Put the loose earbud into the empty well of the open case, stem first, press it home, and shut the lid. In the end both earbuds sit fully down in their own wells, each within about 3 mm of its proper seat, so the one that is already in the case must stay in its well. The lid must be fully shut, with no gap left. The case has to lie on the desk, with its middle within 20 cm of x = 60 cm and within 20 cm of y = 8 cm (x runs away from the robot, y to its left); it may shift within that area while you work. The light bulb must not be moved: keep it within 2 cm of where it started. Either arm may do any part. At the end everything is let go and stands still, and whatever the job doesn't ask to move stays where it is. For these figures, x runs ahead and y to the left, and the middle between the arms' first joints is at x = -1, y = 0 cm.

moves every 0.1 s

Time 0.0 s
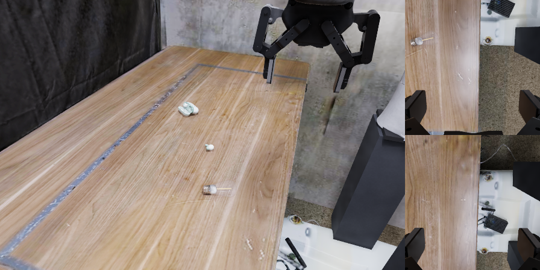C535 R582545458501600498594498467085e692460418 L537544341501600500594499466085e647459300

R492506494500493500494 L498500501502492499500
R484512488500486500494 L495500502503484498500
R473520481500482500489 L493500503504480498493
R467527476500482500494 L490501504505480497493
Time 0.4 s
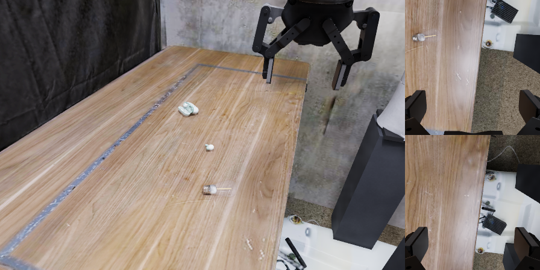C535 R578547455500600499597500477076e690459420 L536544341501600502597499477082e647459301

R463532474500483499494 L488502505505481497493
R471528480499487498500 L488503505504485497500
R471527479499487498494 L487504506504485496500
R468525479499486499494 L487504507504484496500
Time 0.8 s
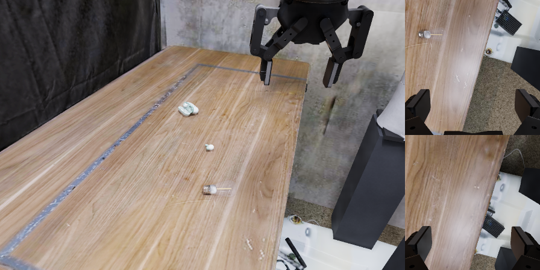C535 R570555449500600500600500491070e681455424 L534543342502600506600499492078e646459302

R463525476499485500494 L485504507504483495500
R470521479498488499500 L487504506503486496500
R469523478498488499495 L486504506503486496493
R467524477498487499495 L486504507504485495493
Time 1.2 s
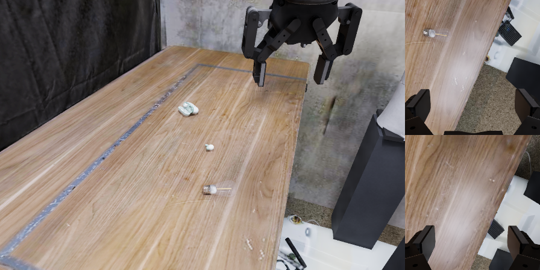C535 R561560443500600500600500504065e671453427 L532543343503600509600496505074e644457304

R463527475499485499495 L486504507504483495493
R470523479499488499500 L487504506503486496500
R468524478499488499494 L487504506503486496500
R467525477499487499494 L486504507503484495500
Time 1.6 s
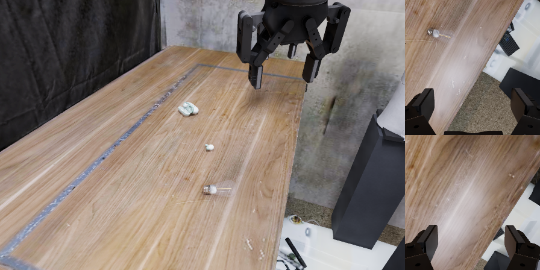C535 R553566437500600500599500516059e660452428 L530543343504599513598493519071e641456305

R463527475499485499494 L486504507503483495500
R470523479499488499500 L487504506503486495500
R468525479499488499494 L486505507503486495493
R466526478499487499494 L486504507503485495493
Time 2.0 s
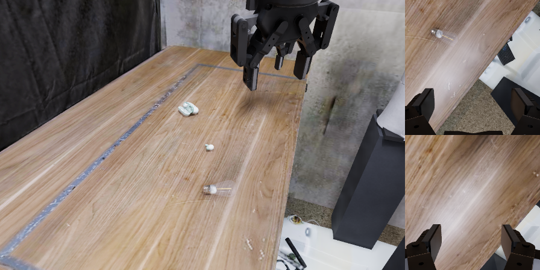C535 R545572431500600500596500528053e649452429 L528543344506599516594489531067e638455306

R463528476499485499494 L485504507503483494493
R470524480500488499500 L487504506503486495500
R468526480500487499494 L486504507503486495500
R467527480500486500494 L486504507503485494500
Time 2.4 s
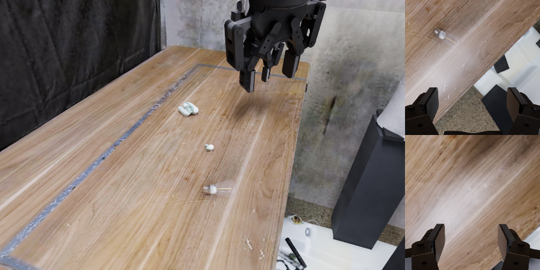C535 R537578424500600499592500539047e638454429 L525543345507598519589485543063e635454308

R463528478501484500494 L485504508503483494500
R469524483501487500500 L487504507503486495500
R468525481501487500500 L487504506503486494500
R466527480501486500500 L486504507503485494500
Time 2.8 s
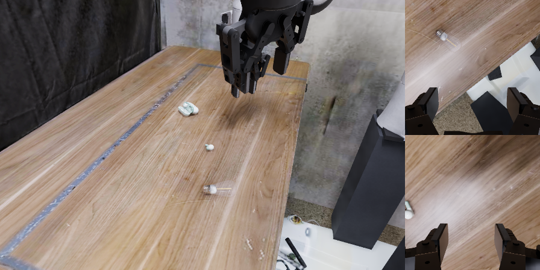C535 R529584419500600498586501550044e627457429 L523543346508597522582481555063e632454309

R463529478501484500500 L485504507503483493500
R469524482501487500500 L487504506503487494500
R468526481501487500500 L487504506503487494500
R469525483501487500500 L488504506502487494500
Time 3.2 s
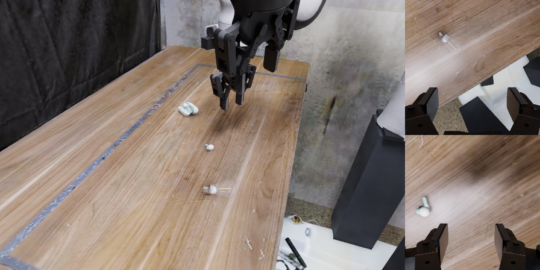C535 R521590413500600499579500561044e618462428 L520543347509596525573477564063e630453310

R470523483501487500500 L488504506502487494500
R472522484501489500500 L489504507502488494500
R475519486501490500500 L490503506502490494500
R479517489501490500500 L491503506503490494500
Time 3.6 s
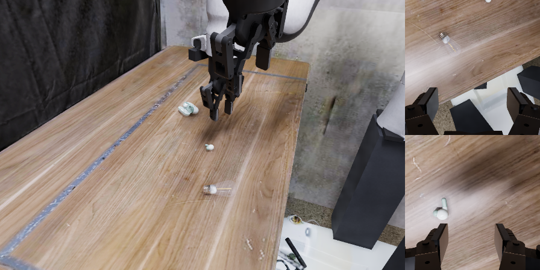C535 R514595408500600499573500568044e610467428 L518543348509596527565474571063e627453310

R483514491501490500500 L492503505503490494500
R486512493501490500500 L493503505502490494500
R488510494501491500500 L494503504502491494500
R489510494501491500500 L495503504502491494500
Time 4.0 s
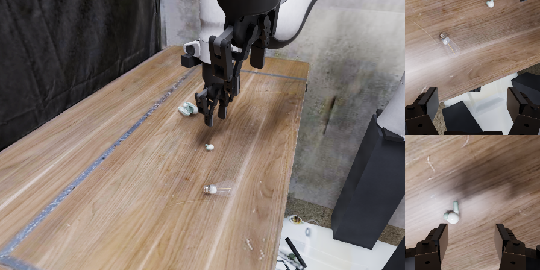C535 R510598406500600499568501574044e607470427 L517543348510595529559471576063e626452311

R490510494501492500500 L495503504502492494500
R490510494501492500500 L496503504502492494500
R492509496501494500500 L496503504502494495500
R494507497501495500500 L497502504502495496500
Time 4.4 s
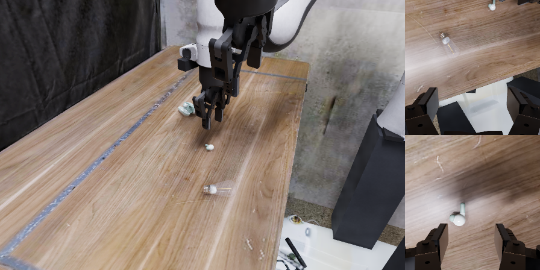C535 R509599405500600499564501577044e605471427 L516544348510595530554470579063e625452311

R495506498501496500500 L497502504502497496500
R496505499501497500500 L498502504502498496500
R497504499 L498502504501498497500
R497505499 L498502504501498497500
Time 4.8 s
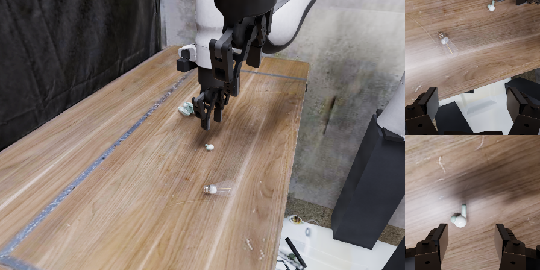C535 R508599405500600500563501578044e604471427 L516543349510595531553469579063e625452311

R498505499 L497503503501498497500
R498504499 L498502502
R499502500 L498501501
hold
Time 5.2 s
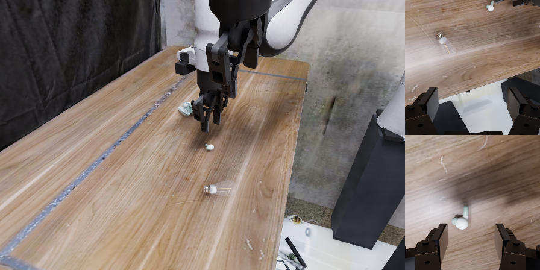C535 R507601404500600500562500579044e603472427 L515544349513594532550467580063e622452312

hold
R500498501
R501498501 L502499500
R501499501 L502499500
R502499501 L502499500
R502499501 L502499499
R502499501 L502499499
R502499501 L502499499
R500505501 L502499499
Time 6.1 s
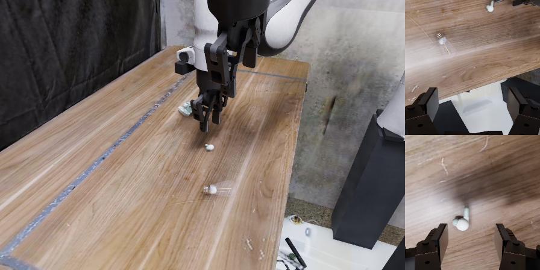C535 R507601405500600500562500579044e603473427 L515544350513594532550466580063e622452312

R498511500500501499500 L502499499
R495521500 L502499499
R492528499 L502499499
R489528499 L502500499
R487527499 L502500499
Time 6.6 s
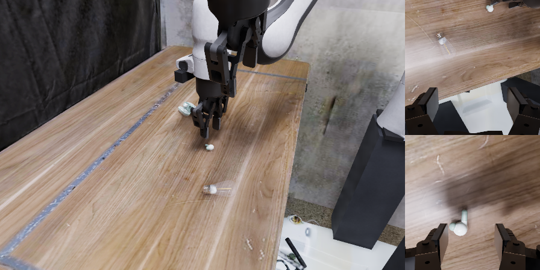C535 R507606404502600500561499579044e600475427 L515544350513594532550466580063e622452312

R488524500 L502500499
R489520500500502502500 L502501499
R490516501500503502500 L502501499
R492514501501503502500 L502502499
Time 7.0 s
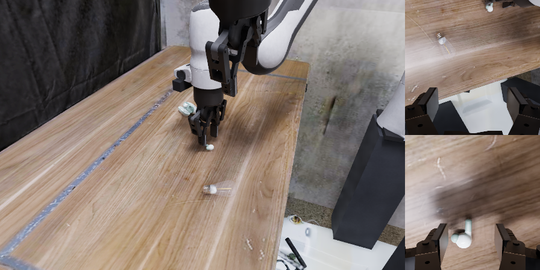C535 R506612404502600499561500579044e597479427 L516544349513594532550467580063e622452312

R493513502501502502500 L501501500
R493512501501502502500
R493512501501503502500
R494511501501503502500
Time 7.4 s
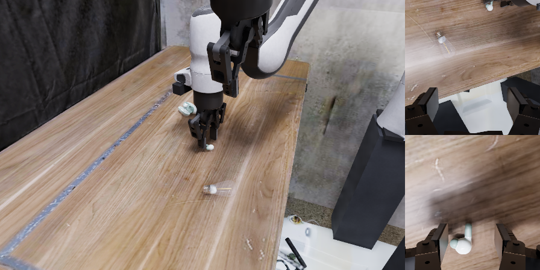C535 R506614404502600499561500579044e596480428 L516544349513594532550466580063e623452312

R494509501501503501500
R494507501501502501500
R493505501501502502500
R494504501501502502500
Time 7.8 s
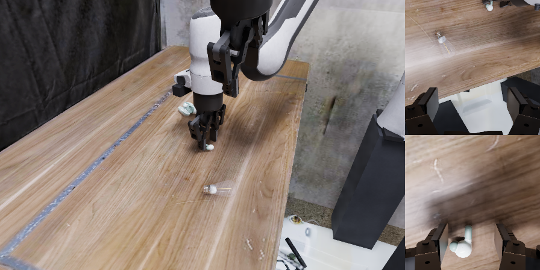C535 R506615404502600499561500579044e595481428 L516544349513594532550466580063e623452312

R494504501501502502500
R494504501501502501500
R495504501
R496503500
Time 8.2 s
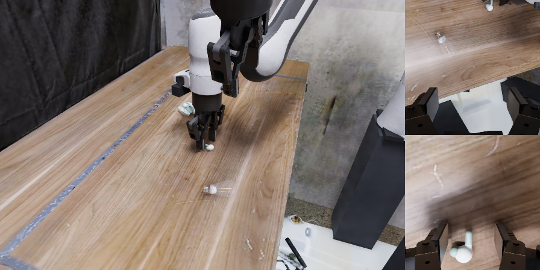C535 R505616405501600499562500578044e595481427 L516544349513594532550466580063e623452312

R498502499
R499501498
hold
hold
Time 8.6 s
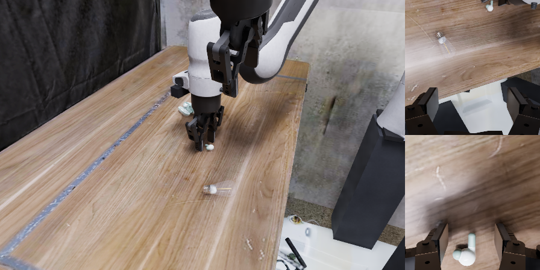C535 R504616404501600500563500578044e594482427 L516544349512594532550467580063e623452312

hold
hold
hold
R501500501500500500460
R501500501500500500460
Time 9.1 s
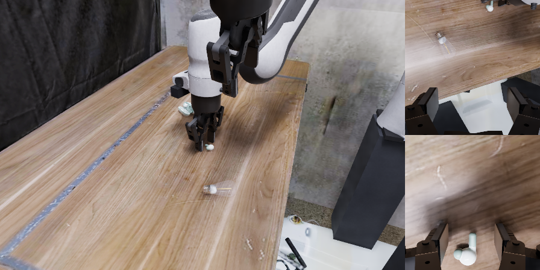C535 R504616404500600500563500578036e594482427 L516544349512594532550467580063e623452312

R501500501500500500460
R503501503500501499472
R504502502500501499487
R504502502500500499494
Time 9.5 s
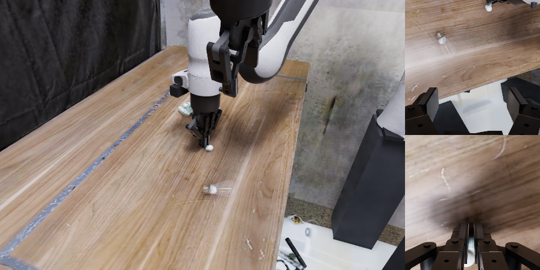C535 R503615404500600500563500578006e594482426 L516544349512594532550467580063e623452312

R504502502500500499494
R504502502500500499494
R504502502
R504502502
R504502502
R504502502
R504497502 L497503508501493497494
R504492502 L494506515502486494494
R504484502497506500494 L489510528502481491493
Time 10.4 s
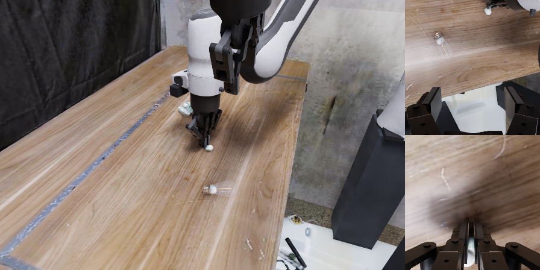C535 R503615404500600500563500578006e594481427 L516544351512593534542465583058e622452312

R504475502493512501494 L484516537502480490500
R504473501492512502494 L483518534502484491500
R504466498490514502494 L480519538502485490500
R505463494488516503494 L477518540502484489500
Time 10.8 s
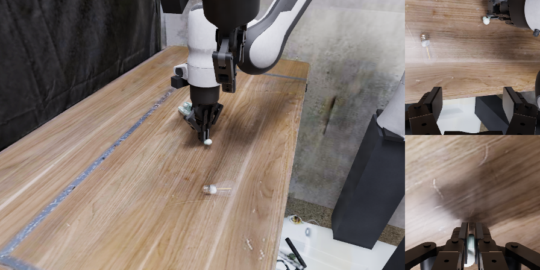C535 R503611406499600494572505569006e596479429 L513548361513592538523460589056e617452314

R505466491489514503494 L478515535502486490500
R504469497488514503494 L476515538502485490500
R503472503488516503494 L475516541502484489500
R503477505489514502494 L478514535502487490500
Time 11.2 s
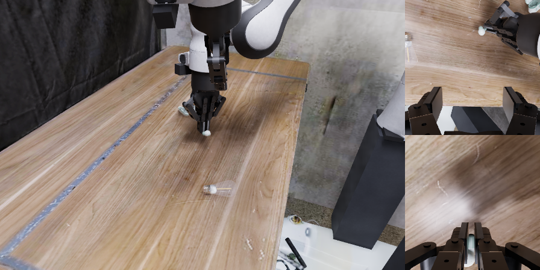C535 R502605407496599485582512556006e600476432 L509551371514590541504458591056e609452316

R501479511488514502494 L477515538502486489494
R500480514487515502494 L476517541502484488494
R499481511489513502494 L478515536502487490494
R498481514488513502494 L477516540502486489500
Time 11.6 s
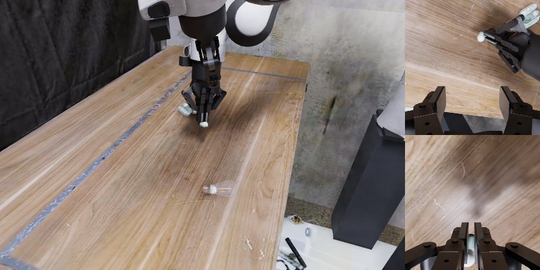C535 R502603414493597476590517541006e601474437 L505555381516588545485458589050e601453319

R497480514487513502494 L476517543502485489500
R498481510489511502494 L478514537502487490500
R498480513488511501494 L477516540503486489500
R498479514487513500494 L476517543503485488500
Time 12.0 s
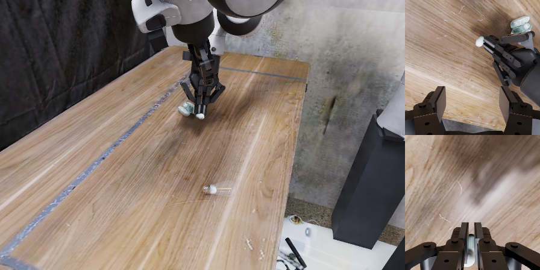C535 R500601420489594468595520525006e602474442 L501558391517586548467459585050e593455322

R499480510488510500494 L478515537502487489500
R498479513487511500494 L477517540502487489494
R496478514486512500494 L475517544502485487494
R495479510488510500494 L477515538503487489494
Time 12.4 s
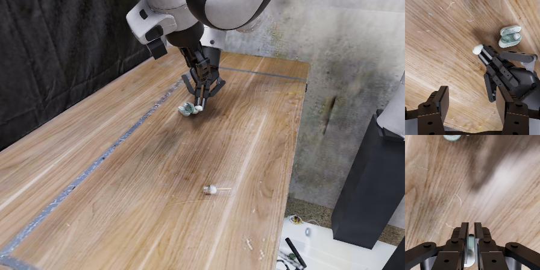C535 R500599427486591460598519509006e604474446 L498561401519584551450463578044e585458325

R493478512487510499494 L476516541503487488500
R492477512485511499494 L475518543503485487500
R491478508487509500494 L478516538502487489500
R490478511486510499494 L477517542502487488500
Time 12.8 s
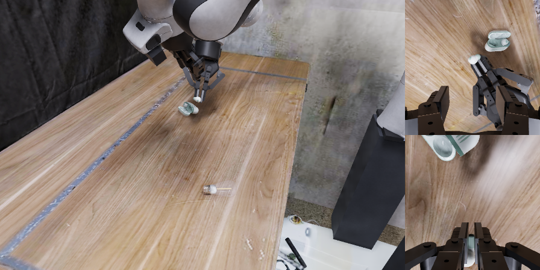C535 R499596433484587453599516495006e605474450 L493565411520581555435469570044e578462329

R488479513485512498494 L476517545502486487500
R488481509486510499494 L478515539502488489500
R486482512484512498494 L480519540503487487500
R485482512484512497494 L483521538503486487500
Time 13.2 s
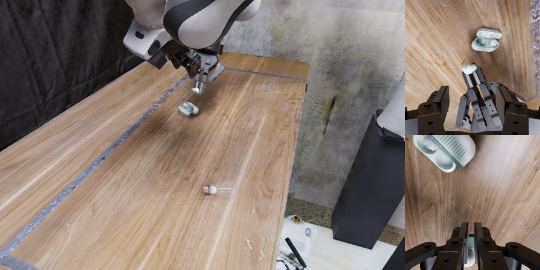C535 R499593439481582445598511482006e606474454 L490569421521579558423477559044e571467333

R485484509485511498494 L486519532503488488500
R485485506486510498494 L490520528502489489500
R486486502487509498494 L493518524502490490500
R487487498488508498494 L495517521502491491500
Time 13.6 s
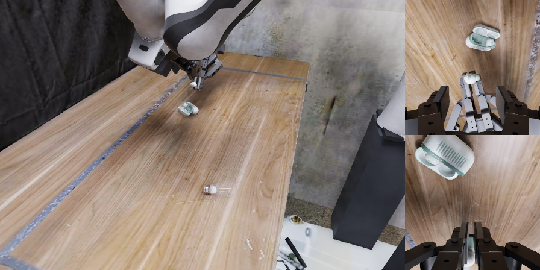C535 R498591444479577440596504472006e606476458 L489573427522576560415485550044e567471336

R487487496489507499494 L495515519502492492500
R488487496490506500494 L495513516502493493500
R489487495492504501494 L494511515502493493500
R490487494494502502494 L494511514502492492500
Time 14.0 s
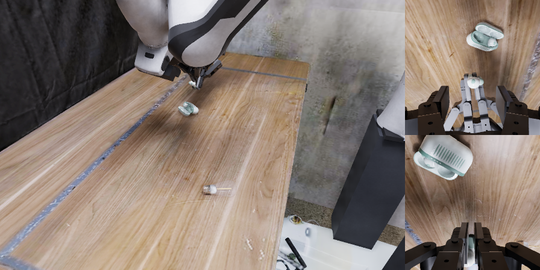C535 R497591445478574436594499466006e606477459 L490577431523575562410492543044e566473338

R490487493495501502494 L494511514502492491500
R490487492495501503494 L495511514502491491500
R490487492496500503494 L494510513502493493500
R490488492496500503494 L494508511502496495500
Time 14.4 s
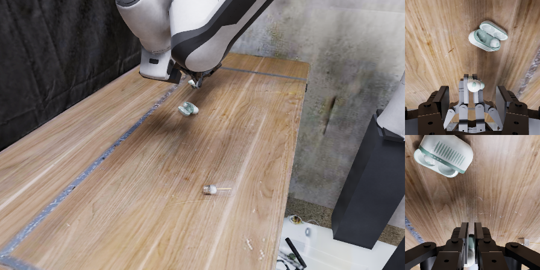C535 R496590445477573435594498466006e606477460 L491579432524573564406499535044e565474338

R491490494497500503494 L493506509502498497500
R494493496498500502494 L492504508503499498500
R497497499 L492503508503499499500
L493503508
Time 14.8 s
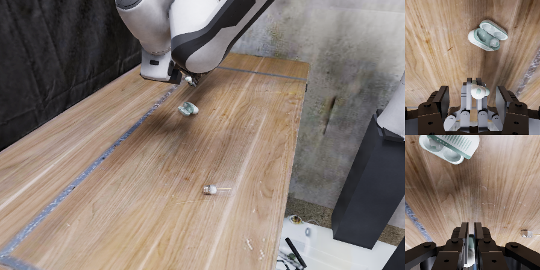C535 R494587443476571434594499465006e606477460 L491579433524572565406501534044e564474339

L494504506
L495503504
L497502502
hold
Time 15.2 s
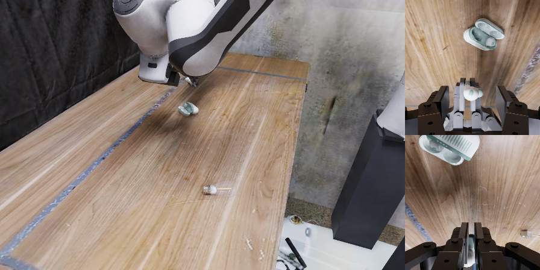C535 R494588443476571433594499465006e606478460 L489580435524571566406501533044e562477340

L500498499
L501498498
L501498498
L502499498
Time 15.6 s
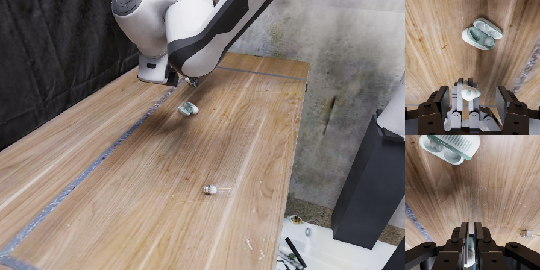C535 R494588443476571433594500466006e606478460 L489580435524571566406501533044e562477339

L502499498
L502499499
L502499499
L502499499
L502499498
L503501501
L504504504
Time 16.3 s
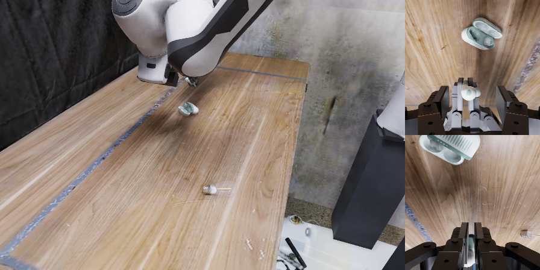C535 R494588443476571433594500466006e606478460 L489580435524571566406500534044e562477339

L505506506499501500500
L505508507
L504511508
L503513508
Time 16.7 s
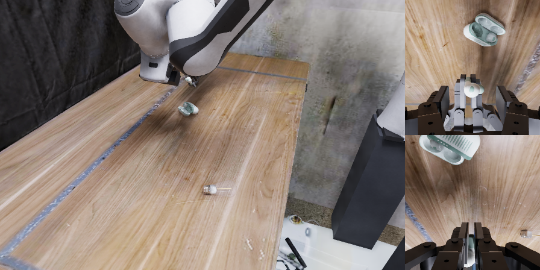C535 R494588443476571433594500466006e606478460 L490580437525570567406500534044e562477340

L502513507
L500513507
L500513508
L499511507
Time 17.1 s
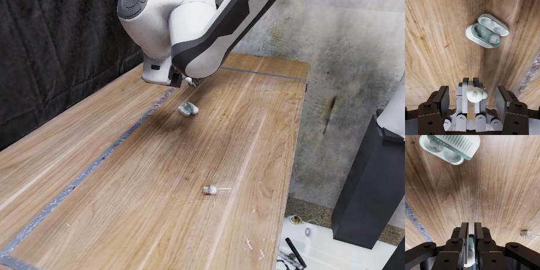C535 R494588443476571433594500466006e606478460 L491582438525571566406501535044e562478340

L498509506
L497508505
L497507504
L497506504
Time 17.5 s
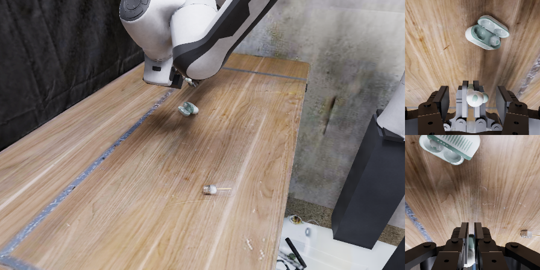C535 R494588443476571433594500466006e606478460 L492583438525571566406501534044e561478341

L497504503
L497502502
L497500501
L498499500
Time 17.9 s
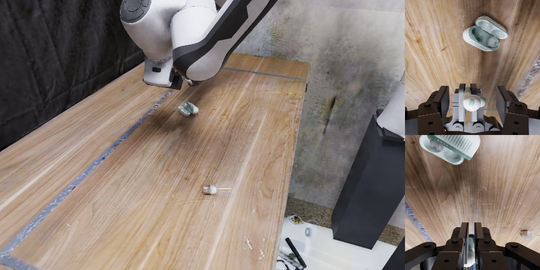C535 R494588443476571433594500466006e606478460 L491584439524571566406500534044e561479342

hold
hold
hold
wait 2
L501500499499500499460
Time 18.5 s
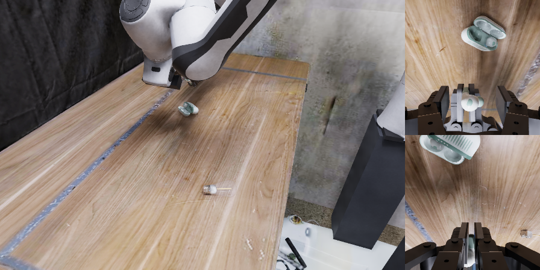C535 R494588443476571434594500466006e606478460 L491584439524571566406500534044e561479342

L501500499499500499460
L501500499499500499460
L501499499500500499472
L501499499500500499480
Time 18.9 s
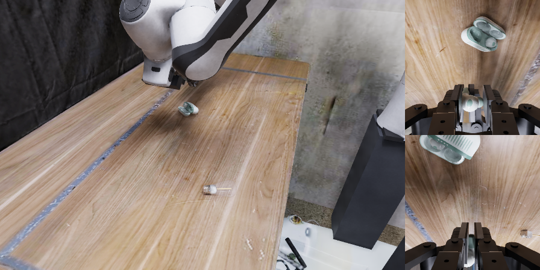C535 R494588443476571434594500466006e606478460 L490584439524572566406500534020e561479342

L501499499500500499480
L501499499500500499480
hold
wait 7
R500501501500500500514
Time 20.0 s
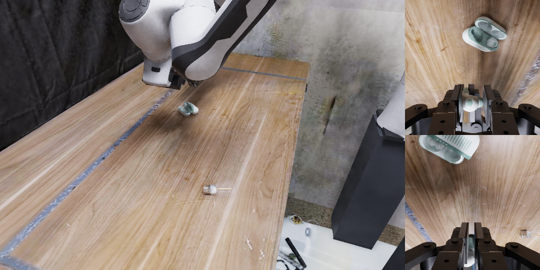C535 R494588443476571434594500466006e606477460 L491584439524571566406501534020e561479342

R500501501500500500514
R500501501500500500514
R500501500500500500505
hold
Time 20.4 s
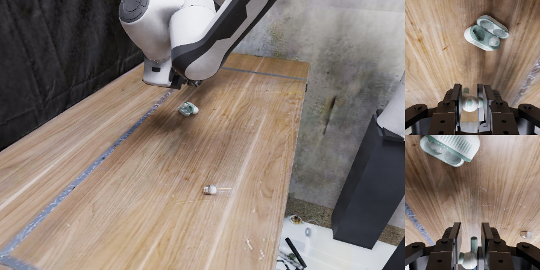C535 R495588444476571434594500465020e606478460 L491584439525571566406501535020e561479342

R500500497
R500500497
R500500498
hold
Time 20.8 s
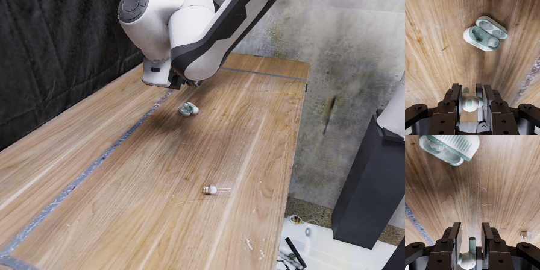C535 R495588443476571434594500466020e606477459 L491584439525571566406501534020e561479342

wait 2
R501498502 L499499499
R501495504 L499498498
R503491509503506496500 L498496495
R504487514507511492500 L498493493
R504490516511516488518 L498491491500506507490
R505496514514518486518 L498490490501512512490
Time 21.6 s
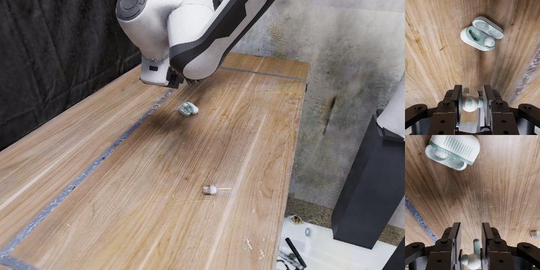C535 R494586447474575440589495455027e607475457 L489583438524571566407499536020e561479341

R503506510516519486532 L500489489501518517490
R501515508516520486519 L500490488501521519490
R500521508515520487529 L501491488501522519490
R499524509515521488517 L502491488502523519490
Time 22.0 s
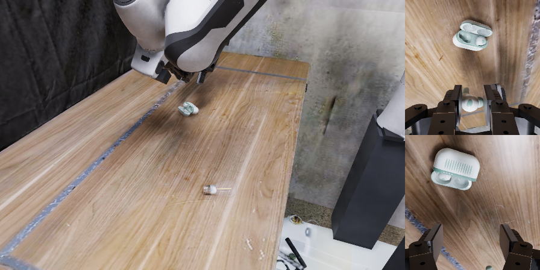C535 R493589448473586457577492437059e606473450 L488580436522575563416482552020e562477340

R498524511515521489523 L502491487502523519490
R496524511515522490510 L503492487501524519490
R495521510515522491509 L503492486501524519490
R495519509515522492500 L504491486501524518490
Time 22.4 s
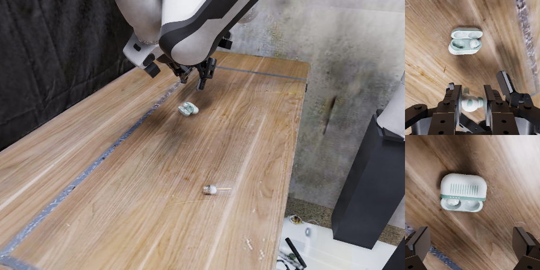C535 R492595450474593475560495420076e604473444 L486577434521578560435466567020e563476339

R496514507511515495500 L505491486501524518490
R497509506507509497500 L505492486501524518490
R498506507504504499500 L507492486500525517490
R499504509503502499500 L508493486500525517490
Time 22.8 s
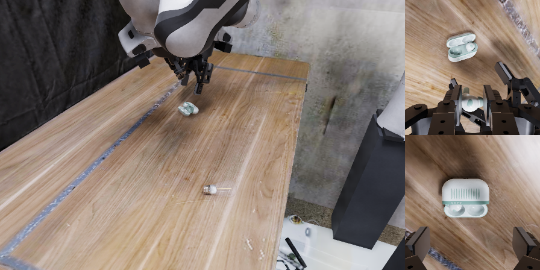C535 R492597450475595483552499415076e602474440 L485574432519580556458455579020e564474338

R499504509503501499500 L508493487500525516490
R499504507 L508493487500526516490
R498504504 L508493486500526516490
R498504502 L508493486500526516490
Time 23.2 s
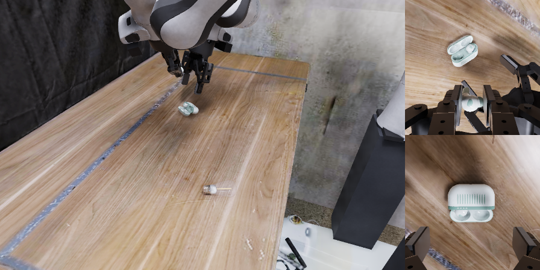C535 R492597452475596485552500414076e602474440 L485572431518583553486449585020e565473337

R497503500 L508492486499526516490
R497501500 L508493486499526515490
R497500500 L509493486499526515490
R497499499 L508493486499526515490
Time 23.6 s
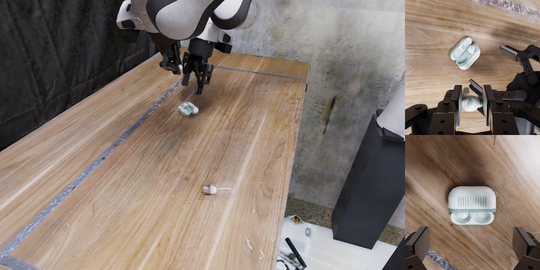C535 R492598452475596486552500414076e602474440 L484570429517586549515449584020e566472336

R497499499 L508493486499527514490
R498499499 L508493486499527514490
L508494486499527514490
L508495487499527514490
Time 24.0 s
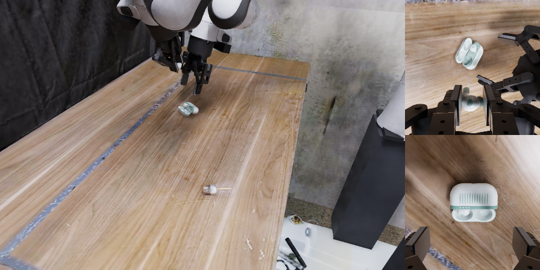C535 R491598452475596486552501414076e601475440 L484567427515588546543453577020e567471336

L508498489498520509490
L509500490498513505490
L509501491498507502490
L508502492498505501490
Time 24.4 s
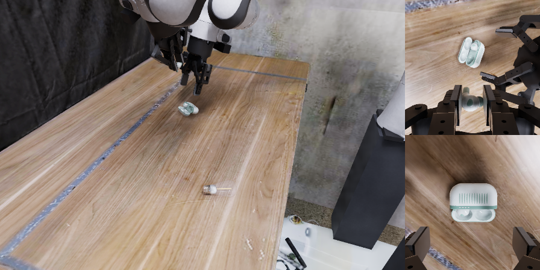C535 R491598452475596486552501414076e601475440 L484567427515589544553456572020e568470335

L508502492498504501490
L508501492498504500490
L507501493499503500490
L505500494
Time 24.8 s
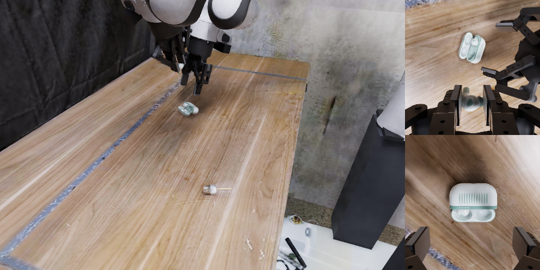C535 R491598452475596486552500414076e601475440 L486567426516589542556457571020e568470335

L503500496
L501500498
hold
hold
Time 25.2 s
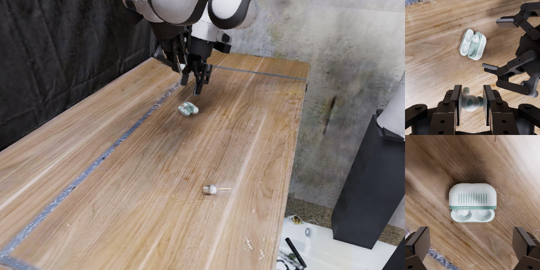C535 R491598452475596485552500414076e601475440 L487567424516589542556457571020e569469335

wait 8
R501504501
R503508501
R505516503
R507523504
R507529504
R507531505
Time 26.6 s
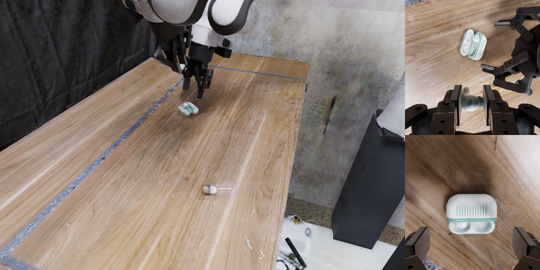C535 R493603453477596486551499414076e600477441 L486567424516589542556457571020e569469335

R505523503
R502520500
R499517498499498503500
R497515497498498503500
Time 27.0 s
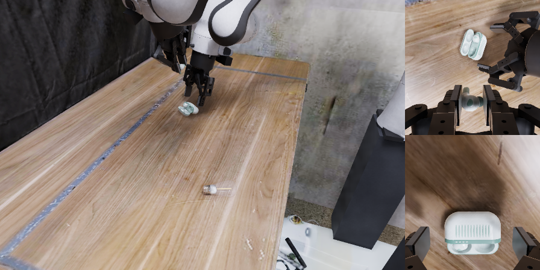C535 R494609453478597487551500414076e597479441 L486567424516589542556457571020e569469335

R497511497498498503500
R495510497498499503500
R494510498498499503500
R492510497498499503500
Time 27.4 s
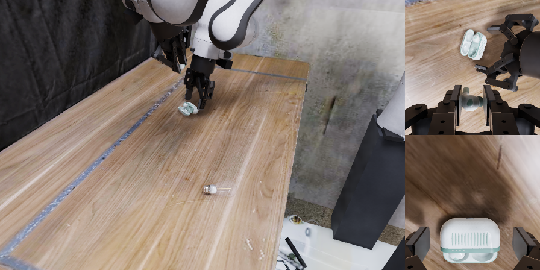C535 R495612453478597486552499414076e596481442 L486567424516589542556457571020e569469335

R492511497498499503500
R492511497498499503500
R492510497499499504500
R493508498499500504500
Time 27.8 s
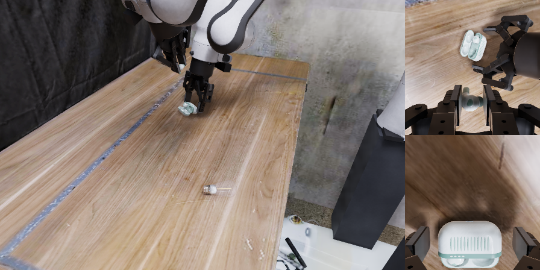C535 R494614453478597486552499414076e595482442 L486567425516589542556457571020e569469335

R494505498498500504500
R495503498498500503500
R495502498498499503500
R495502498498499503500
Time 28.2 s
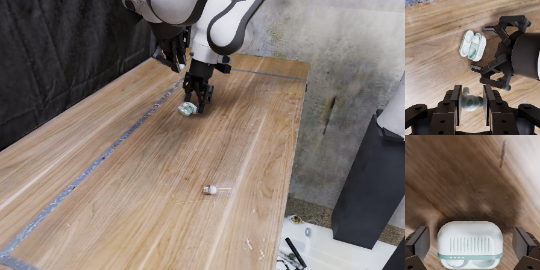C535 R493615452477596486552500414076e594483442 L486567425516589542556457571020e569470335

R495502499
R497502500
R498502500
hold
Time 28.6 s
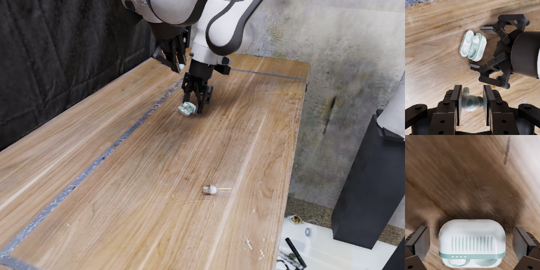C535 R492616452476596485552499415076e594483443 L486567425516589542556457571020e569470335

hold
hold
hold
hold
hold
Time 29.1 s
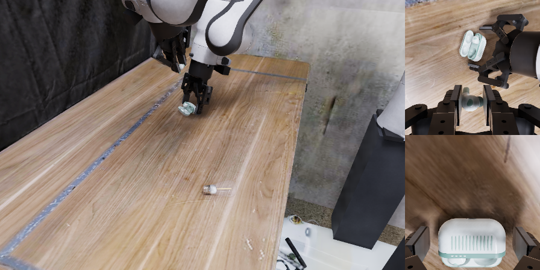C535 R492616452476596484552499415076e594484443 L486567425516589542556457571020e569470335

R501499500500500500460
R501499500500500500460
R501499500500500500460
R501499500500500500460
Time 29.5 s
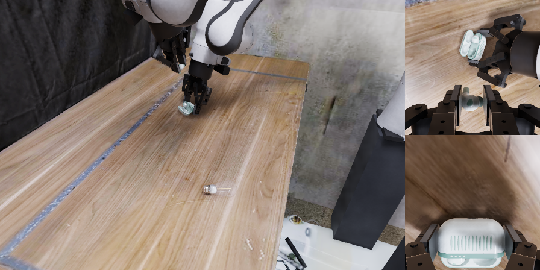C535 R492616452475596484552500415058e594484443 L486567425516589542556457571020e569470335

R502500500500500500460
R502500500500500500460
R502500500501500500460
hold
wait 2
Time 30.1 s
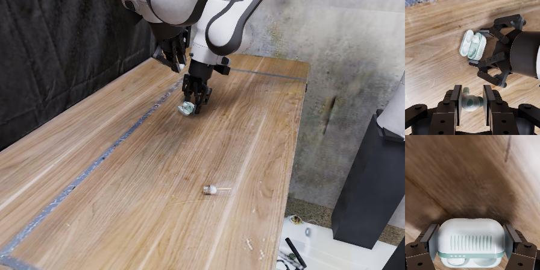C535 R492616452475596484552500415058e594484443 L486567425516589542556457571020e569470335

hold
R501495500 L502499501499506504490
R501491500 L503499503499513507490
R501484499495495502490 L506498506498519511490
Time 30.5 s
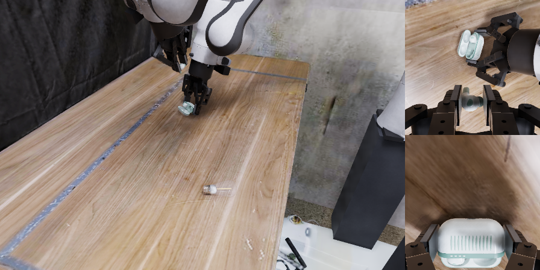C535 R492615452475596484553500415058e594483444 L487567426516589542561458567020e569470335

R501476499489490504490 L507498508497522513490
R502469499484486507490 L507497509496523514490
R503465502482484508490 L507496509496523514490
R503464503481483509490 L507496509496524514490
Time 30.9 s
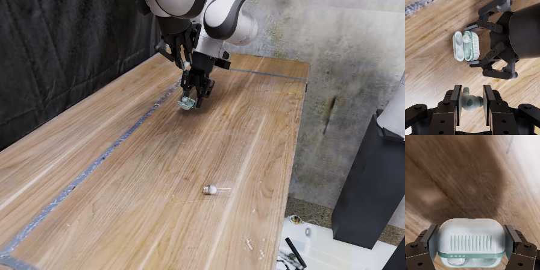C535 R492609451472591469564493423058e598481452 L490567430515592537579466552020e570469337

R502465499481483510490 L506496508496524514490
R499468492481484511490 L506496508496524513490
R496471486481484512490 L506496508495524513490
R495474482481485513490 L506496508495525513490
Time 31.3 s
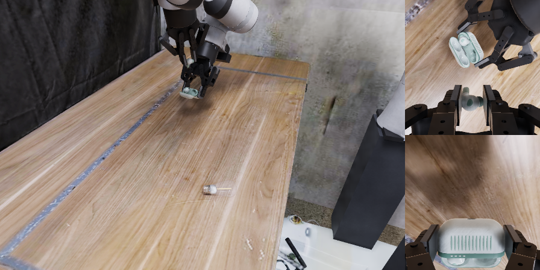C535 R494601450469580448577489437058e604480461 L493566434512594532592477533020e571469339

R494476481480485514490 L506496508495525512490
R492478481480486515490 L506497508495525511490
R491479483480486515490 L506498508495525511490
R491479484480487516490 L504504505494526510490
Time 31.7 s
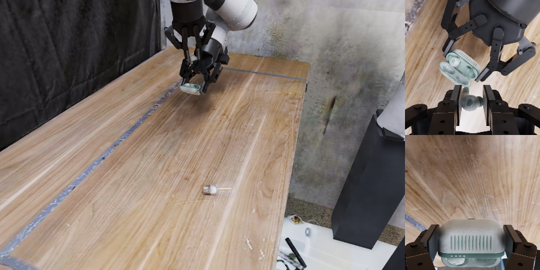C535 R494594444468565431587490451058e606482468 L495565437509596527599488510020e572469340

R490478484479488517490 L502510503494526509490
R491483490484492512490 L499510501495519507490
R491485493484492513490 L496514500495519506490
R492487494484492513490 L495516500495519506490
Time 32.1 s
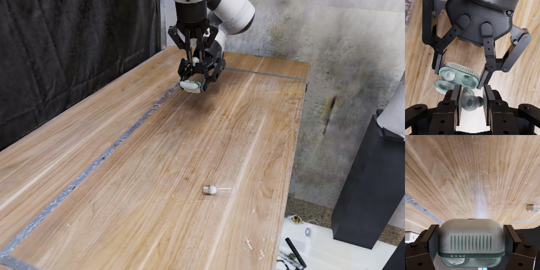C535 R494591440469551420592496461058e607487474 L497567438507597522599495491020e572470342

R492488495486493512490 L495514500496516506490
R492491499489496508490 L495513501496515505490
R492493501493499505490 L495512502496515505490
R493492501495500503490 L495511502496515505490
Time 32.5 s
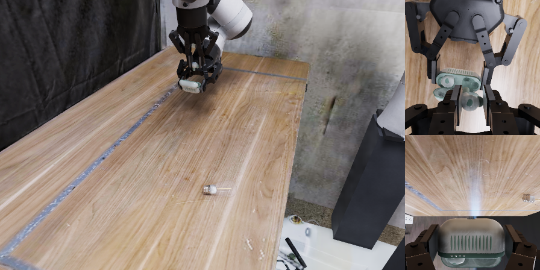C535 R493590439469542415594500465058e606491478 L497571438507598518597498477020e570472343

R494491501496500502490 L495510502497514505490
R495491501496499501490 L495510502497510504490
R496493502496499501490 L495510502498507503490
R498497503 L495508502498504503490
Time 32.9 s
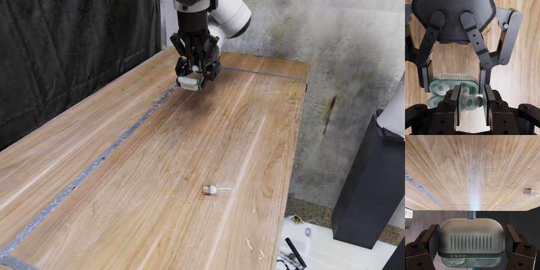C535 R492588439469540414594500466058e606491478 L497573438507598516595499470020e569473344

R499501502 L494506501499503503490
R500502500 L494504501499503503490
R501502499 L493502501499503503490
R501501498 L493502501499503503490
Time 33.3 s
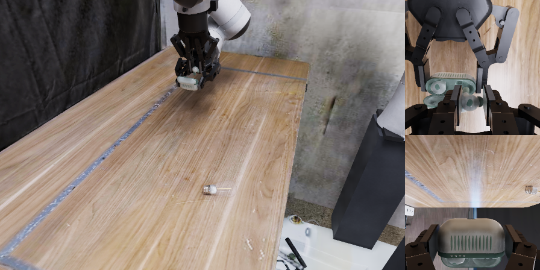C535 R491588439468538413594500465058e606493479 L497574438506598516595499469020e569473344

L493502501499502503490
L495502502
L497502501
L498501500
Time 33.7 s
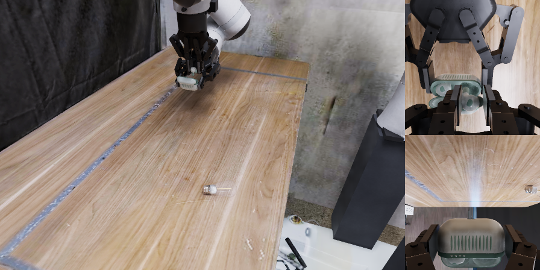C535 R491588439468537413594500466058e606493479 L496575439504599515594501467020e569474344

hold
L499499499
hold
hold
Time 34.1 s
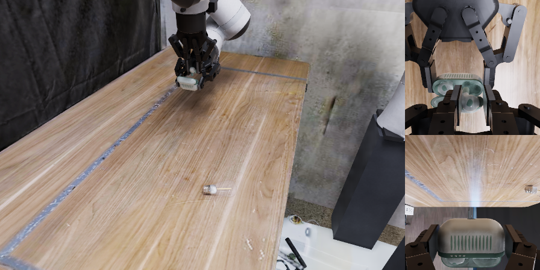C535 R491588439468538413594500466058e606493479 L496574439504599516594501467020e568474344

hold
hold
hold
hold
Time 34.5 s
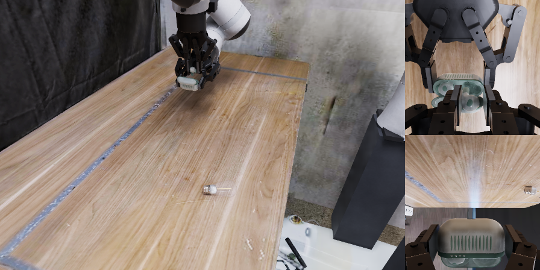C535 R491588439469538413594500466058e606493479 L496574439504599516594501467020e568474344

hold
hold
hold
hold
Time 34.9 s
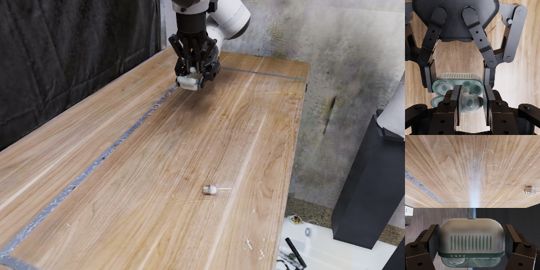C535 R491588439469538413594500466058e606493479 L496574439504599516595501468020e568474344

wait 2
L500501499
L500502499
L500503500501500500490
L499505500
L499507500
L499508501
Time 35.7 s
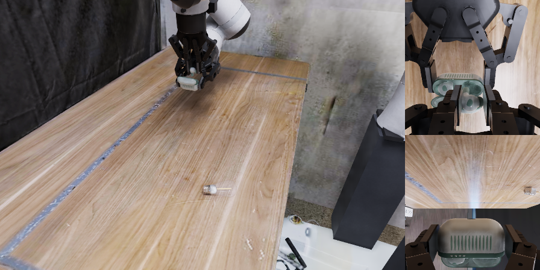C535 R491588439469539413594500466058e606493479 L496575439504599516595501468020e568474344

L500508501
L500507501
L500505501
L500503500
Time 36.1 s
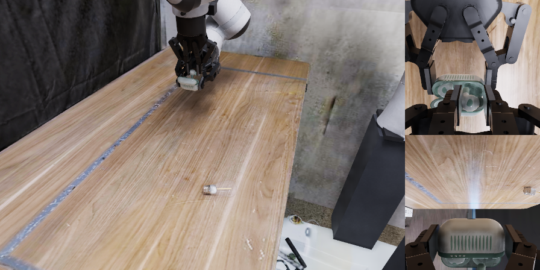C535 R492588439469539413594499466058e606493479 L496576439505599516595501468020e567475344

L500502500
hold
L500502500
L501502499
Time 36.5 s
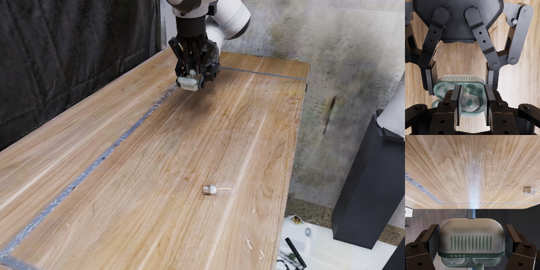C535 R492588439469539413594499466058e606493479 L496577439504599516595501468020e567475344

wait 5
L499500500
L500500499
L500501499
L500503500
L500504500
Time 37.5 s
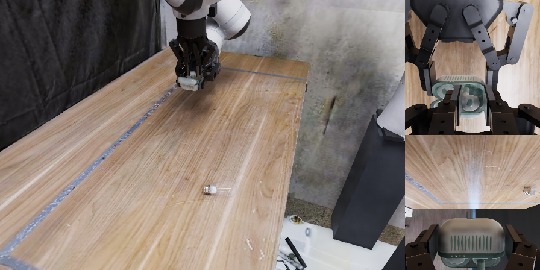C535 R492588439469539413594499466058e606493479 L496577439504599516595501468020e567475344

L500506501
L500506501
L500507502
L500508503
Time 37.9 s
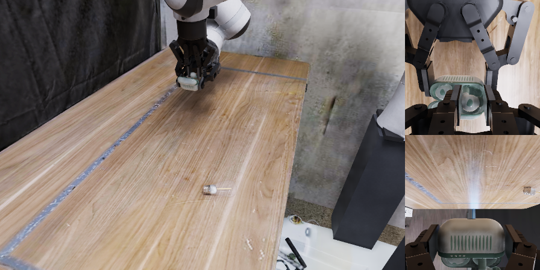C535 R492588439469539413594499466058e606493479 L496579439504599516595501468020e567475345

L500508503
L500507503
L500506503
L500504503
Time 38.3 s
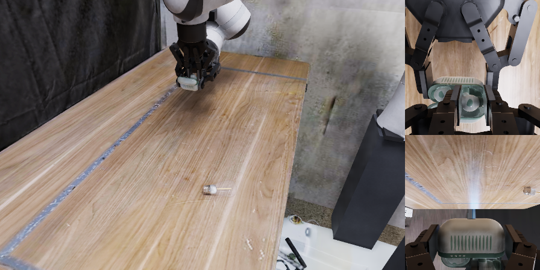C535 R492588439469539413594499466058e606493479 L496580439504599517595501468020e567476345

L500503503
L500503502
L500503502
L500503502
L499502502
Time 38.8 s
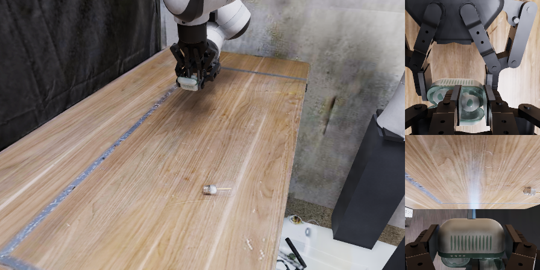C535 R492588439469539413594499466058e606493479 L496581440505599517595501468020e567476345

L498501501
hold
L498499500
L498499500
L498499500
L498499500
L498499500
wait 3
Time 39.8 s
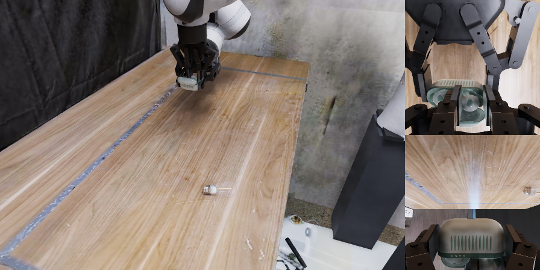C535 R492588439469539413594500466058e606492479 L496581440504599517595501468020e566476345

L499499500500501500514
L499499500500501500508
L499500500500501500508
hold
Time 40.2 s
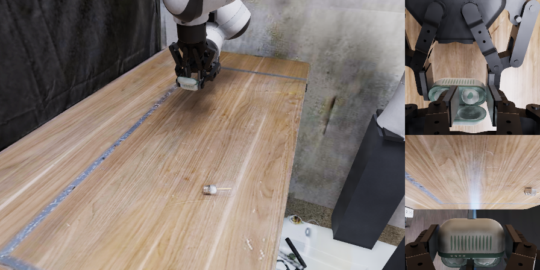C535 R492588439469539413594500466058e606492479 L495581440504599517594502467028e566476345

hold
L503501500
L502501500
L502501500
L502501500
L502501500
L502501501
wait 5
L501499499502500499500
L500497498504500498500
L499494497505501497500
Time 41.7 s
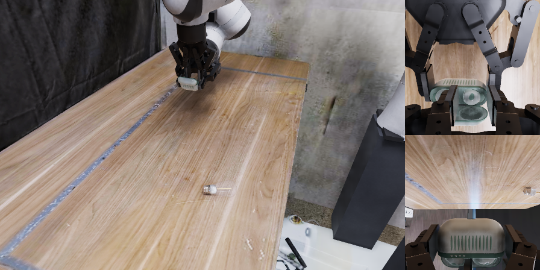C535 R492588439469539413594499466058e606492479 L496581440505598517594501466028e566476345

L499492495507501497500
L499491495508501496500
L499491494509500496500
L499492495507499498500
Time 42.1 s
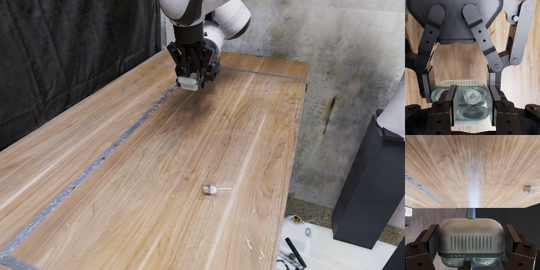C535 R492588439469538413594499466058e606492479 L495580439509597522593500464028e565476343

R499501502 L500493496505499499500
R499501502 L501494498504499500472
R499501503 L504494499503499500472
R499501503 L505494499503499499473
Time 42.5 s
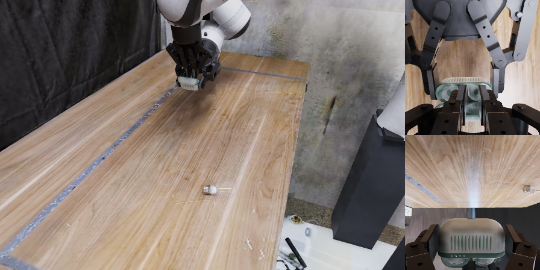C535 R492588439469538413594499466058e606492479 L494579439509597524593500464007e564476342

R499501502 L505495499503499499488
R499501501 L503495497
L503495495
L503496495
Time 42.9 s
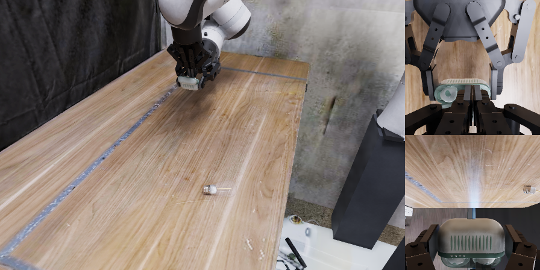C535 R492588439469538413594499466058e606492479 L495579439510596526594500465001e565475342

L503496497
L502497499
L501498500
hold
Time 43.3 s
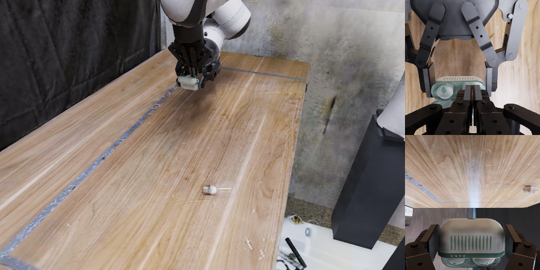C535 R492588439469538413594499466058e606492479 L495578438509596526594501465001e566474341

L499502501
L499503502
L499505502
L498507503
L498508504
L498509505
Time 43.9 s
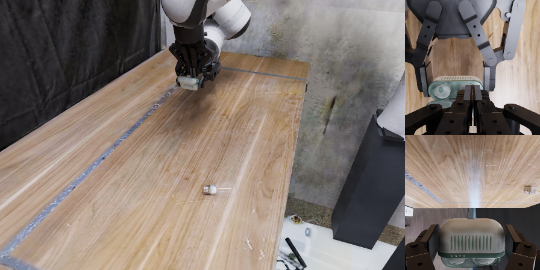C535 R492588439469538413594499466058e606492479 L496578438509596526594500465001e566474341

L497509505
L497509506
L496509506
L496508506
L496508506
L496507506
L496505506
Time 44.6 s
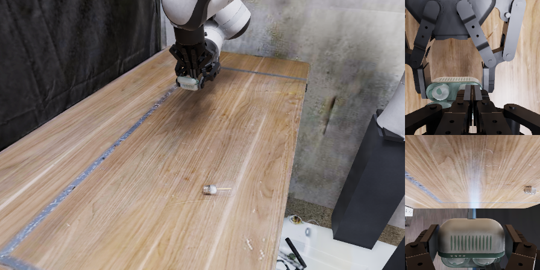C535 R492588439469539413594500466058e606492479 L496579438509596526594500465001e566474341

L495503505
L495498505
L494493504
L491490504
L489487504
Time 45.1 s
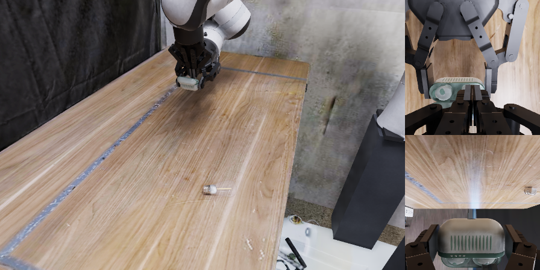C535 R492588439469539413594500466058e606492479 L495578438509596527594501465001e566474341

L485486504
L483486503
L483489502
L484492502
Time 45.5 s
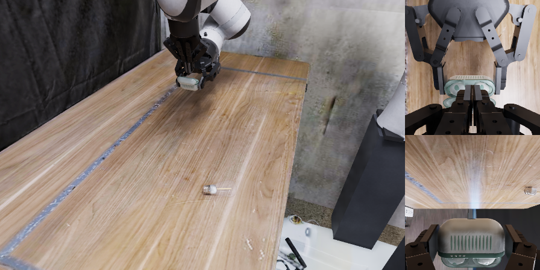C535 R492588439469539413594500466058e606492479 L492574439508596527594502466001e565475341

L488497503
L492500503
L494501502
L495501502
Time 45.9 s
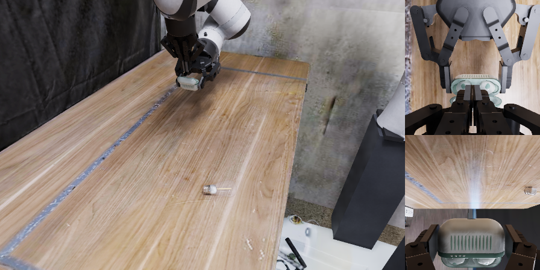C535 R492588439469539413594500466058e606492479 L490574439508596527594502466001e564475341

L496500502
L496499501
L496499502
L496500501
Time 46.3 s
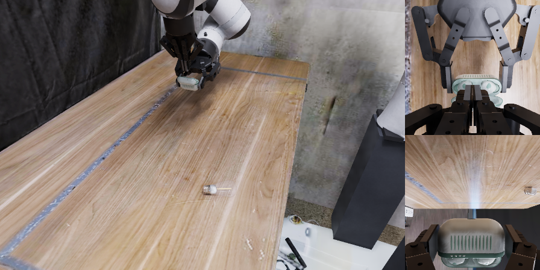C535 R492588439469539413594500466058e606492479 L490573439510596527594500465001e564476342

L497501501
L499502500
hold
hold
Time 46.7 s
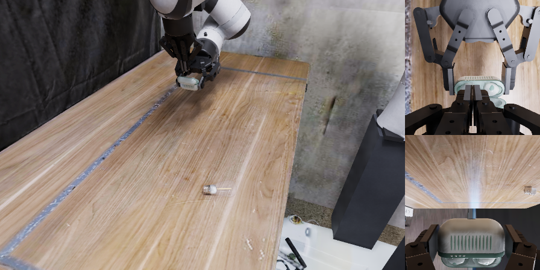C535 R492588439469539413594500466058e606492479 L489574440510596527594500465001e563477342

L499499498
L499499498
L500499498
hold
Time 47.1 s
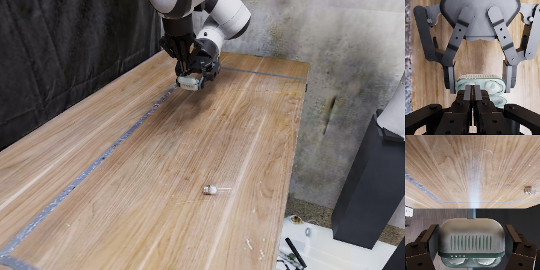C535 R492588439469539413594500466058e606492479 L489574440510596526593500465001e563477342

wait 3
L500499495
L500500492
L500502485
L500503478
L500505473
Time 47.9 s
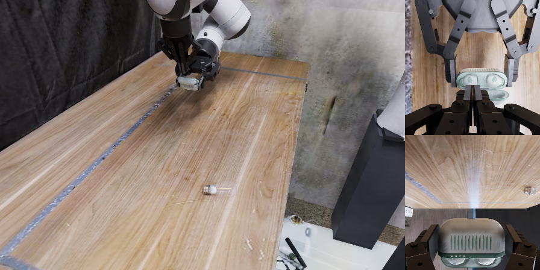C535 R492588439469539413594500466058e606492479 L488575437510596525594500465001e563477342

L501506471
L503503477
L504504481
L505504485
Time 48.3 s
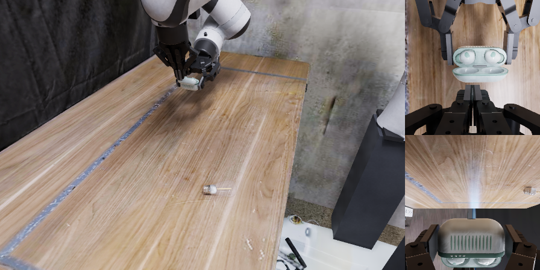C535 R492588439469539413594500466058e606492479 L486578431510597524594499465001e563476340

L506503489
L506504492
L506505495
L506506496
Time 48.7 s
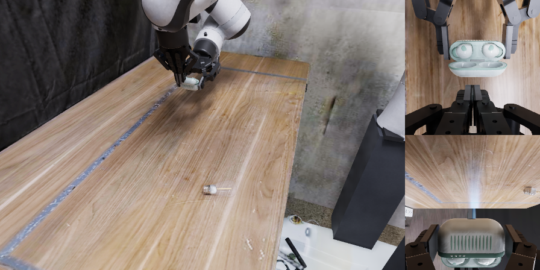C535 R492588439469539413594500466058e606492479 L487579430510597524594499465001e563476339

L506505497
L505506498
L504506498
L504505499
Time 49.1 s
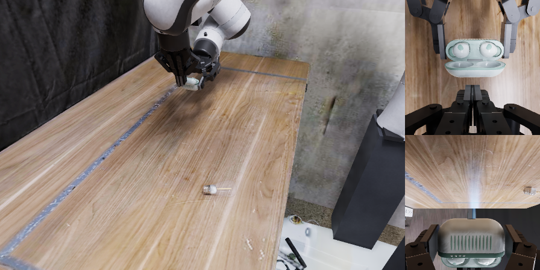C535 R492588439469539413594500466058e606492479 L487581430510597524594499465001e563476339

L503504499
L503503499
L503502499
L503502499
L502502499
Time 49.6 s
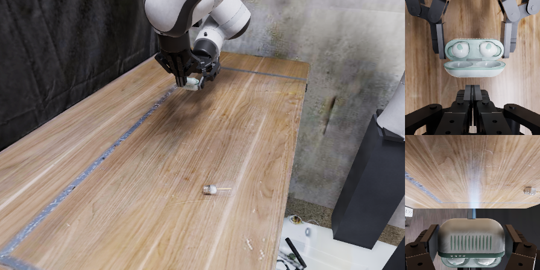C535 R492588439469539413594500466058e606492479 L487582430509597524594500465001e563476339

L503501499
L503500499
L503498499
L502497499
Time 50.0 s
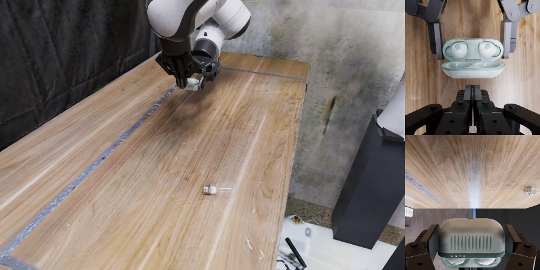C535 R492588439469539413594500466058e606493479 L488583430509596526594500465001e563476339

L501496499
L501496499
L501497499
hold
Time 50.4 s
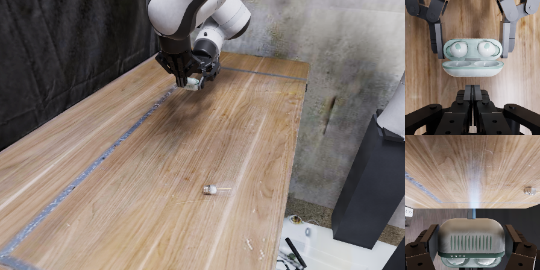C535 R492588439469539413594500466058e606493479 L488581429509596526594501465001e563475339

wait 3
L501500503
L502499506
L504498511
L505496516
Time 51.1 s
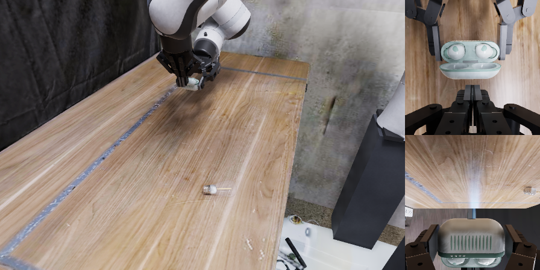C535 R492588439469539413594500466058e606493479 L489581430509596526593501464001e563475339

L505496518
L504495519
L504496520
R499498499 L504497521
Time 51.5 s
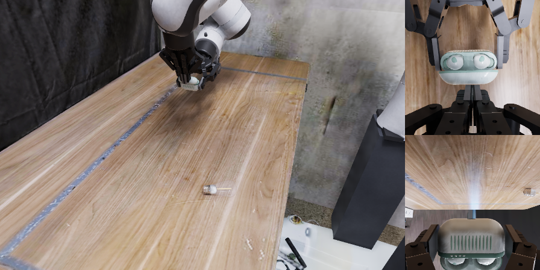C535 R492589440469539413594499466058e606493479 L490580433509596527593502463001e564475339

R499498498 L504498520
R499498498 L503500519498498499499
R499498499 L502502517498497499499
L500503515498497499499
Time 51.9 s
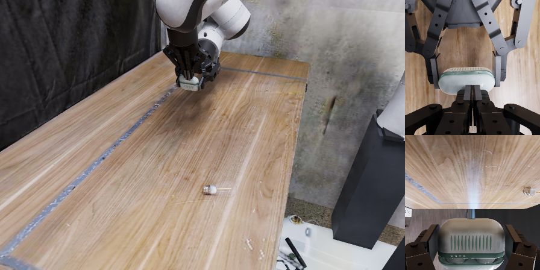C535 R492588439469539413594500466058e606493479 L492579436509596527593502463001e565475341

L498503514498498499499
L497504514
L496504513
L496505513498498500499
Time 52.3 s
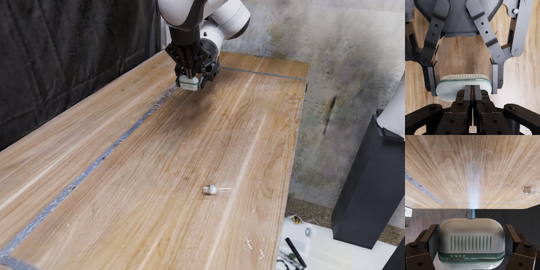C535 R491588439469539413594500466058e606493479 L493579438509596527593501463001e565475341

L495505511498497500499
L494506510498497500499
L493506509498497500499
L492506508
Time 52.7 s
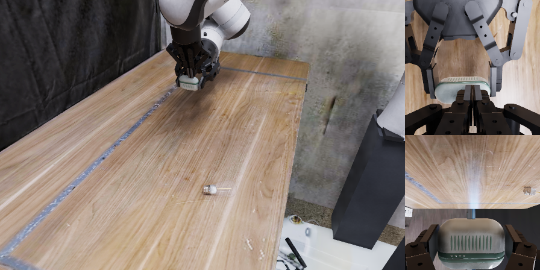C535 R491588439469539413594500466058e606493479 L494578439509596527593501464001e565475341

L492504508
L492501508
L492495505
L492490502
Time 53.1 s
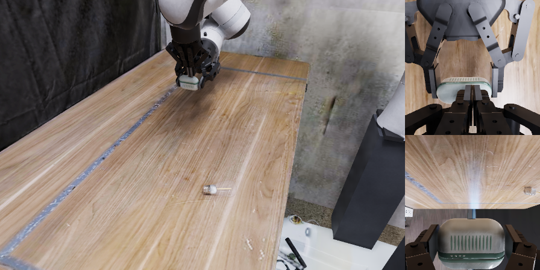C535 R491588439469539413594500466058e606493479 L493578439509596527594501465001e565475342

L492488500
L492487498
L494489498
L495492497
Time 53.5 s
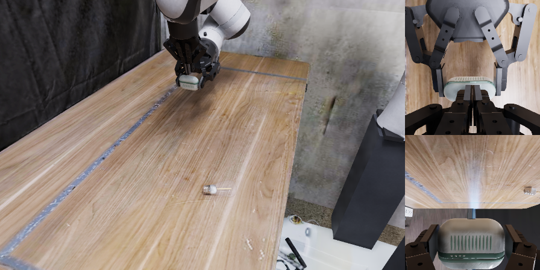C535 R491588439469539413594500466058e606493479 L492575439509596527594501465001e565475342

L497494498
L498496498
L498496498
L498496498
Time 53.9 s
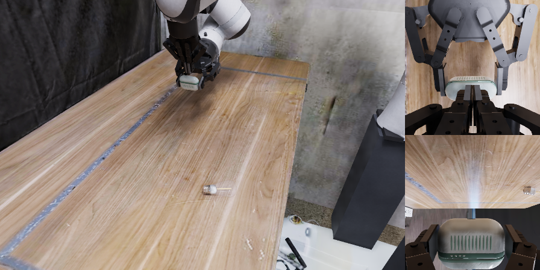C535 R492588439469539413594499466058e606493479 L492575439509596527594501465001e565475342

L497496498
L497497498
L498499499
hold
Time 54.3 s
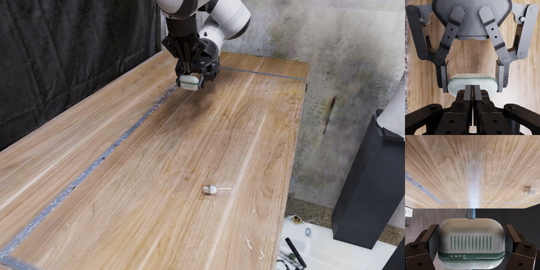C535 R492588439469538413594499466058e606493479 L491574439509596526594501466001e565475342

hold
hold
hold
hold
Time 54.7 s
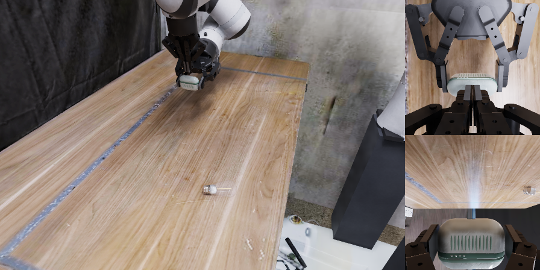C535 R492588439469539413594499466058e606493479 L491574439509596526594501466001e565475342

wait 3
L499502498
L498503497
L497506493
L497508491
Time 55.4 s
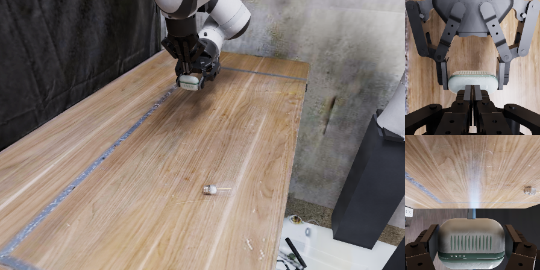C535 R492588439469539413594499466058e606493479 L491574438508596525594501466001e565475342

L498511490
L499512491
L500513495
L500514499
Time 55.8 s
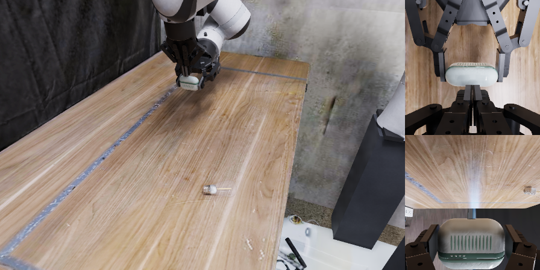C535 R492588439469539413594499466058e606493479 L490576436509597524594500467001e565475342

L500512503502502500499
L500512505502502501499
L500510507503502501499
L501509509503502501499
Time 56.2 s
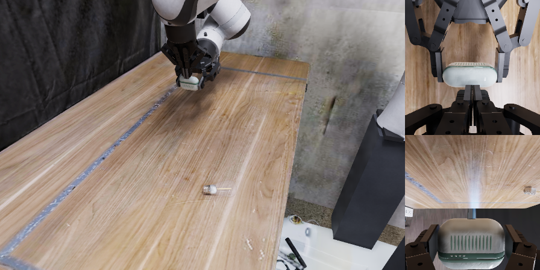C535 R492588439469539413594499466058e606493479 L491578436509597524594499467001e565476342

L501508510503502501499
L502507511502502501499
L501507511
L501507512
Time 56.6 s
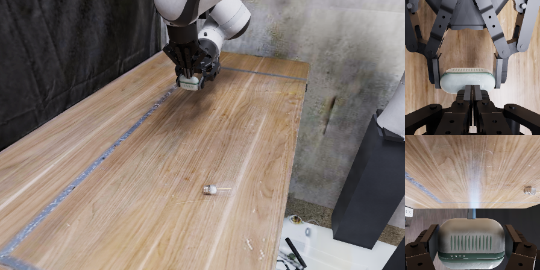C535 R492588439469539413594499466058e606493479 L492578437509597524594499466001e565476343

L500507512
L498507512
L497507511
L496506511
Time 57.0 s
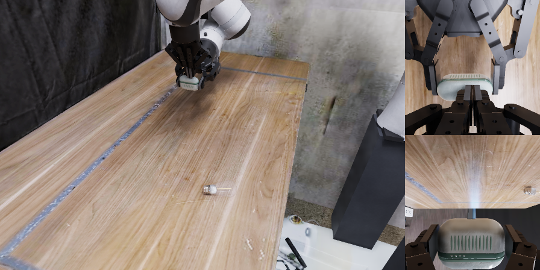C535 R492588439469539413594499466058e606493479 L493579438509597524594500465001e565476343

L496506510
L495506509
L495506509
L495506509
L495503508
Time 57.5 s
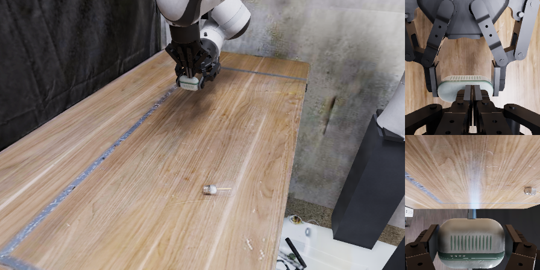C535 R491588439468539413594499466058e606493479 L493579439509597524594500465001e565476343

L495500507
R501499498 L496494503
R501499498 L496488500
L497486497
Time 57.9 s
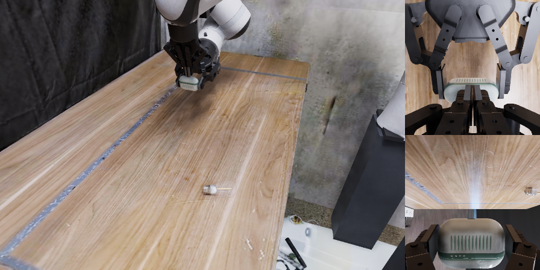C535 R491588439468539413594500466058e606493479 L492578440508597525594501465001e564477344

L498484494
L500487493
L502490492
L504491492
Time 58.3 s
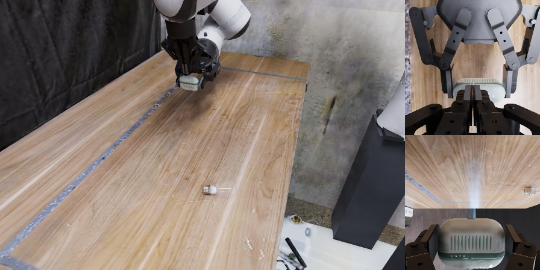C535 R492588439469539413594500466058e606493479 L490576441507596526594502466001e564477343

L505492492
L505492492
L505493493
L505495495
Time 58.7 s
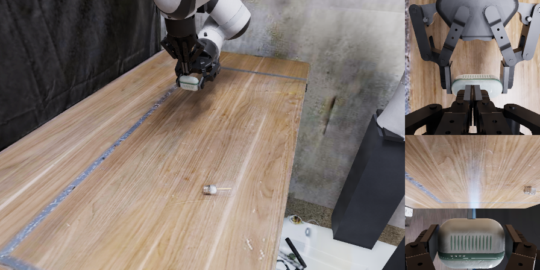C535 R492588439469538413594499466058e606493479 L490574439508596525594501466001e565476343

L505498497
L505501498
L504502499
L503502500
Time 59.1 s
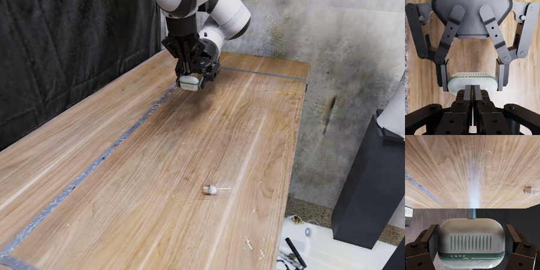C535 R492588439469539413594499466058e606493479 L491574438509597524594500465001e565475342

hold
hold
L499499502
L498499501
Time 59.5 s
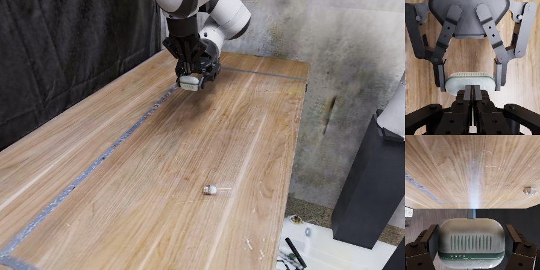C535 R492588439469539413594499466058e606493479 L492574438509596525594500465001e565475342

L498500501
hold
hold
hold
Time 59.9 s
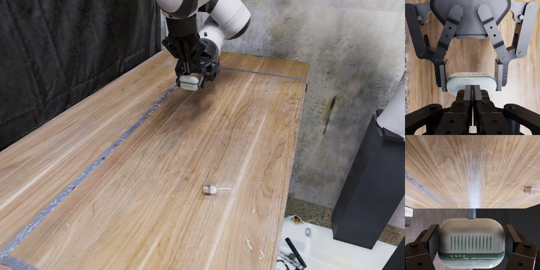C535 R492588439469538413594499466058e606493479 L491574438509596525594501465001e565475342

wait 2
L499491498
L498482496
R500503500507500498490 L496469490
R500506501513501495490 L496458485
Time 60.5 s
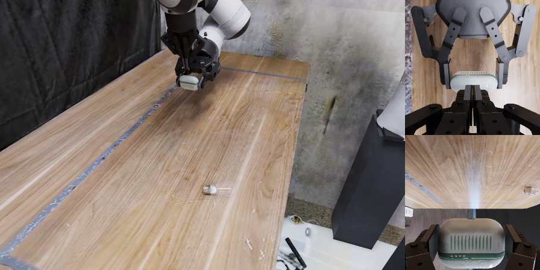C535 R491588439469539414594500466058e606492478 L490570438508596526594502465001e567473341

R501508501515501494490 L497461484
R503513500519500492490 L494467475
R506517500522500491490 L491475468
R507519501521500491490 L491485468
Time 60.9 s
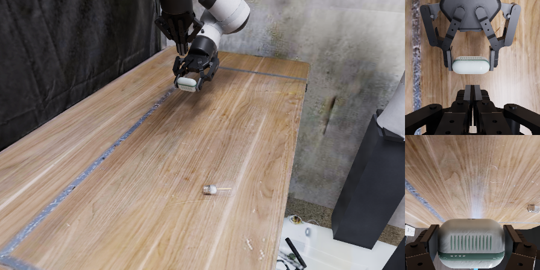C535 R490590440470553421594501465058e605488473 L488559431507596527594503465001e570469337

R508520502521500491490 L489491462
R509520503521500491490 L490493458
R508520504520501491490 L491494458
R508520504520501491490 L490492455
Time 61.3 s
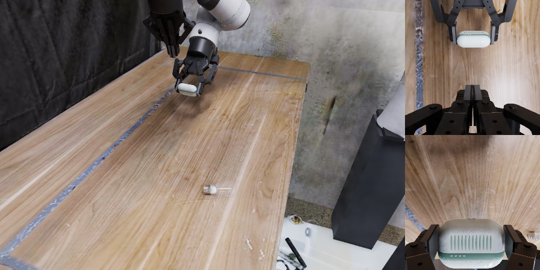C535 R491595440474568432594501466058e603484466 L483558420508596527594502465001e571467333

R507520504521501491490 L490491454
R507519504520501492490 L491491456
R506519504520501492490 L491491456
R506519504521501492490 L491491455
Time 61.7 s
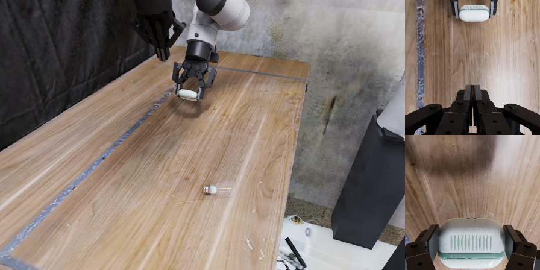C535 R491600441480581445594500466058e600483459 L478555406507596526594502465001e573465329

R506518504520501492490 L491491458
R506519504522501492490 L492492461
R505520504524501492490 L494492466
R504516503519501494490 L498494477
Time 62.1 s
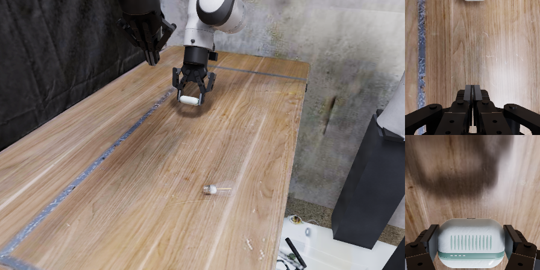C535 R492605442487592462594499466058e598482452 L474553395507596526594502466001e574464326

R503517502521501494490 L501496488
R502518503523501493490 L504497495
R502520505525501493490 L505498499
R499519502523501494490 L505499499
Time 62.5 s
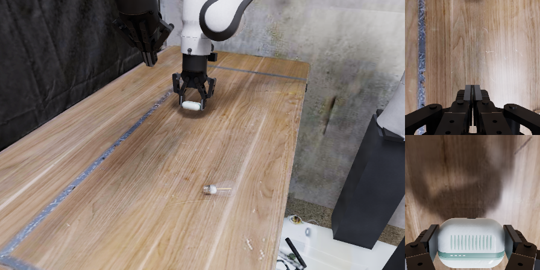C535 R494609443495598482594498465058e595482443 L474553393507596526594502466001e574463325

R497517500520501495490 L504498499
R495517502518501495490 L503498500
R495518504518500495490 L502498500
R495519505518500494490
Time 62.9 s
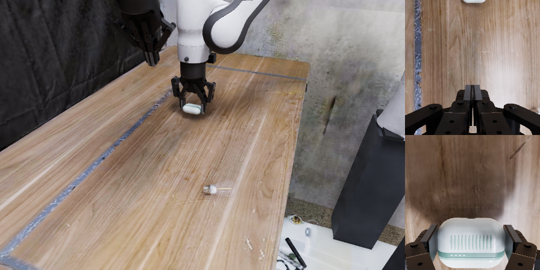C535 R495611443500600499593499464058e593483435 L475553393509596526594501465001e574463325

R494517504514500496490
R494516502510500498490
R494515502506500499490
R495513504504500499490
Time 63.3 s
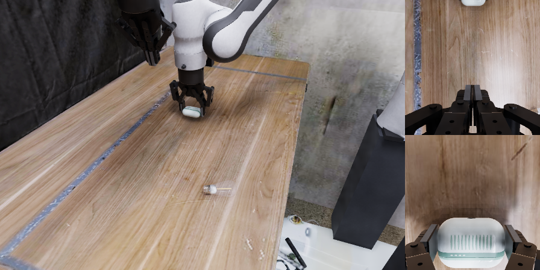C535 R494613442503600506593500464058e591485431 L475552393509596525594501465001e574463325

R496511504504500500490
R495510504504500500490
R496509502503500500490
R496509501503500500490
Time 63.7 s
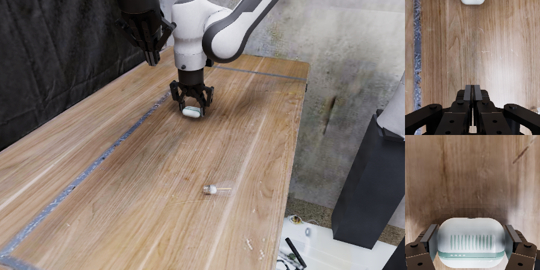C535 R494614443503600507593500464058e591486431 L475552393509596525594501465001e574463325

R496509501503500500490
R496509500
R496507499
R497504498
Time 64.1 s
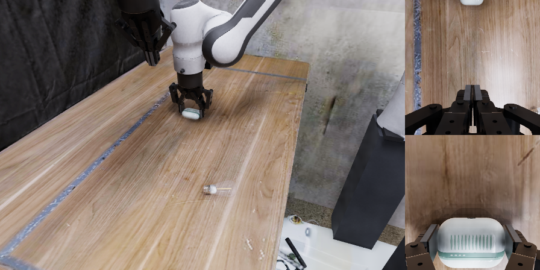C535 R494616444504599510593500464058e590488431 L475552393509596525594501465001e574463325

R498501498
R499499498
hold
hold
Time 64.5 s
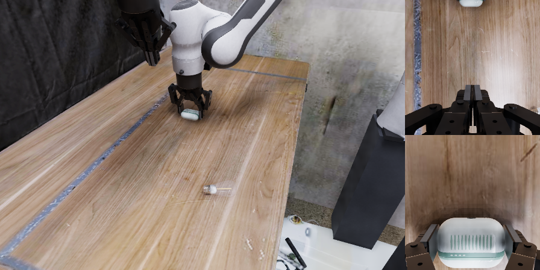C535 R493616443503599510593500464058e589488431 L475552393509596525594501465001e574463325

R501499500500500500518
R501499501500500500518
R501499501500500500518
R501499501500500500514
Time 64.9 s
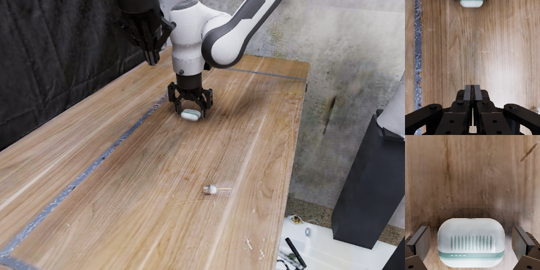C535 R493616443503599510593500464075e590488431 L475552393509596525594501465001e574463325

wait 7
R501494499
R501489499
R501475501
R503464503
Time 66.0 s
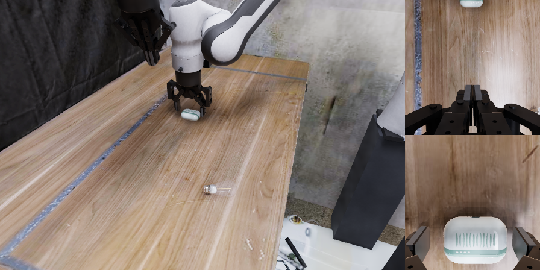C535 R492613444502599510593501464076e591487431 L475552393509596525594501465001e574463325

R506451506
R510444509
R511449509
R513457507
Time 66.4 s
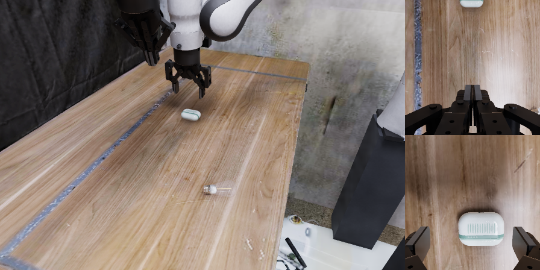C535 R491598447502599510593502463076e595480432 L475553393509596525594501465001e574463325

R513476504
R512491501499498498500
R511500499499497498500
R509504498499497498500
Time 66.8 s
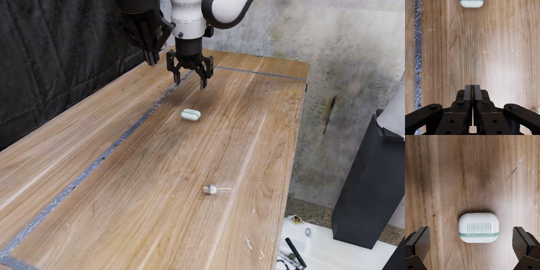C535 R493593448502599510593502462076e598477433 L475552393509596526594501465001e574463325

R508503498499497498500
R506502498499498498500
R505500498
R504499498
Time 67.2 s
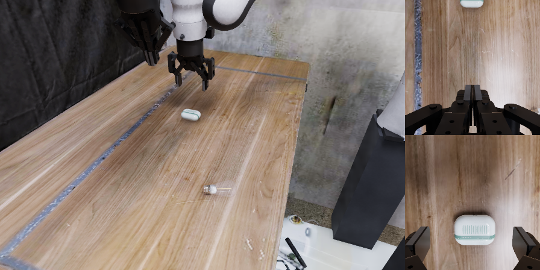C535 R494594447503599510593501464076e598477433 L475552393509596526594501465001e574463325

R503499498
R502498498
R501498499
hold
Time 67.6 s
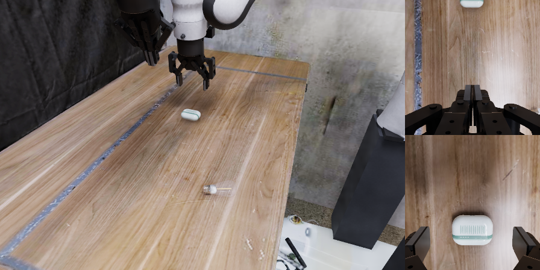C535 R495593447504599510593500464076e599477433 L475552393509596526594501465001e574463325

hold
hold
hold
hold
hold
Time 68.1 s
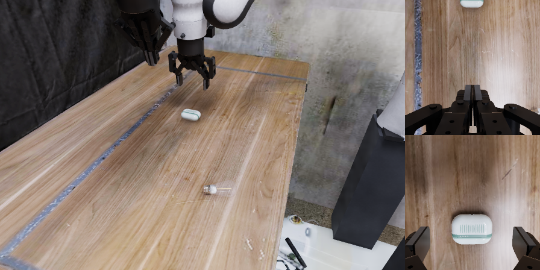C535 R495593447504599510593500464076e599477433 L475552393509596526594501465001e574463325

hold
hold
hold
hold
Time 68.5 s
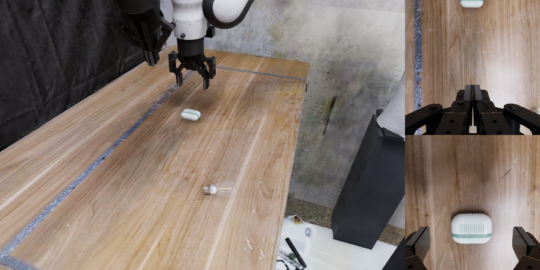C535 R495593447504599509593500464076e599477433 L475552393509596526594501465001e574463325

hold
hold
hold
hold
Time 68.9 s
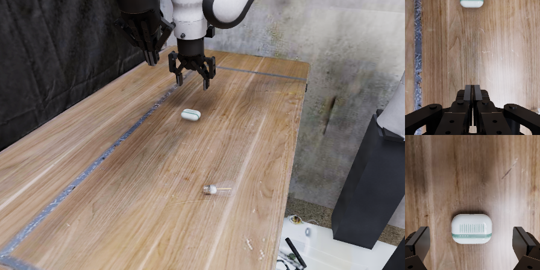C535 R495593447504599509593500464076e599477433 L475552393509596526594501465001e574463325

hold
hold
hold
hold
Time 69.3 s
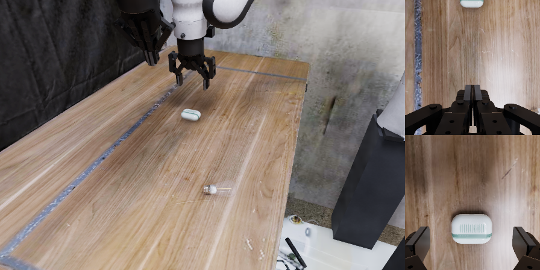C535 R495593447504599509593500464076e599477433 L475552393509596526594501465001e574463325

done
